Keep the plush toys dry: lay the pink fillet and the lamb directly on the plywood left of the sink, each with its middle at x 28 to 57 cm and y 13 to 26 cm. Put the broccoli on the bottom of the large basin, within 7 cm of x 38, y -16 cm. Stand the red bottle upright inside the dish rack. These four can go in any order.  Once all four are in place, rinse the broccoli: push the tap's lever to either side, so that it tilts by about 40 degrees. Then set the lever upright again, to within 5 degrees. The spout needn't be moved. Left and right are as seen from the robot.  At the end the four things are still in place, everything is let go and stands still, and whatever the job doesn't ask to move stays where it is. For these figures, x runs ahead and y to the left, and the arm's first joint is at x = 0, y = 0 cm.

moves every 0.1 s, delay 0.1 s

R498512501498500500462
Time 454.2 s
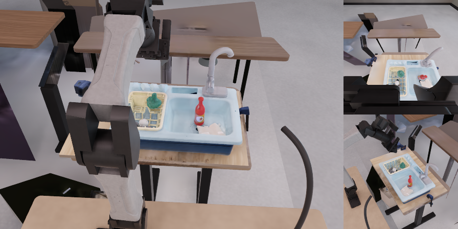C541 R481606424507567574600500491074

R496523502496500500462
R495539503492501501476
R493551503488502501500
R493550503487502501509
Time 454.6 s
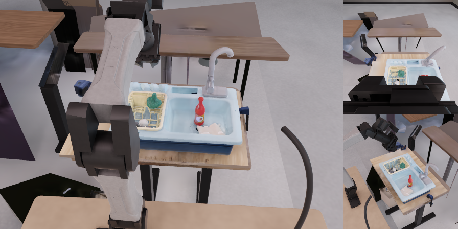C541 R480613425506569572600500492040

R494551505487503501500
R495555507485504501500
R495560507483504501500
R494565507481504502500
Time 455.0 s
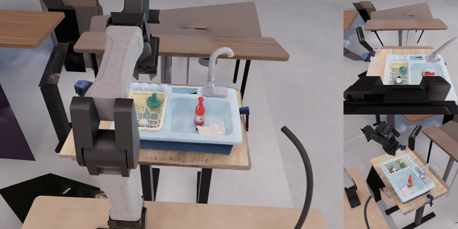C541 R478623426506576565600500491036

R494565505481504502500
R495559504483504501500
R495557502484503501500
R496554500486503500500
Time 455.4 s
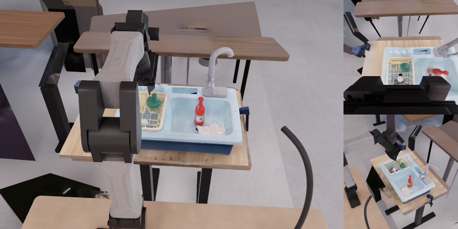C541 R476637428505584554599501489036

R497550498487503500500
R498546497488503500500
R499541498490503500500
R499537497491502499500
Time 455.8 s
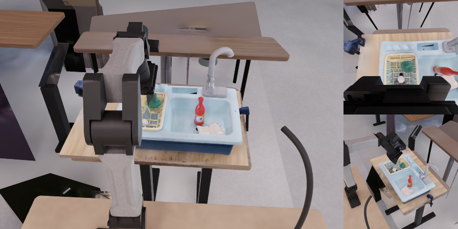C541 R475646429505588548599501488036

R499534496492502499500
R499531496492502499500
R499531495492502499500
R500531495493502499500
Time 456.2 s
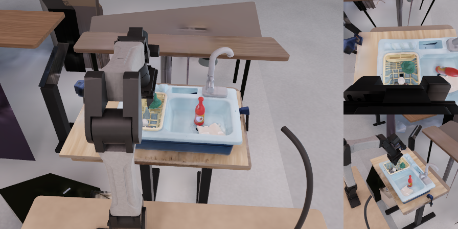C541 R475649429505588547599501488036

R500533494493501499500
R500532494493501499500
R500528494493501499500
R500524495493501499500
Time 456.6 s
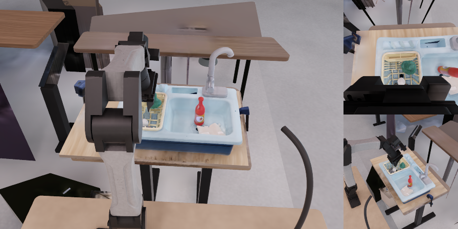C541 R475652429505588547599501488036

R500523494493501499500
R500523493493501499500
R500523493493501499500
R500523492492501499500
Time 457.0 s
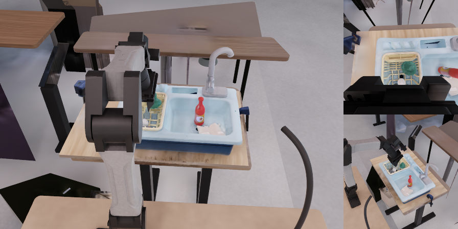C541 R475653430505588547599501488036

R500520493493501499500
R500512495495501500500
R500504496
hold
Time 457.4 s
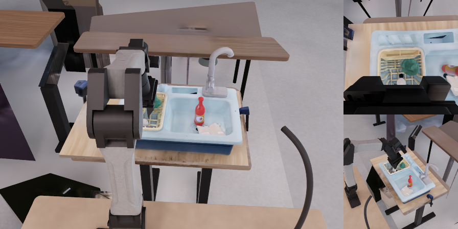C541 R475658428506591541599500487036

hold
hold
hold
hold
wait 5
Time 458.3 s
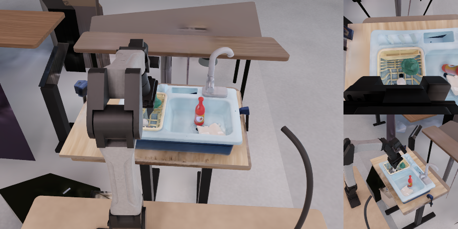C541 R475658428506591541599500487036

hold
hold
hold
R500505501501505500500
R499510502501508500500
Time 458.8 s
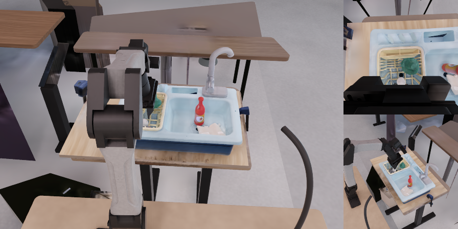C541 R475658427506591540599500486036

R500511502501508499500
R499512505502506499500
R499510508503503499500
R499511509504502499500
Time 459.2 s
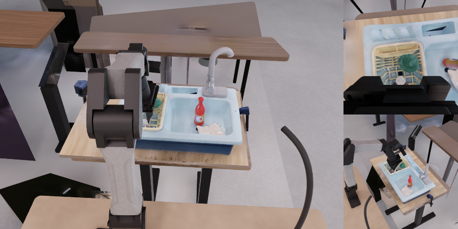C541 R475661426509592538598499479036

R499511509504501499500
R499512509504501500500
R499511510504500500500
R499509511504500500500
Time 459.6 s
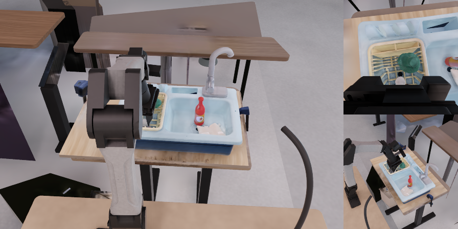C541 R475664425509592538598499478036

R499506511503500500500
R499505510503500500500
R499505509
R499505509
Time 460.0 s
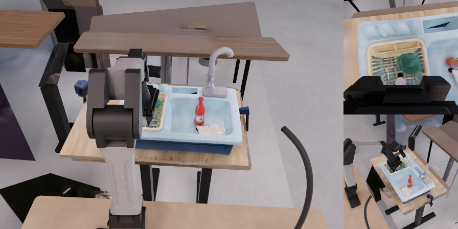C541 R475665426509592539598499478036

R499505508
R499505507
R499505504
R499503502
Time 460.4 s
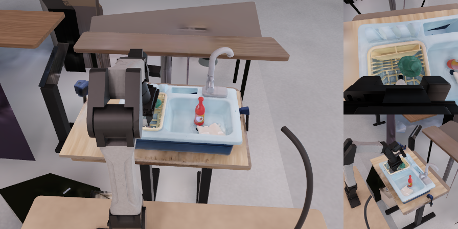C541 R475666428509591541598500478036

hold
hold
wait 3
R501500499500500499493
R501500499500500499493
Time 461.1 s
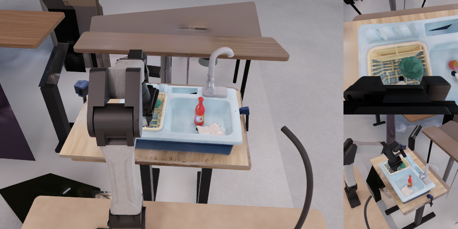C541 R474666428509591541598500478032

R501500499500500500487
R500499499500500500487
R500499500500500500487
R500499500500500500489
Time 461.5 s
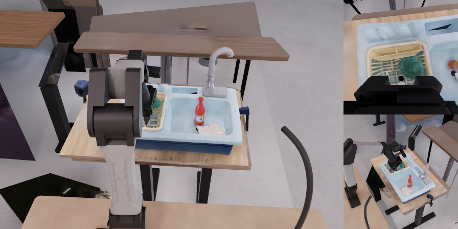C541 R475666428510591541598499478018

R500499500500500500493
R500499500500500500494
R499486500500498500494
R498473500500495500490
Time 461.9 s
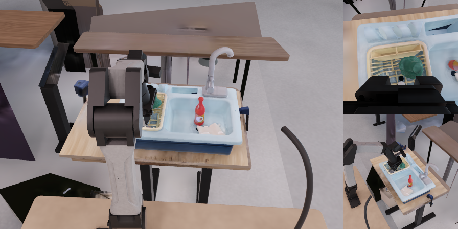C541 R475666428510591541598499478018

R490453501500491500490
R483436504501486500490
R470442502501483501490
R462457496499482501490
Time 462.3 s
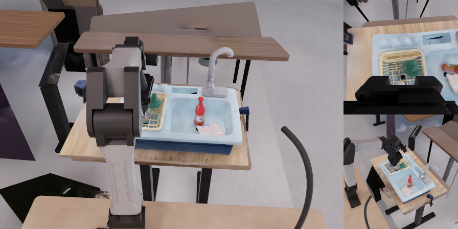C541 R471651432508589545599499485018

R459476488495483501490
R457490486493484501490
R456497491495484501490
R455503493496484501490
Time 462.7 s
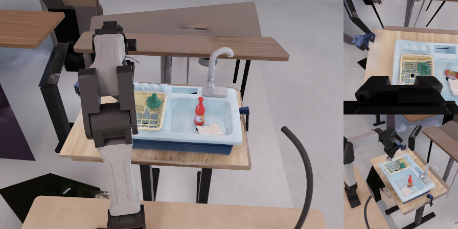C541 R457646430502590544600498501018

R469501495497488501490
R470504497498489502490
R468508499499489502490
R461513500499487502490
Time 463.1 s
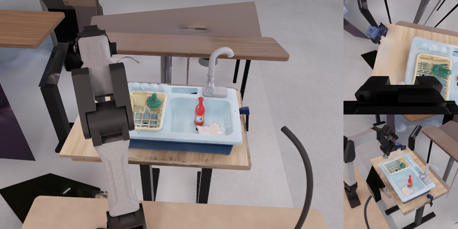C541 R448649428498591542599497511018

R459523502500486502490
R462531503500487503490
R471532504500489503490
R477532506501491503490
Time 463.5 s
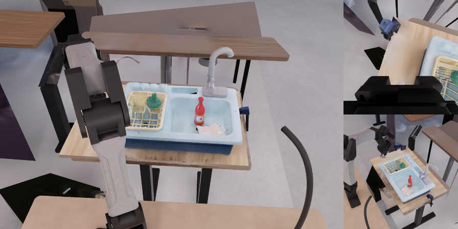C541 R437657427494592539597497522018

R480529508502492503490
R482525508503493504490
R486516508502494504490
R489513507502495503490
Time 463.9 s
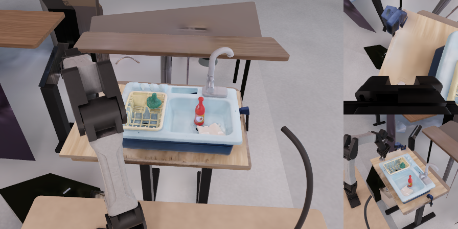C541 R433666427492592539597497525018

R491512506502495503490
R493514504501495503490
R494515502500495502490
R494512502500495502490
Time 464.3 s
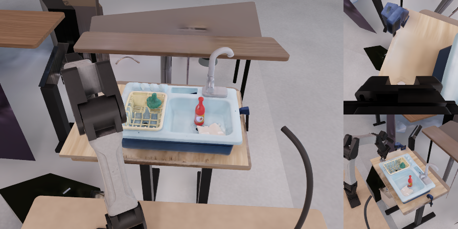C541 R433670428492591540597497526018

R493511502501495503490
R493510502501496503490
R494511502500496503490
R493509502500496503490
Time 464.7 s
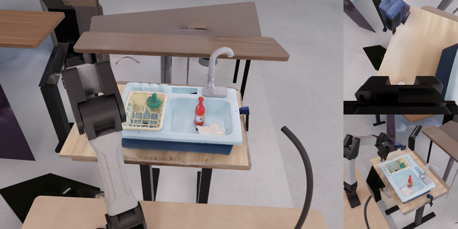C541 R433673428492591540597497526018

R493507502500496503490
R494505501500496502490
R494503501500496502490
R494503501499496502490
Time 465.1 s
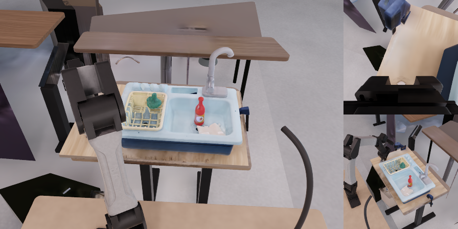C541 R433673429491591541597498526018

R494503500499496502490
R494503500499496502490
R495501500500496502490
R496500500500497502490
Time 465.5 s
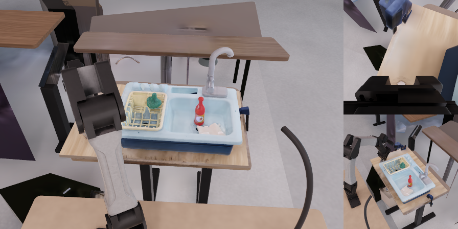C541 R432674429490591540596499528018

R497500500
hold
hold
hold
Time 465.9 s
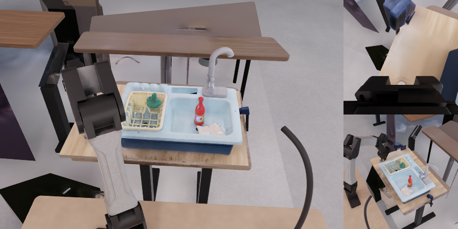C541 R431674429488591540596500529018

hold
R501500500500500499540
R501500500500500499540
R501500500500500500534
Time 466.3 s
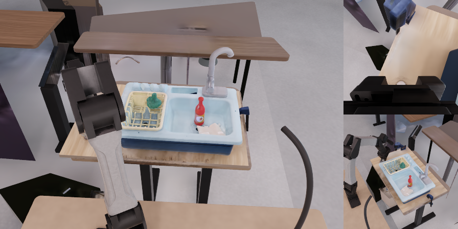C541 R431674429488591540596500530046

R501500500500500500512
hold
hold
hold
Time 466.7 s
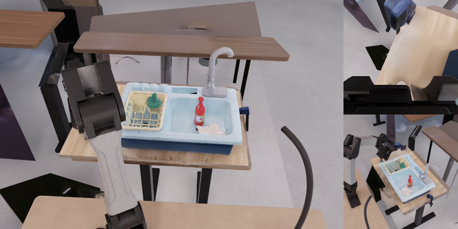C541 R431674429488591540595500530058

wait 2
R503487500
R505473500501501500500
R512453500503502500500
R518434501505502501500
R528419502508503502500
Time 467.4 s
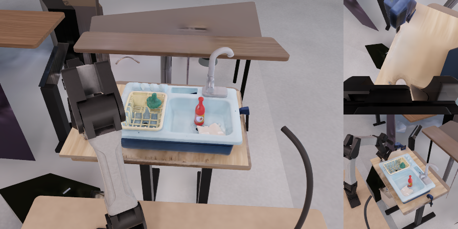C541 R432670428489592538595499530058

R525432501508502502500
R529434497507502502500
R538445490505501501500
R550446487505502501500
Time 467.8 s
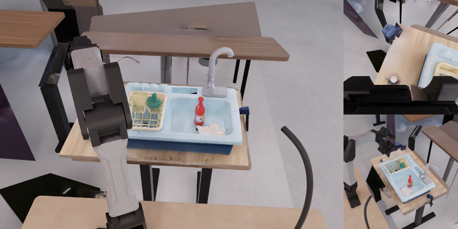C541 R441653430488588546596499527058

R555451487506502502500
R552457487507501502500
R544466487507499502500
R526478487504498501500
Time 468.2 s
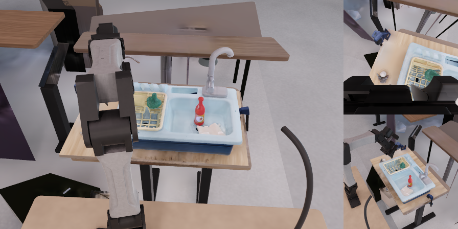C541 R459642430489584552598499522058

R526484486503498501500
R531487484502498501500
R538486483503499502500
R531485485504500501500
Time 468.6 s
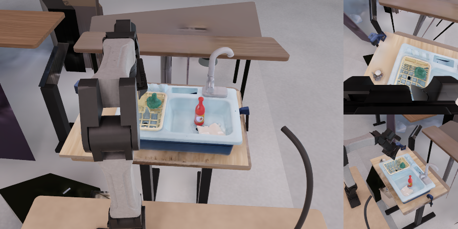C541 R469641428489583555598500521058

R529484486504499501500
R529484486505498501500
R535484486505498502500
R529485486504500501500
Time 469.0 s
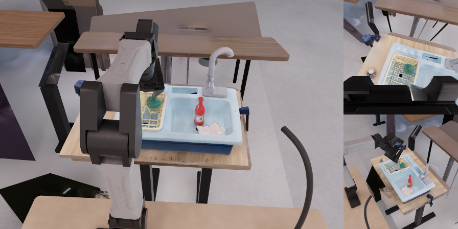C541 R481639427489581558598500519058

R527485487504499501500
R527485487504498501500
R533484487505498501500
R527484488504499500500
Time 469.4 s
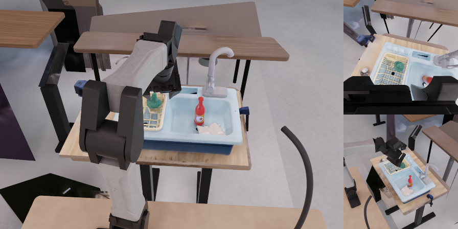C541 R492638425489579560599501517058

R526484492505498500500
R528483495505497501500
R535483496506498501500
R543489499505500501500
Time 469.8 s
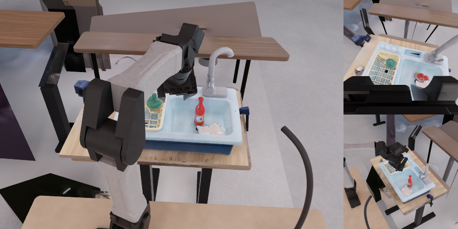C541 R503636423489576564599501516058

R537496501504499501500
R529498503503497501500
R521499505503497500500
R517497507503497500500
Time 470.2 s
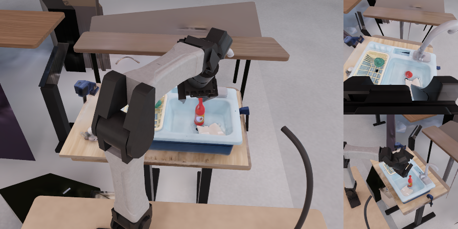C541 R515639423489575565599502515058

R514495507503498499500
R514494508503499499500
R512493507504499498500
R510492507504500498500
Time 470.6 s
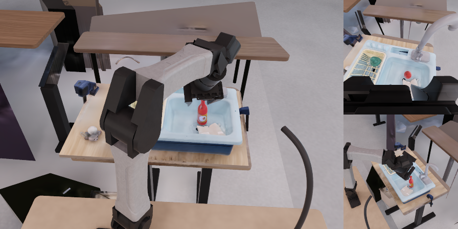C541 R518642424486576564599504517058

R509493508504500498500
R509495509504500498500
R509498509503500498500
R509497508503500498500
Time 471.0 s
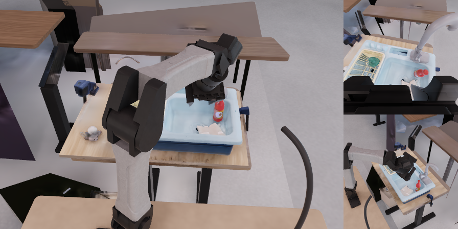C541 R519643425486575565598503517058

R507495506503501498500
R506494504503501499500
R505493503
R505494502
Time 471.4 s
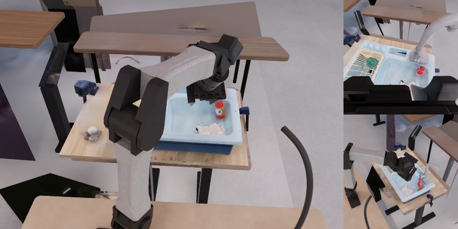C541 R519643426487574565598502517058

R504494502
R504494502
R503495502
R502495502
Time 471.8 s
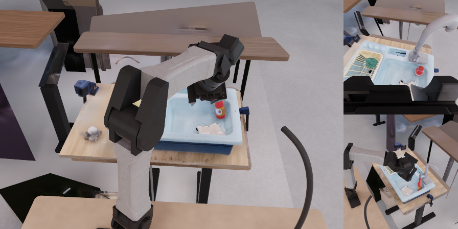C541 R520643426487574566599502517058

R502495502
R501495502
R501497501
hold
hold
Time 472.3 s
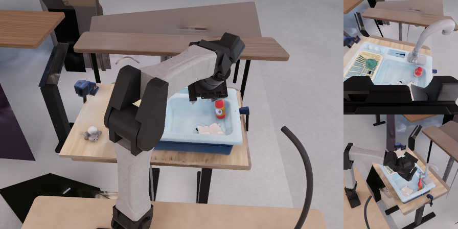C541 R521641427488573567599501517058

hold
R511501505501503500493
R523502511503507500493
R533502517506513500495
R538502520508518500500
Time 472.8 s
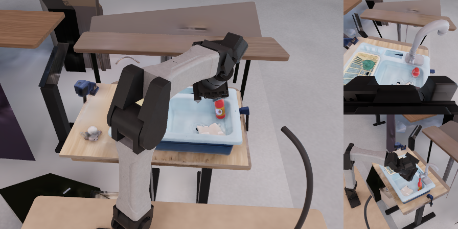C541 R526642429491572569599501512051

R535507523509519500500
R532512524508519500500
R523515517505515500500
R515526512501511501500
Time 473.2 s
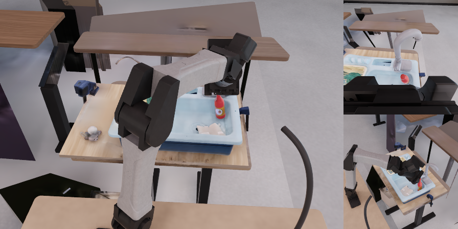C541 R535642437502563577600500498047

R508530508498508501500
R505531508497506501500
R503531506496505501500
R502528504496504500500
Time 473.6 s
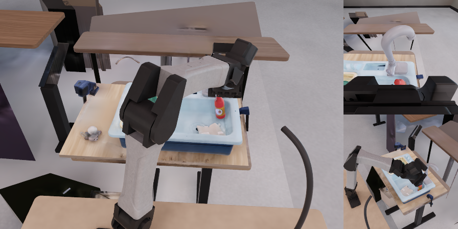C541 R538647440505562578600501493047

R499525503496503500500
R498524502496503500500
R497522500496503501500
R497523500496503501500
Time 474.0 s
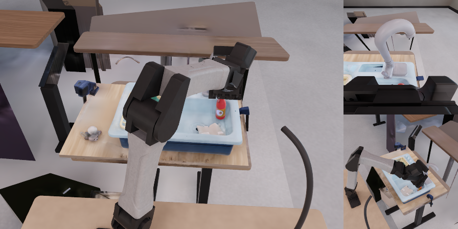C541 R539649442506562579600500492047

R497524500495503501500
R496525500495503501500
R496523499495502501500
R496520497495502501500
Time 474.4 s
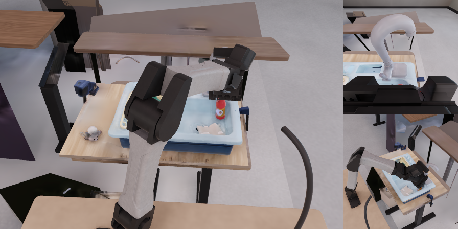C541 R539651443506562579600500492047

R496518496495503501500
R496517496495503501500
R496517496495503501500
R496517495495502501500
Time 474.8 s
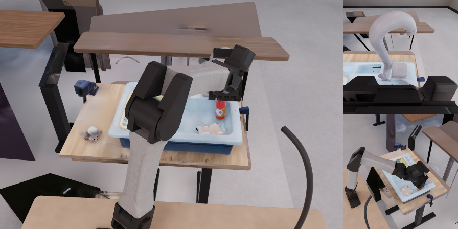C541 R539652443506562578600500492047

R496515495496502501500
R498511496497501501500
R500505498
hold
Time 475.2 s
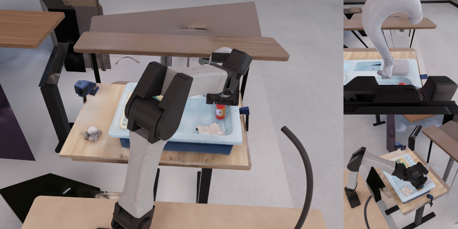C541 R538656442507565576600501491047

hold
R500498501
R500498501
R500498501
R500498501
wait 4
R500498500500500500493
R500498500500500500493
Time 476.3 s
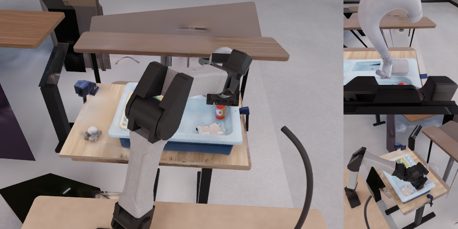C541 R538656442507565576600501490045

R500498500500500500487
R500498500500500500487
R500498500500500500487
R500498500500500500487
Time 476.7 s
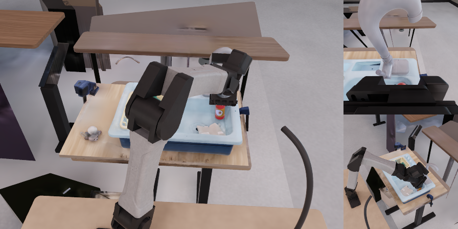C541 R538656442507565576600501490029

R500498500500500500487
R500498500500500500487
R500499500500500500487
R500499500500500500493
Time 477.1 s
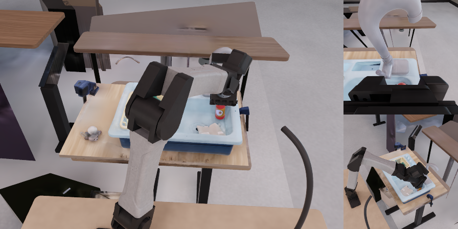C541 R538656442507565576600501490027

R500499500500500500493
R496488499500502501493
R491476498501503501490
R474467494501506502490
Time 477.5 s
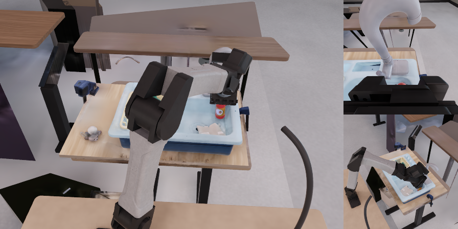C541 R537655442507565575599502489027

R458460489502509503490
R450459485503511503490
R450466481503512503490
R456480480502514505490
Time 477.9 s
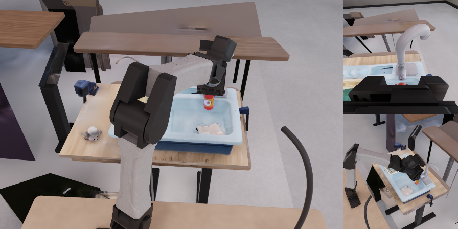C541 R523642442510562578599503484027

R460492479499516506490
R461497480499516507490
R460494480500516506490
R460492480500516506490
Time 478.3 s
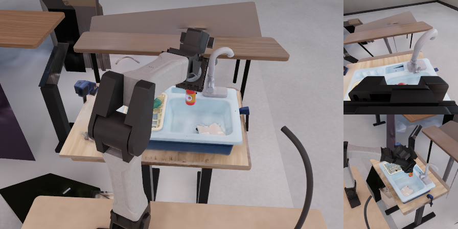C541 R509639440516563576596508473027

R461492480501517505490
R462495481501517505490
R462502479500517505490
R463506480499517505490
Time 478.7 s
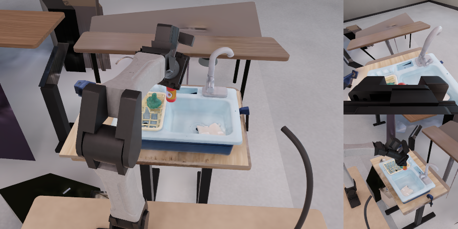C541 R494635438522561576592513463027

R464508480499517505490
R466513480500517505490
R468518479500517504490
R476518480500515503490
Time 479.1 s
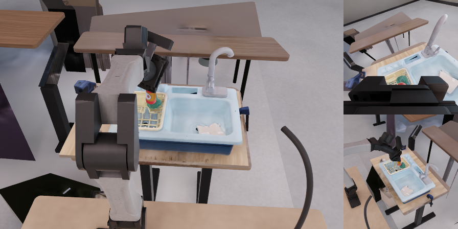C541 R479637435527562574587517454027

R485523483500513502490
R493525485501512502490
R497525487501510501490
R499520492503507501490
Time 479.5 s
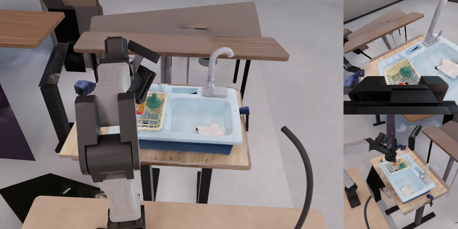C541 R473646431532566568582515446027

R501512498506505501490
R503510501506503501490
R503508501506502500490
R502505501506502500490
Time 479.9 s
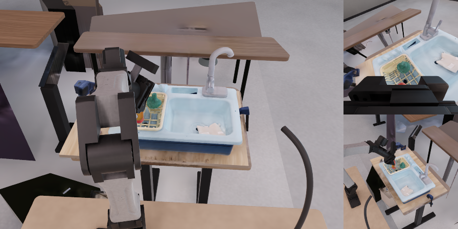C541 R472650430534565567581516443027

R502505501505501500490
R502506500504501501490
R501508499504501501490
R502509499503501500490
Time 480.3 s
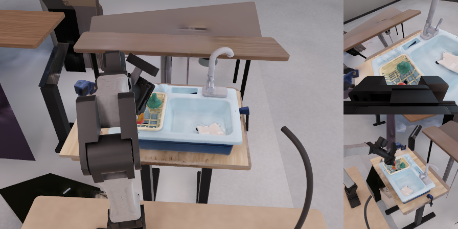C541 R473652431535564568580517443027

R502507498
R502503499503501500490
R501503499
R502504498
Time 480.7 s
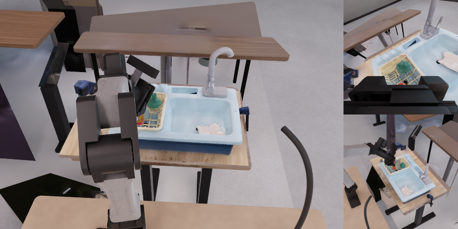C541 R473653431535564569580518443027

R502504498
R501502497
R501498499
R500498498
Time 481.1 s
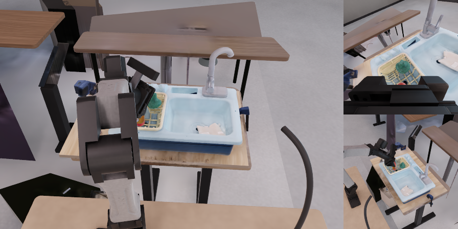C541 R473654431535563569580518443027

hold
hold
hold
hold
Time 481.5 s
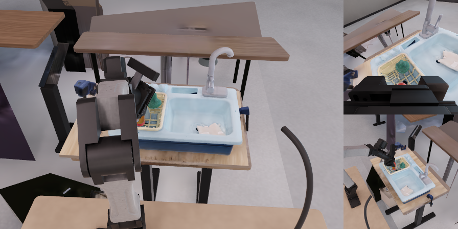C541 R473654430535562570580519443027

hold
hold
hold
R500500500500499500523
R501500500500500500523
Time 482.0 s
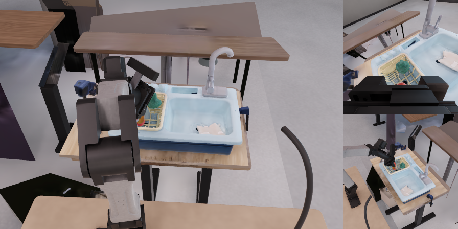C541 R473654430535562570580519443032

R501500500500500500517
hold
hold
hold
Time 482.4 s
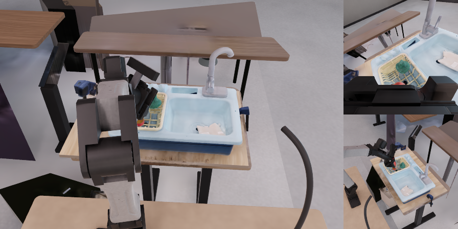C541 R473653430535562570580519443048

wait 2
R498489493497501501500
R496477486496503502500
R494456480492507503500
R493436479490510505500
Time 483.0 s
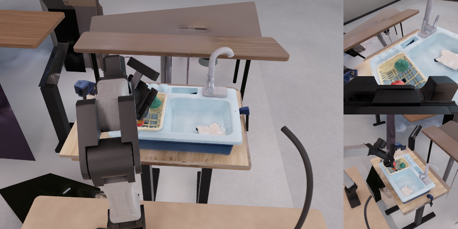C541 R472650428536565567579517441048

R508432481486514506500
R526445479480517506500
R539483474474516505500
R546511470470515505500
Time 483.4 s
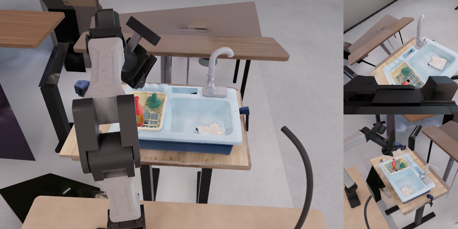C541 R477621429541567561568522430048

R541522467470511507500
R523517476478506507500
R520514484483504508500
R523515488484504508500
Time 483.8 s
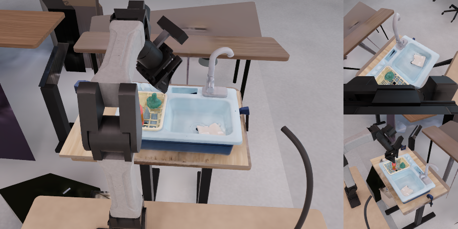C541 R491626421546580539555509417048

R531517492483506509500
R524515495486504507500
R520520495486503508500
R519524496487503508500
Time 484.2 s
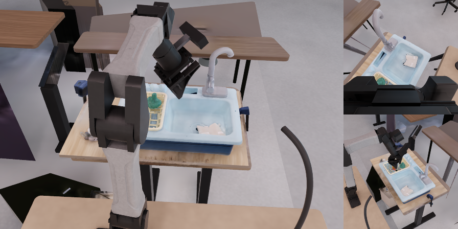C541 R502630420545585525546502411048

R524528499486504509500
R521525500488503507500
R521526500489503507500
R521526501489503508500
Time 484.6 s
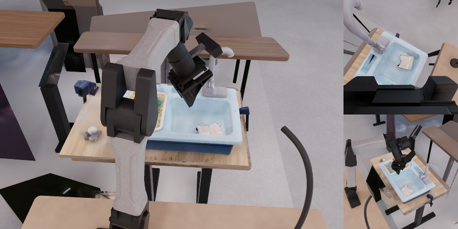C541 R511637419543590513539494408048

R526529503489505508500
R521525503491504507500
R521527501490503507500
R519525501491502507500
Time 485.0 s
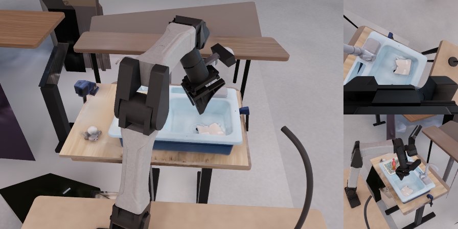C541 R519645419540592502532488406048

R521525504492502507500
R515521501493501506500
R511520500495500506500
R508518501496499505500
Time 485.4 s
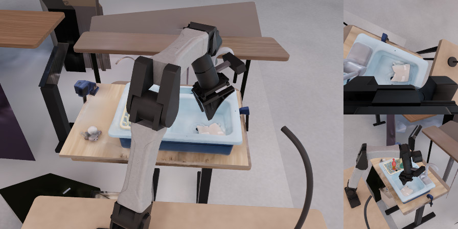C541 R525650420537593496528484405048

R508518502497498505500
R509521504497498505500
R508520505498498505500
R506520506498498504500
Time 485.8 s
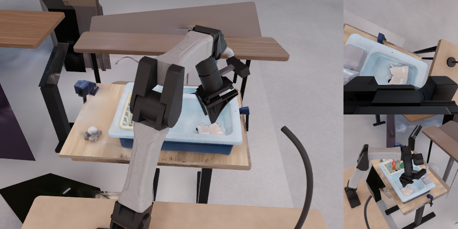C541 R528653419536593494528482406048

R505520506499498504500
R504521506499498504500
R504523504498498504500
R503523503498498505500
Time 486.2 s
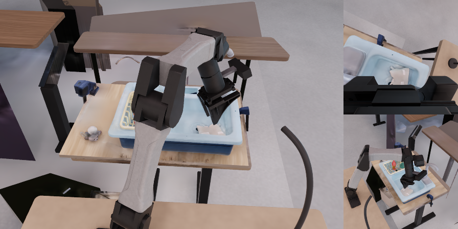C541 R529654419537593494528483405048

R502521503498498505500
R501519503498498505500
R500517503498497505500
R499517503498497505500
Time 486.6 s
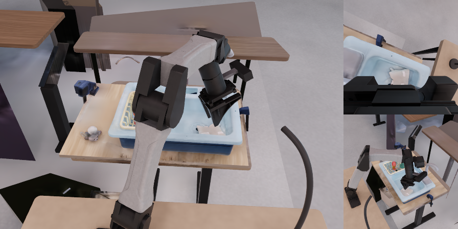C541 R530655419537593495528483405048

R499517503498498505500
R499514502498498504500
R499509501498499503500
R499502501
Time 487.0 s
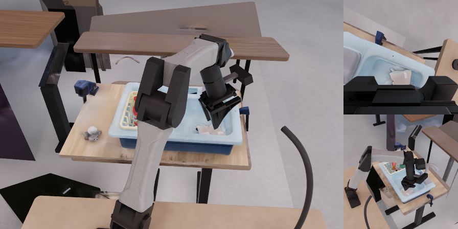C541 R530660420533594493530482406048

hold
R500497501
R500497500
R501497500
R501497500
R500497500
R500497500
R500497500
R500497500
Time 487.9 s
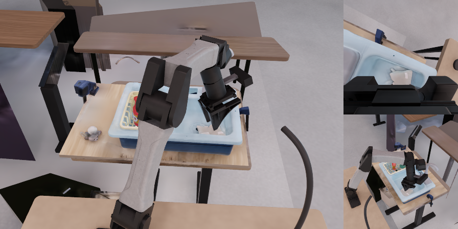C541 R530660420533594493531483406048

hold
hold
hold
hold
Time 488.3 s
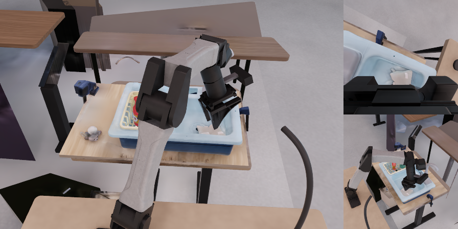C541 R530660420533594493531483406048

hold
hold
hold
R501500500500500499526
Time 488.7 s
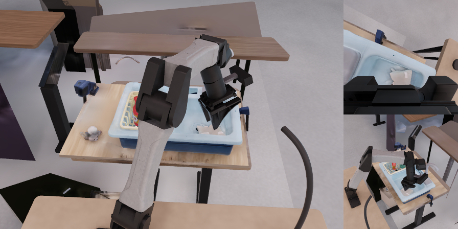C541 R529660420533594493531483406048

R501500500500500499526
R500500500500500499515
hold
hold
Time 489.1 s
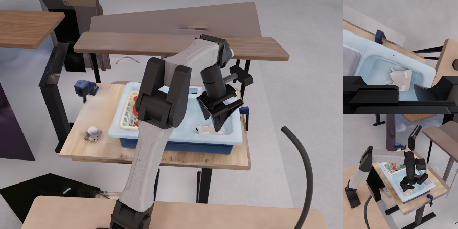C541 R529660420533594493531483406075

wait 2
R502505498500499500500
R504511497500497501500
R504515497501496501500
R505517497501494501500
R506513499503495501500
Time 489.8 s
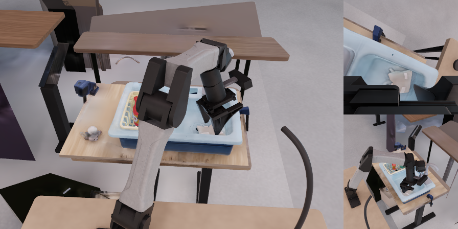C541 R529664418531595491533480408075

R505508503504496500500
R504504505505497500500
R502502505505498500500
R500502506506498499500
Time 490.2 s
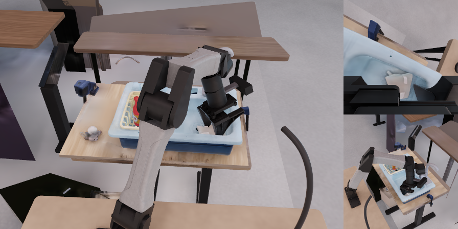C541 R531667417532594491535480409075

R500502508506498499500
R499503511509498498500
R498503514512497496500
R498503515514496495500
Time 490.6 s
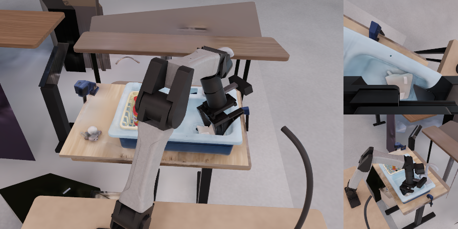C541 R531667418534594495535483408074

R498504515514496495500
R498503512510497497500
R497502510507497499500
R497502509505497500500
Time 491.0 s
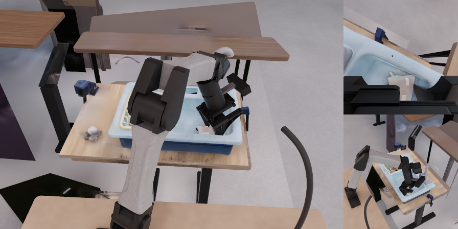C541 R531667419538592503535488407074

R497502508505498500500
R497502508505498500500
R497502508504498501500
R497502507504498501500
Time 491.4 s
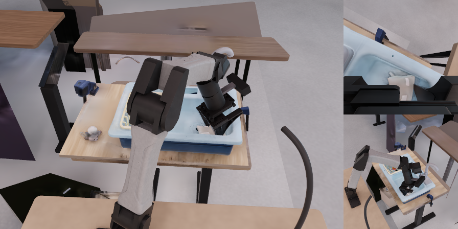C541 R531667419539592504535489407074

R497502507503498501500
R497502507503498501500
R497501506503499501500
R497501506
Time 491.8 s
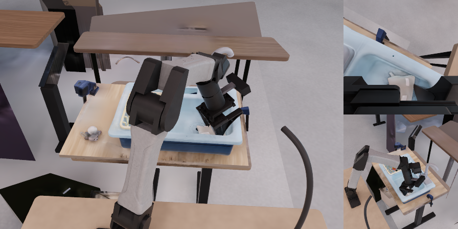C541 R531667419539592505536489407074

R497501506
R497502506
R497501505
R497501505
R497501505
R497501505
R497501505
R497501505
R497501505
R497501505502499501493
R497501505502499501493
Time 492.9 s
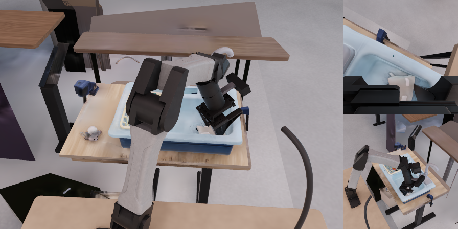C541 R531668420539592506537491407069

R498501504501500501487
R499500499499500501487
R500500496498501500487
R502500492496502500487
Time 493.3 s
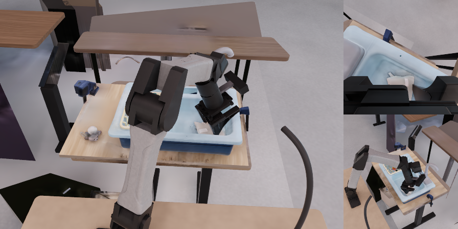C541 R530668423538592511539495408060

R504500491496502499487
R503500491496502499493
R503500491496502500493
R498487494496499500493
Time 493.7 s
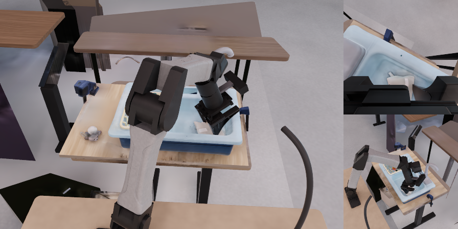C541 R530668423538592511539495408060

R493475497497496499490
R479459504498491499490
R467449510499486498490
R453444512499481498490
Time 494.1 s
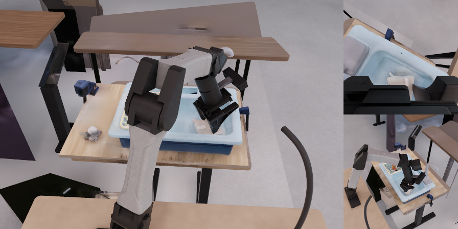C541 R525661424536593510543493410060

R446442511500477497490
R443443507500476497490
R443442505500475497490
R449448504501477498490
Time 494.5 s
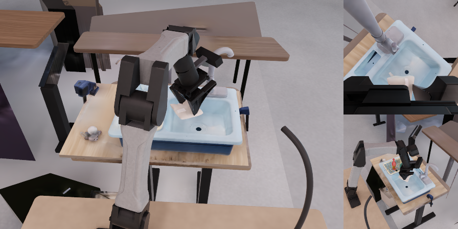C541 R506649431533593517563492422060

R455456501501479498490
R460466499500481499490
R473475495500486499490
R471478499500485499490
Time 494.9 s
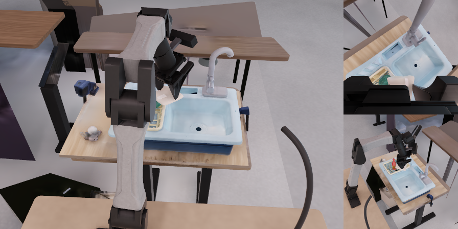C541 R492639434531592524576492435060

R467481501500484499490
R459478505501481499490
R469484505501485500490
R469492504499485500490
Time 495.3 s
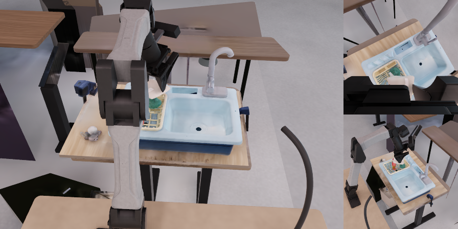C541 R481633435527591530584492447060

R467497504498484500490
R461498506498482500490
R468496506499485500490
R466498506499484500490
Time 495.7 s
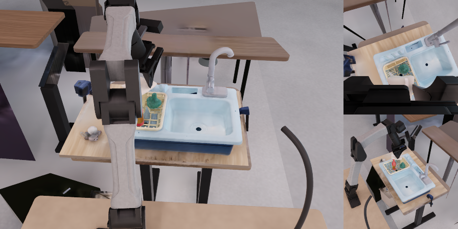C541 R470633437524592532590492458060

R466501506499484500490
R460505508499482499490
R468504506499485499490
R468510508500485500490
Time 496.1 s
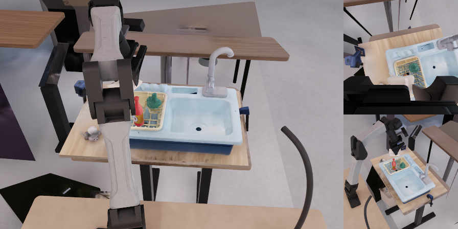C541 R459634438520592534595490471060

R470514510501485500490
R466520513502483500490
R473520513502486500490
R470525515502486501490
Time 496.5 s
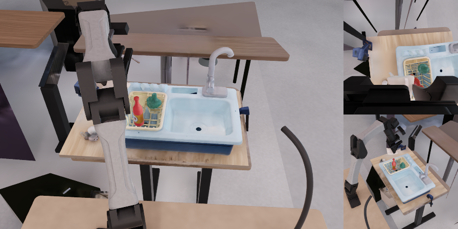C541 R451639439516592534598489483060

R471528518502486501490
R469534520502484501490
R474529517502486501490
R473530517503487502490
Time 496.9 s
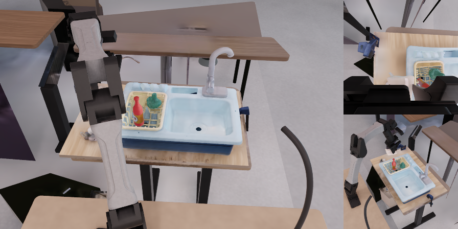C541 R444648441513593535599489493060

R473531518504487502490
R471533519504487502490
R471537518503488502490
R473537516503490502490
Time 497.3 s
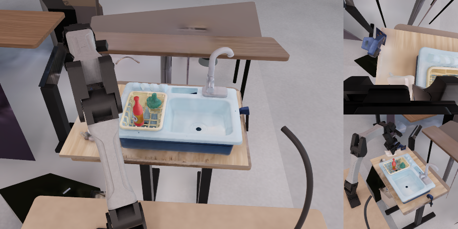C541 R437657444509593536599489502060

R478533514503492502490
R484521513503494501490
R489517512504495502490
R492516510503496501490
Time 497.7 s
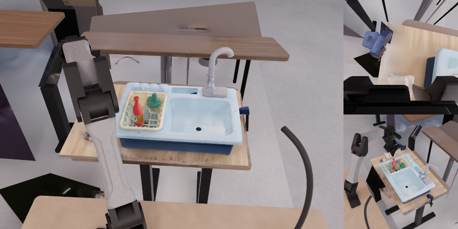C541 R433665445508593536599490505060

R494517507503496501490
R494516506503496501490
R494514506502496501490
R494511506502496501490
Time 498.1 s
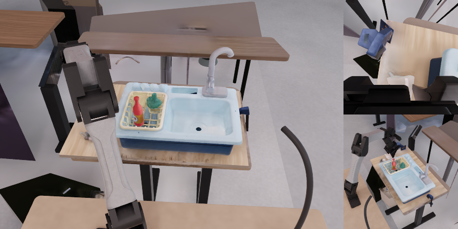C541 R433669445508593536599490505060

R494510508503496501490
R494513506502496501490
R495515504502496501490
R495512504501496501490
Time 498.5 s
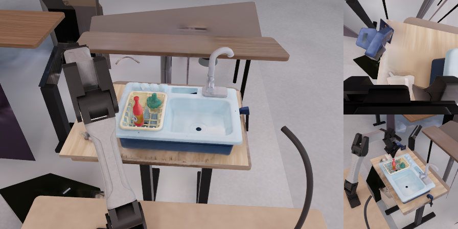C541 R433671446507592538599490505060

R495509504501496501490
R495505505502496501490
R495505505502496501490
R495505504502496501490
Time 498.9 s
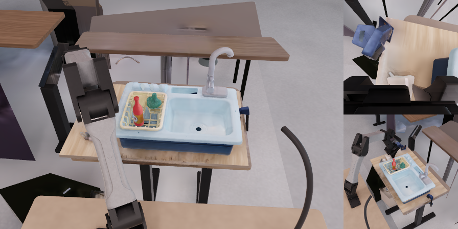C541 R433672446507592538599490505060

R496505504501496500490
R496504502501497500490
R496502502
R497502501
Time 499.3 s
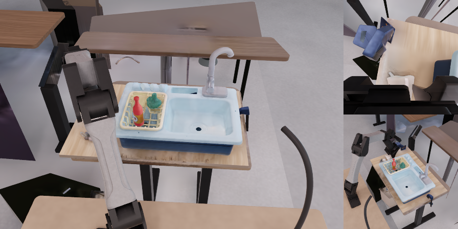C541 R432673447506592539599490507060

R499502500
hold
R501501499
hold
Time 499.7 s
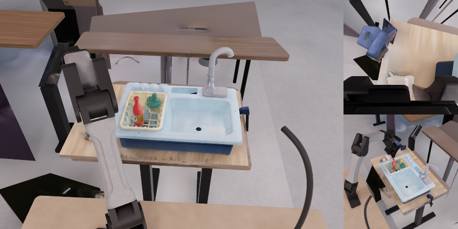C541 R432673447506592539599491508060

hold
hold
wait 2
R501499499500500500516
R501499499499500500516
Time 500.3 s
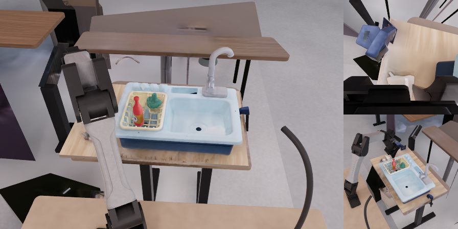C541 R432673447506592539599490508062

R501500499499500500513
hold
hold
hold
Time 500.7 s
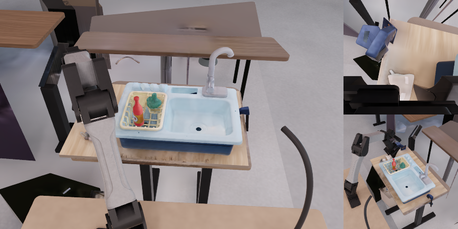C541 R432674447505592539599491508075

hold
R502485499
R504471499500499501500
R513451501
R521437501503498503500
R538431498503498503500
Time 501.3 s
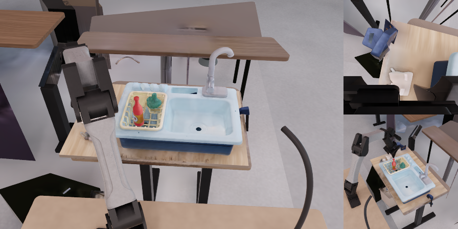C541 R432667447504593537599491510075

R550428494503497503500
R539440492504497503500
R533445492505496503500
R533452490505495501500
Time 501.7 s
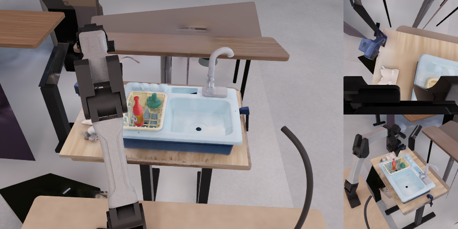C541 R444655447499593536599497511073

R542451490505496500500
R536455494507498501500
R535455495508497502500
R533456493508496502500
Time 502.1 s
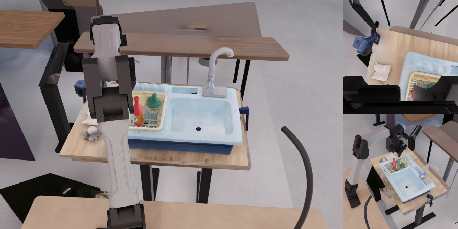C541 R458649446500594535599496511073

R535456492507495503500
R527459493508496503500
R532462494508497502500
R531466493508496502500
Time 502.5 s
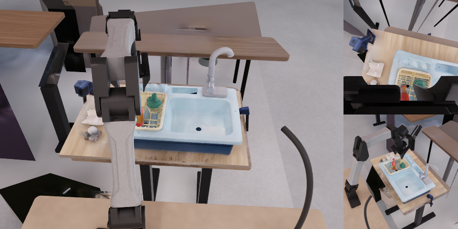C541 R468645445497594535599499513073

R532468493507496502500
R522469495508496501500
R519473496508497500500
R514478497508497500500
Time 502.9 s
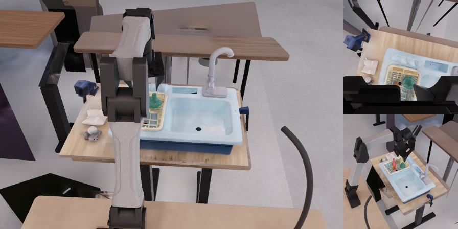C541 R477643443494594535599501513073

R513480497508497500500
R512482497508497500500
R513483497507499499500
R510485500508499499500
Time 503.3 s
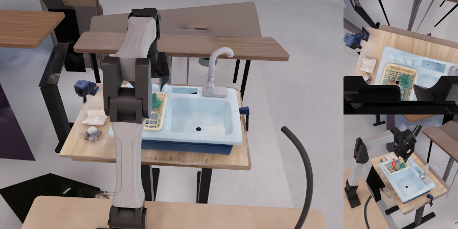C541 R480644442493594534599502516073

R506487501508499499500
R505489502508499499500
R506488503509499499500
R506486504510500499500
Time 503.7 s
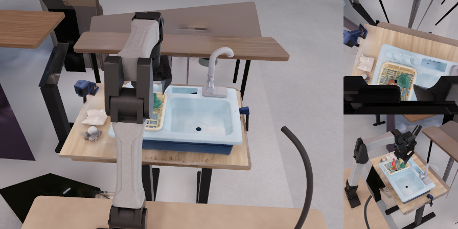C541 R481647442492594532599503517073

R505483504510500499500
R504480505510500499500
R503478505510500499500
R503478505510500498500
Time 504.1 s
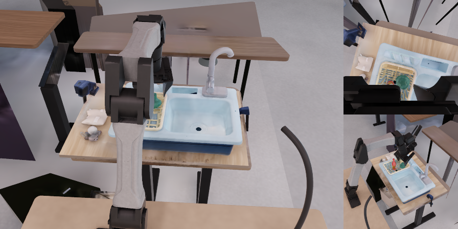C541 R482648442492594533599503517073

R504478504510500498500
R504478504510500498500
R503480503508500499500
R503486502506500499500
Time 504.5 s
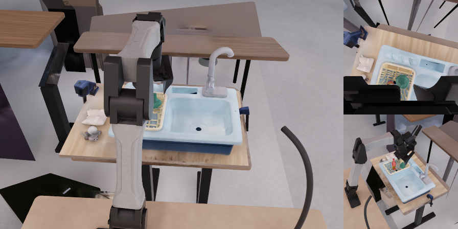C541 R482643442492592539599501517073

R501496502
R500503501
R500505499
R499505498
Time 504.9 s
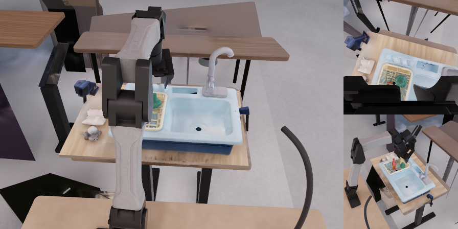C541 R483641443493590542599500517073

R500503499
R500503499
R500502500
R500502500
R500502500
R500502500
hold
R500507499499500500493
R501512499499500500493
R502515499499500500487
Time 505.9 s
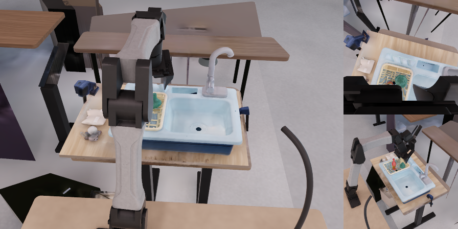C541 R483643442493591541598500517062

R502512501500500500487
R502504504502501500487
R502503505503501500496
R501505504503500500492
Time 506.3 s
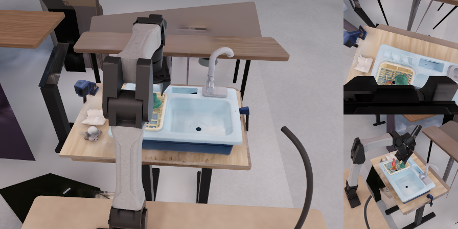C541 R483647442493592539598501517045

R501507503
R501505503
R501499504504500500500
R501496504504500500500
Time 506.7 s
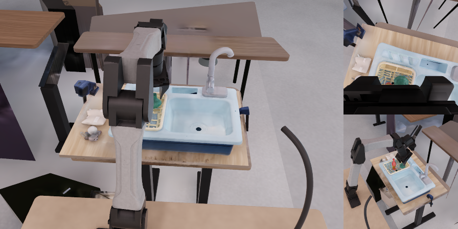C541 R483650442492592538598501517040

R500495503503500500500
R500494503503500500500
R500494503503500500500
R500494503503500500500
R500494502503500500500
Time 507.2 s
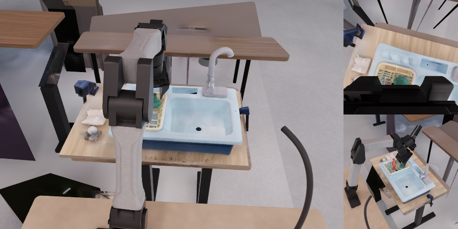C541 R483651442492592539598501517040

R500494502
R500495500
R500496500
R500497499
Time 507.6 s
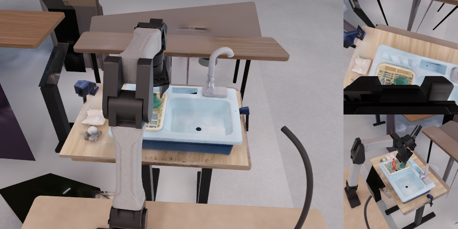C541 R483649443492591541598501517040

hold
hold
R500502499
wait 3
R500501500500501500493
R500501500500501500493
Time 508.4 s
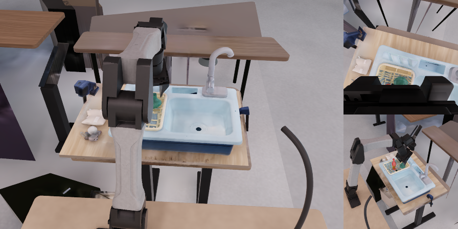C541 R483649442492591541598500517036

R500501500500501500487
R500500500500501500487
R501499501500501500487
R500500501500500500490
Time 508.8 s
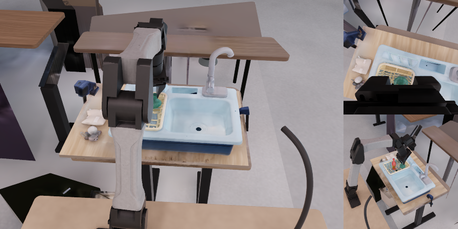C541 R483649442492591541598501517017

R500500500500500500493
R500500500500500499491
R500500500500500499492
R500500500500500499495
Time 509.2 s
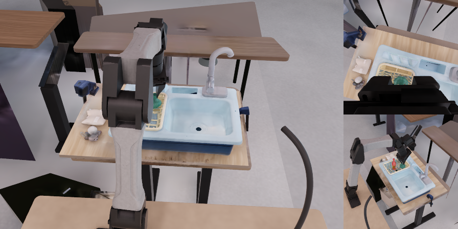C541 R483649442492591541598501517013

R501500500500500499495
R503486500
R505472499
R522461494
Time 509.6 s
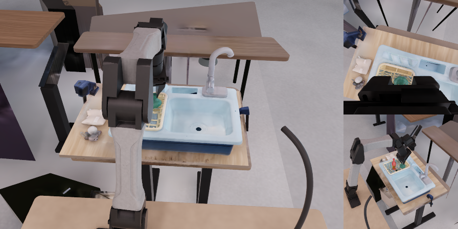C541 R483646443492591542598500517013

R539460487
R548483478495500501490
R546504474491498502490
R537518474489495503490
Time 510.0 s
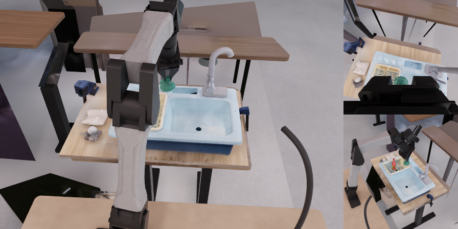C541 R499632440498587548599496511013

R520517482491493503490
R517525487493493504490
R519533488494494504490
R522540487494494504490
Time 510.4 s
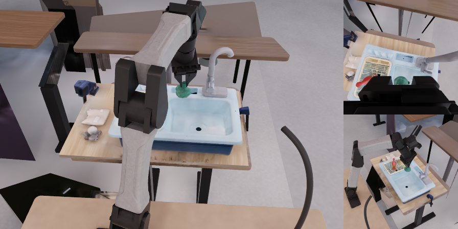C541 R507636435496590544599498514013

R523542490497496503490
R520535497500496501490
R513530502503495500490
R507515506504495499490
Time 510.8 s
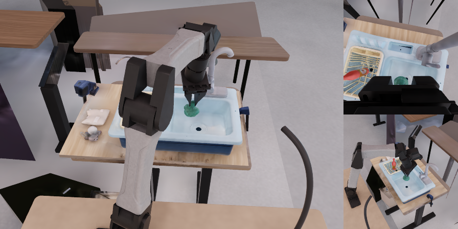C541 R514650429493592537599502513013

R503511508505495499490
R503508508505496499490
R501511506504497500490
R501511504503498500490
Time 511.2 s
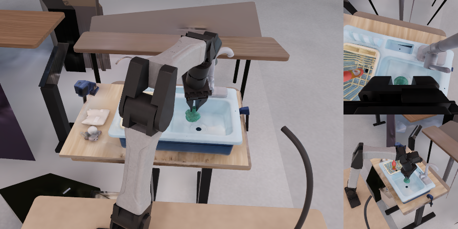C541 R515654430492592539599501516013

R501508504503498500490
R501505504503498500490
R501505504503498500490
R500506503503498500490
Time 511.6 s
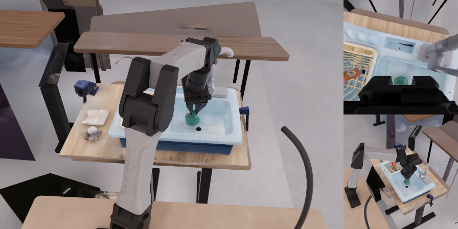C541 R515658431493592539599501516013

R500506502503498500490
R500503502502498500490
R500499503503498500490
R500499502502498500490
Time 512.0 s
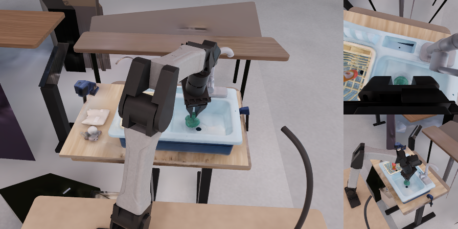C541 R515659431493591540599501516013

hold
hold
hold
R500499501502498501525
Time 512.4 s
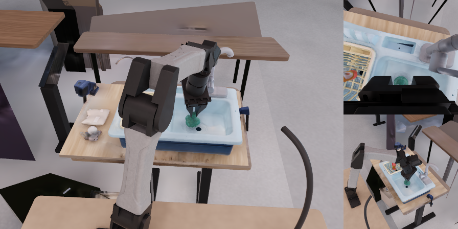C541 R515659431493591540599501516013

R499499501501499501525
R500499500501499501522
hold
hold
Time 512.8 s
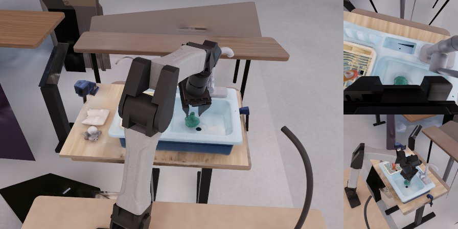C541 R515659431491591541598501518037

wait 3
R501487500502502500500
R502475501504503500500
R508460503510507500500
R513447505515511501500
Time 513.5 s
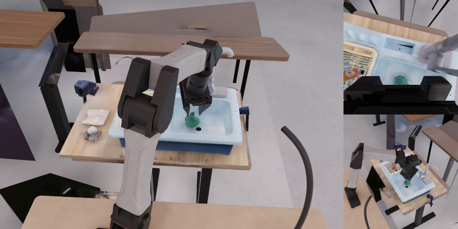C541 R516656431492589544599500517037

R519444511518514501500
R522447517520516502500
R524461527519515503500
R522475532517513503500
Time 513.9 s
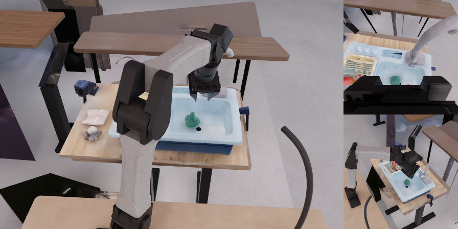C541 R523641433500580560600498503037

R520483533514511503500
R515492533511509503500
R512499531508507503500
R511507529506506503500
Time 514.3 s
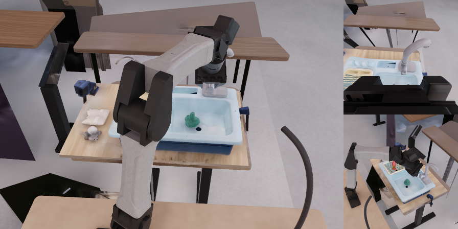C541 R527635440505571570600497495037

R509512526503505504500
R507512523502504504500
R506511521501503503500
R505510520500503503500
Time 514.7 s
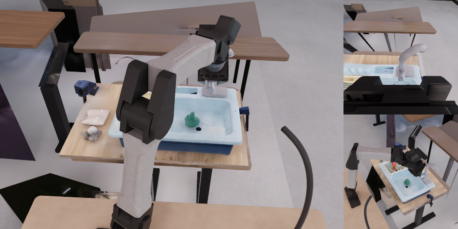C541 R529636443507569572600498492037

R505510520500502503500
R505511520500502503500
R503512518499502503500
R501512515499502503500
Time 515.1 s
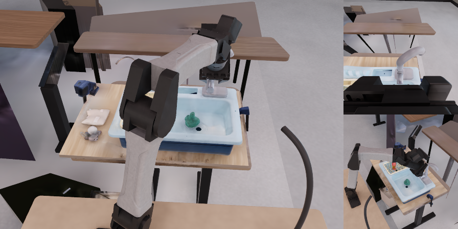C541 R530637446507568573600498492037

R500510513499502503500
R500509512499502502500
R500510512499502502500
R500510512499502502500
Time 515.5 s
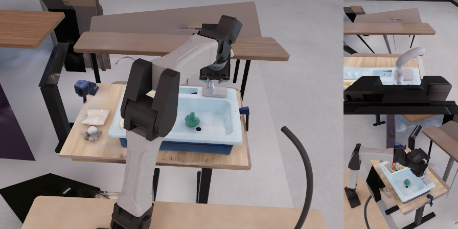C541 R530637447507568573600499491037

R501509510
R502507505
R503503501
R503499500
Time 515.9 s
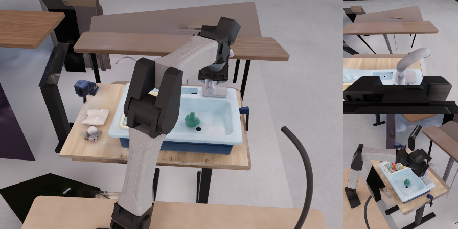C541 R529640449505569572600502491037

R503498500
R502498499
hold
hold
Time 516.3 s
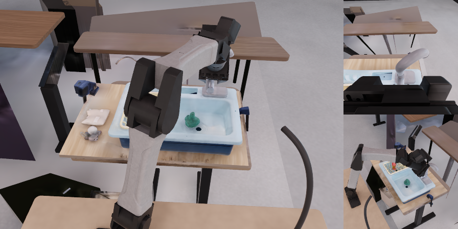C541 R530639449507568573599501490037

hold
R499500499499499500493
R497500499499499500493
R497500499499499500487
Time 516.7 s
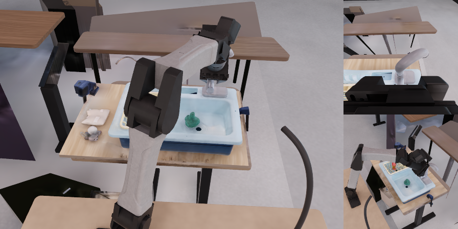C541 R530639450507568573599501490027

R497502499499499500487
R497502499499499500487
R498502498499499500493
R497502498498500493492
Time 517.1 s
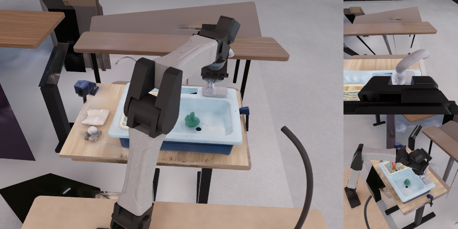C541 R529639450506568573599502490008

R497502498498500484495
R496502498497500477495
R496502498497499473495
R496503498497499473493
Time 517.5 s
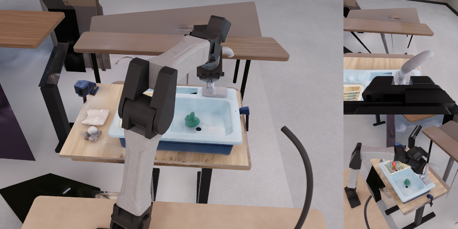C541 R528639450518568571598484490008

R496503498497499473493
R496503498497499472493
R496503498497499472493
R497504498497498473493
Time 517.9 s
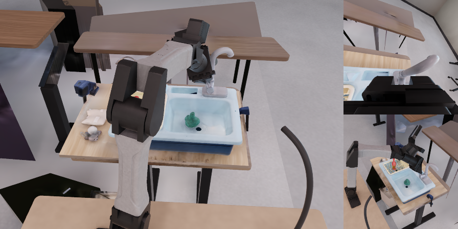C541 R526640450536563569590458490008

R497504498497498473493
R498503498498498481493
R499502498499498488493
R500501497499498495493
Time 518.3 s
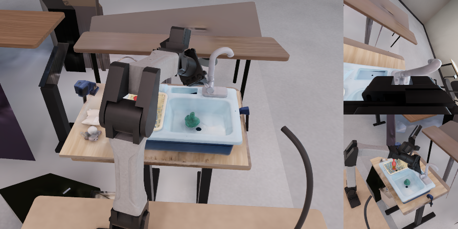C541 R525641450549556567580440492008

R500501498500497497493
R500501498500497498493
R500501498500497498493
hold
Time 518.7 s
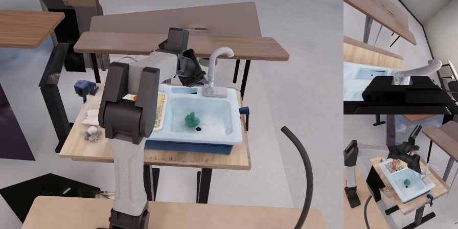C541 R525641450549555568579439493008

R498500499
R498501499
R498500499
R498500499
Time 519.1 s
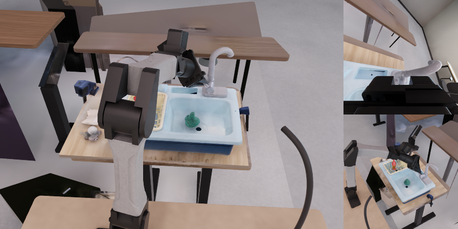C541 R525641450549554568578437494008

R498500499
R498500499
R500499499501500509493
R502498499501500517493
R503497499502500524493
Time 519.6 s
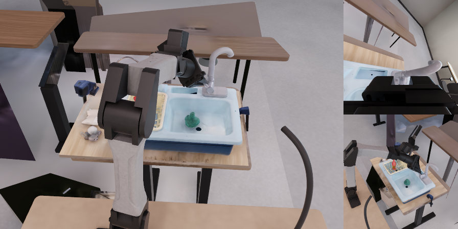C541 R525641450546555570580441495008

R504497499502501529493
R503498499501502529493
R504499499501502530493
R504499499501503530494
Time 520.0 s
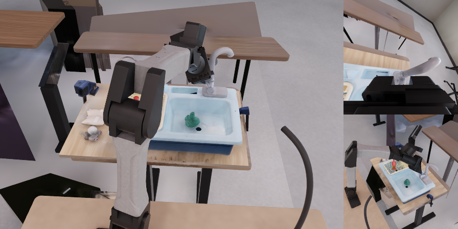C541 R527640450528564572593465494008

R504500499501503530494
R505500499500503530493
R505501499500503530493
R504501499500503522493
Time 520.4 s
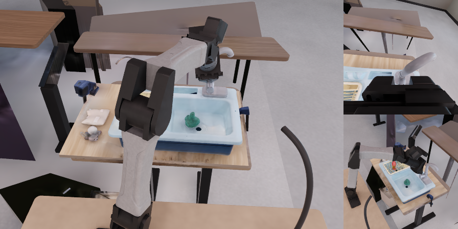C541 R528639450510568573599492494008

R502501499499503514494
R501502499499503508494
R501502499498503506494
R501502499498503506494
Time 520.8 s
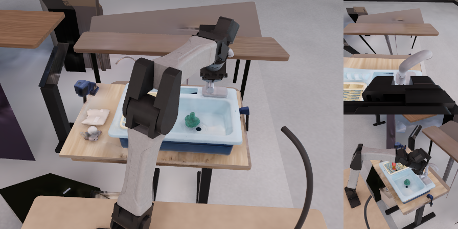C541 R529639450505567574600500494008

R501502499498504506494
R501502499498504505494
R501502499498503503494
hold
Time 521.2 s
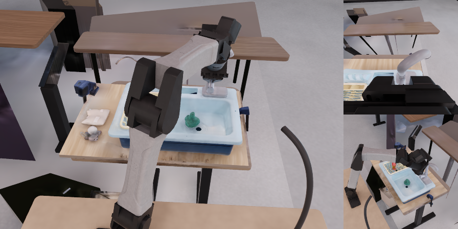C541 R529639450504568573600504492007

hold
hold
hold
R500501499499500500539
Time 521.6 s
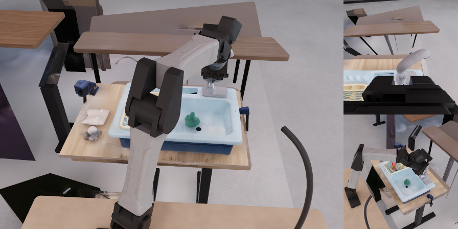C541 R529639450503568573600504491007

R500502499499500500539
R500502500499500500533
R502502501500500499511
R502501502
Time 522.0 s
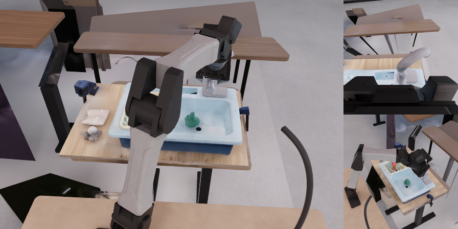C541 R529639449503569572599506490046

R502501502
R502501502
R502501502
R501491491501500498500
R500481479501500497500
R498473468500500496500
R495464458500499495500
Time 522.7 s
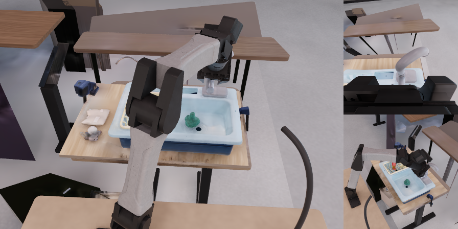C541 R530638447504570572599506489046

R491461457501498495500
R488464460501498495500
R488479471499497497500
R489493480498497499500
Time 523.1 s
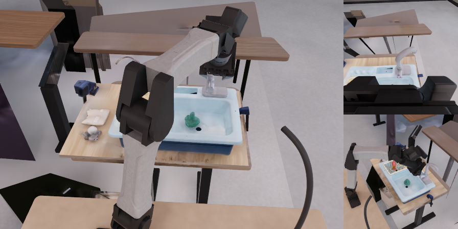C541 R530626438509567574599501488046

R490501487497497500500
R492502489498497500500
R492501490498497500500
R492500491
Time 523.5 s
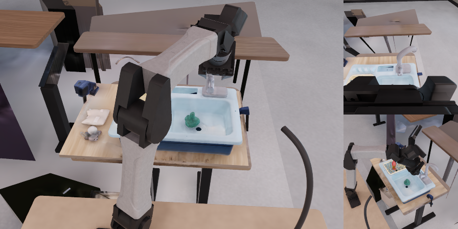C541 R529627437508568573599501489046

R493497492
R494494494
R496493497
R498494499
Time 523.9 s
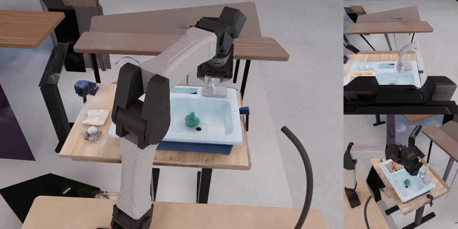C541 R528627434507570572600500490046

R499498501
R500502501
R501502501
R501502501
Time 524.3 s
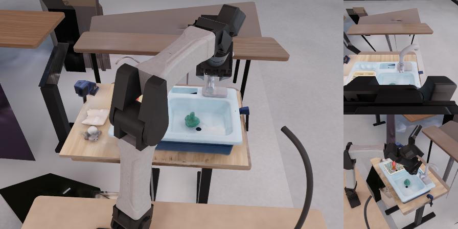C541 R527626434506569572600500491046

R501502501
R501502501
R501502501
R501502501
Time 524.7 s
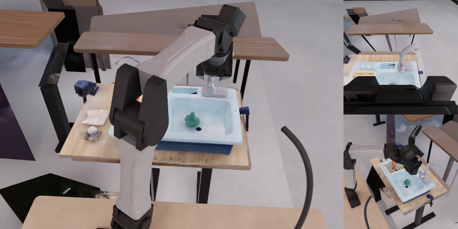C541 R527626434506569572600500491046

R501502501
R501502501
R501502501
R501502501
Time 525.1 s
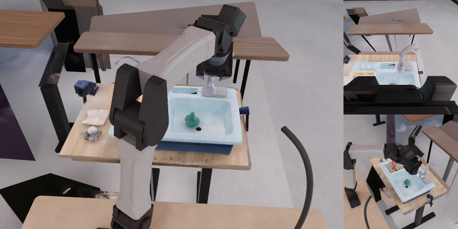C541 R527626434506569572600500491046

R500502501
R501502501
R501502501
R500502501
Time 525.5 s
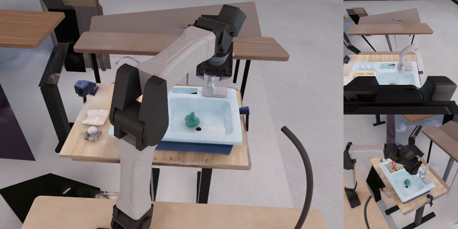C541 R527626434506569572600500491046

R500502501
R500502501
R500502501
done
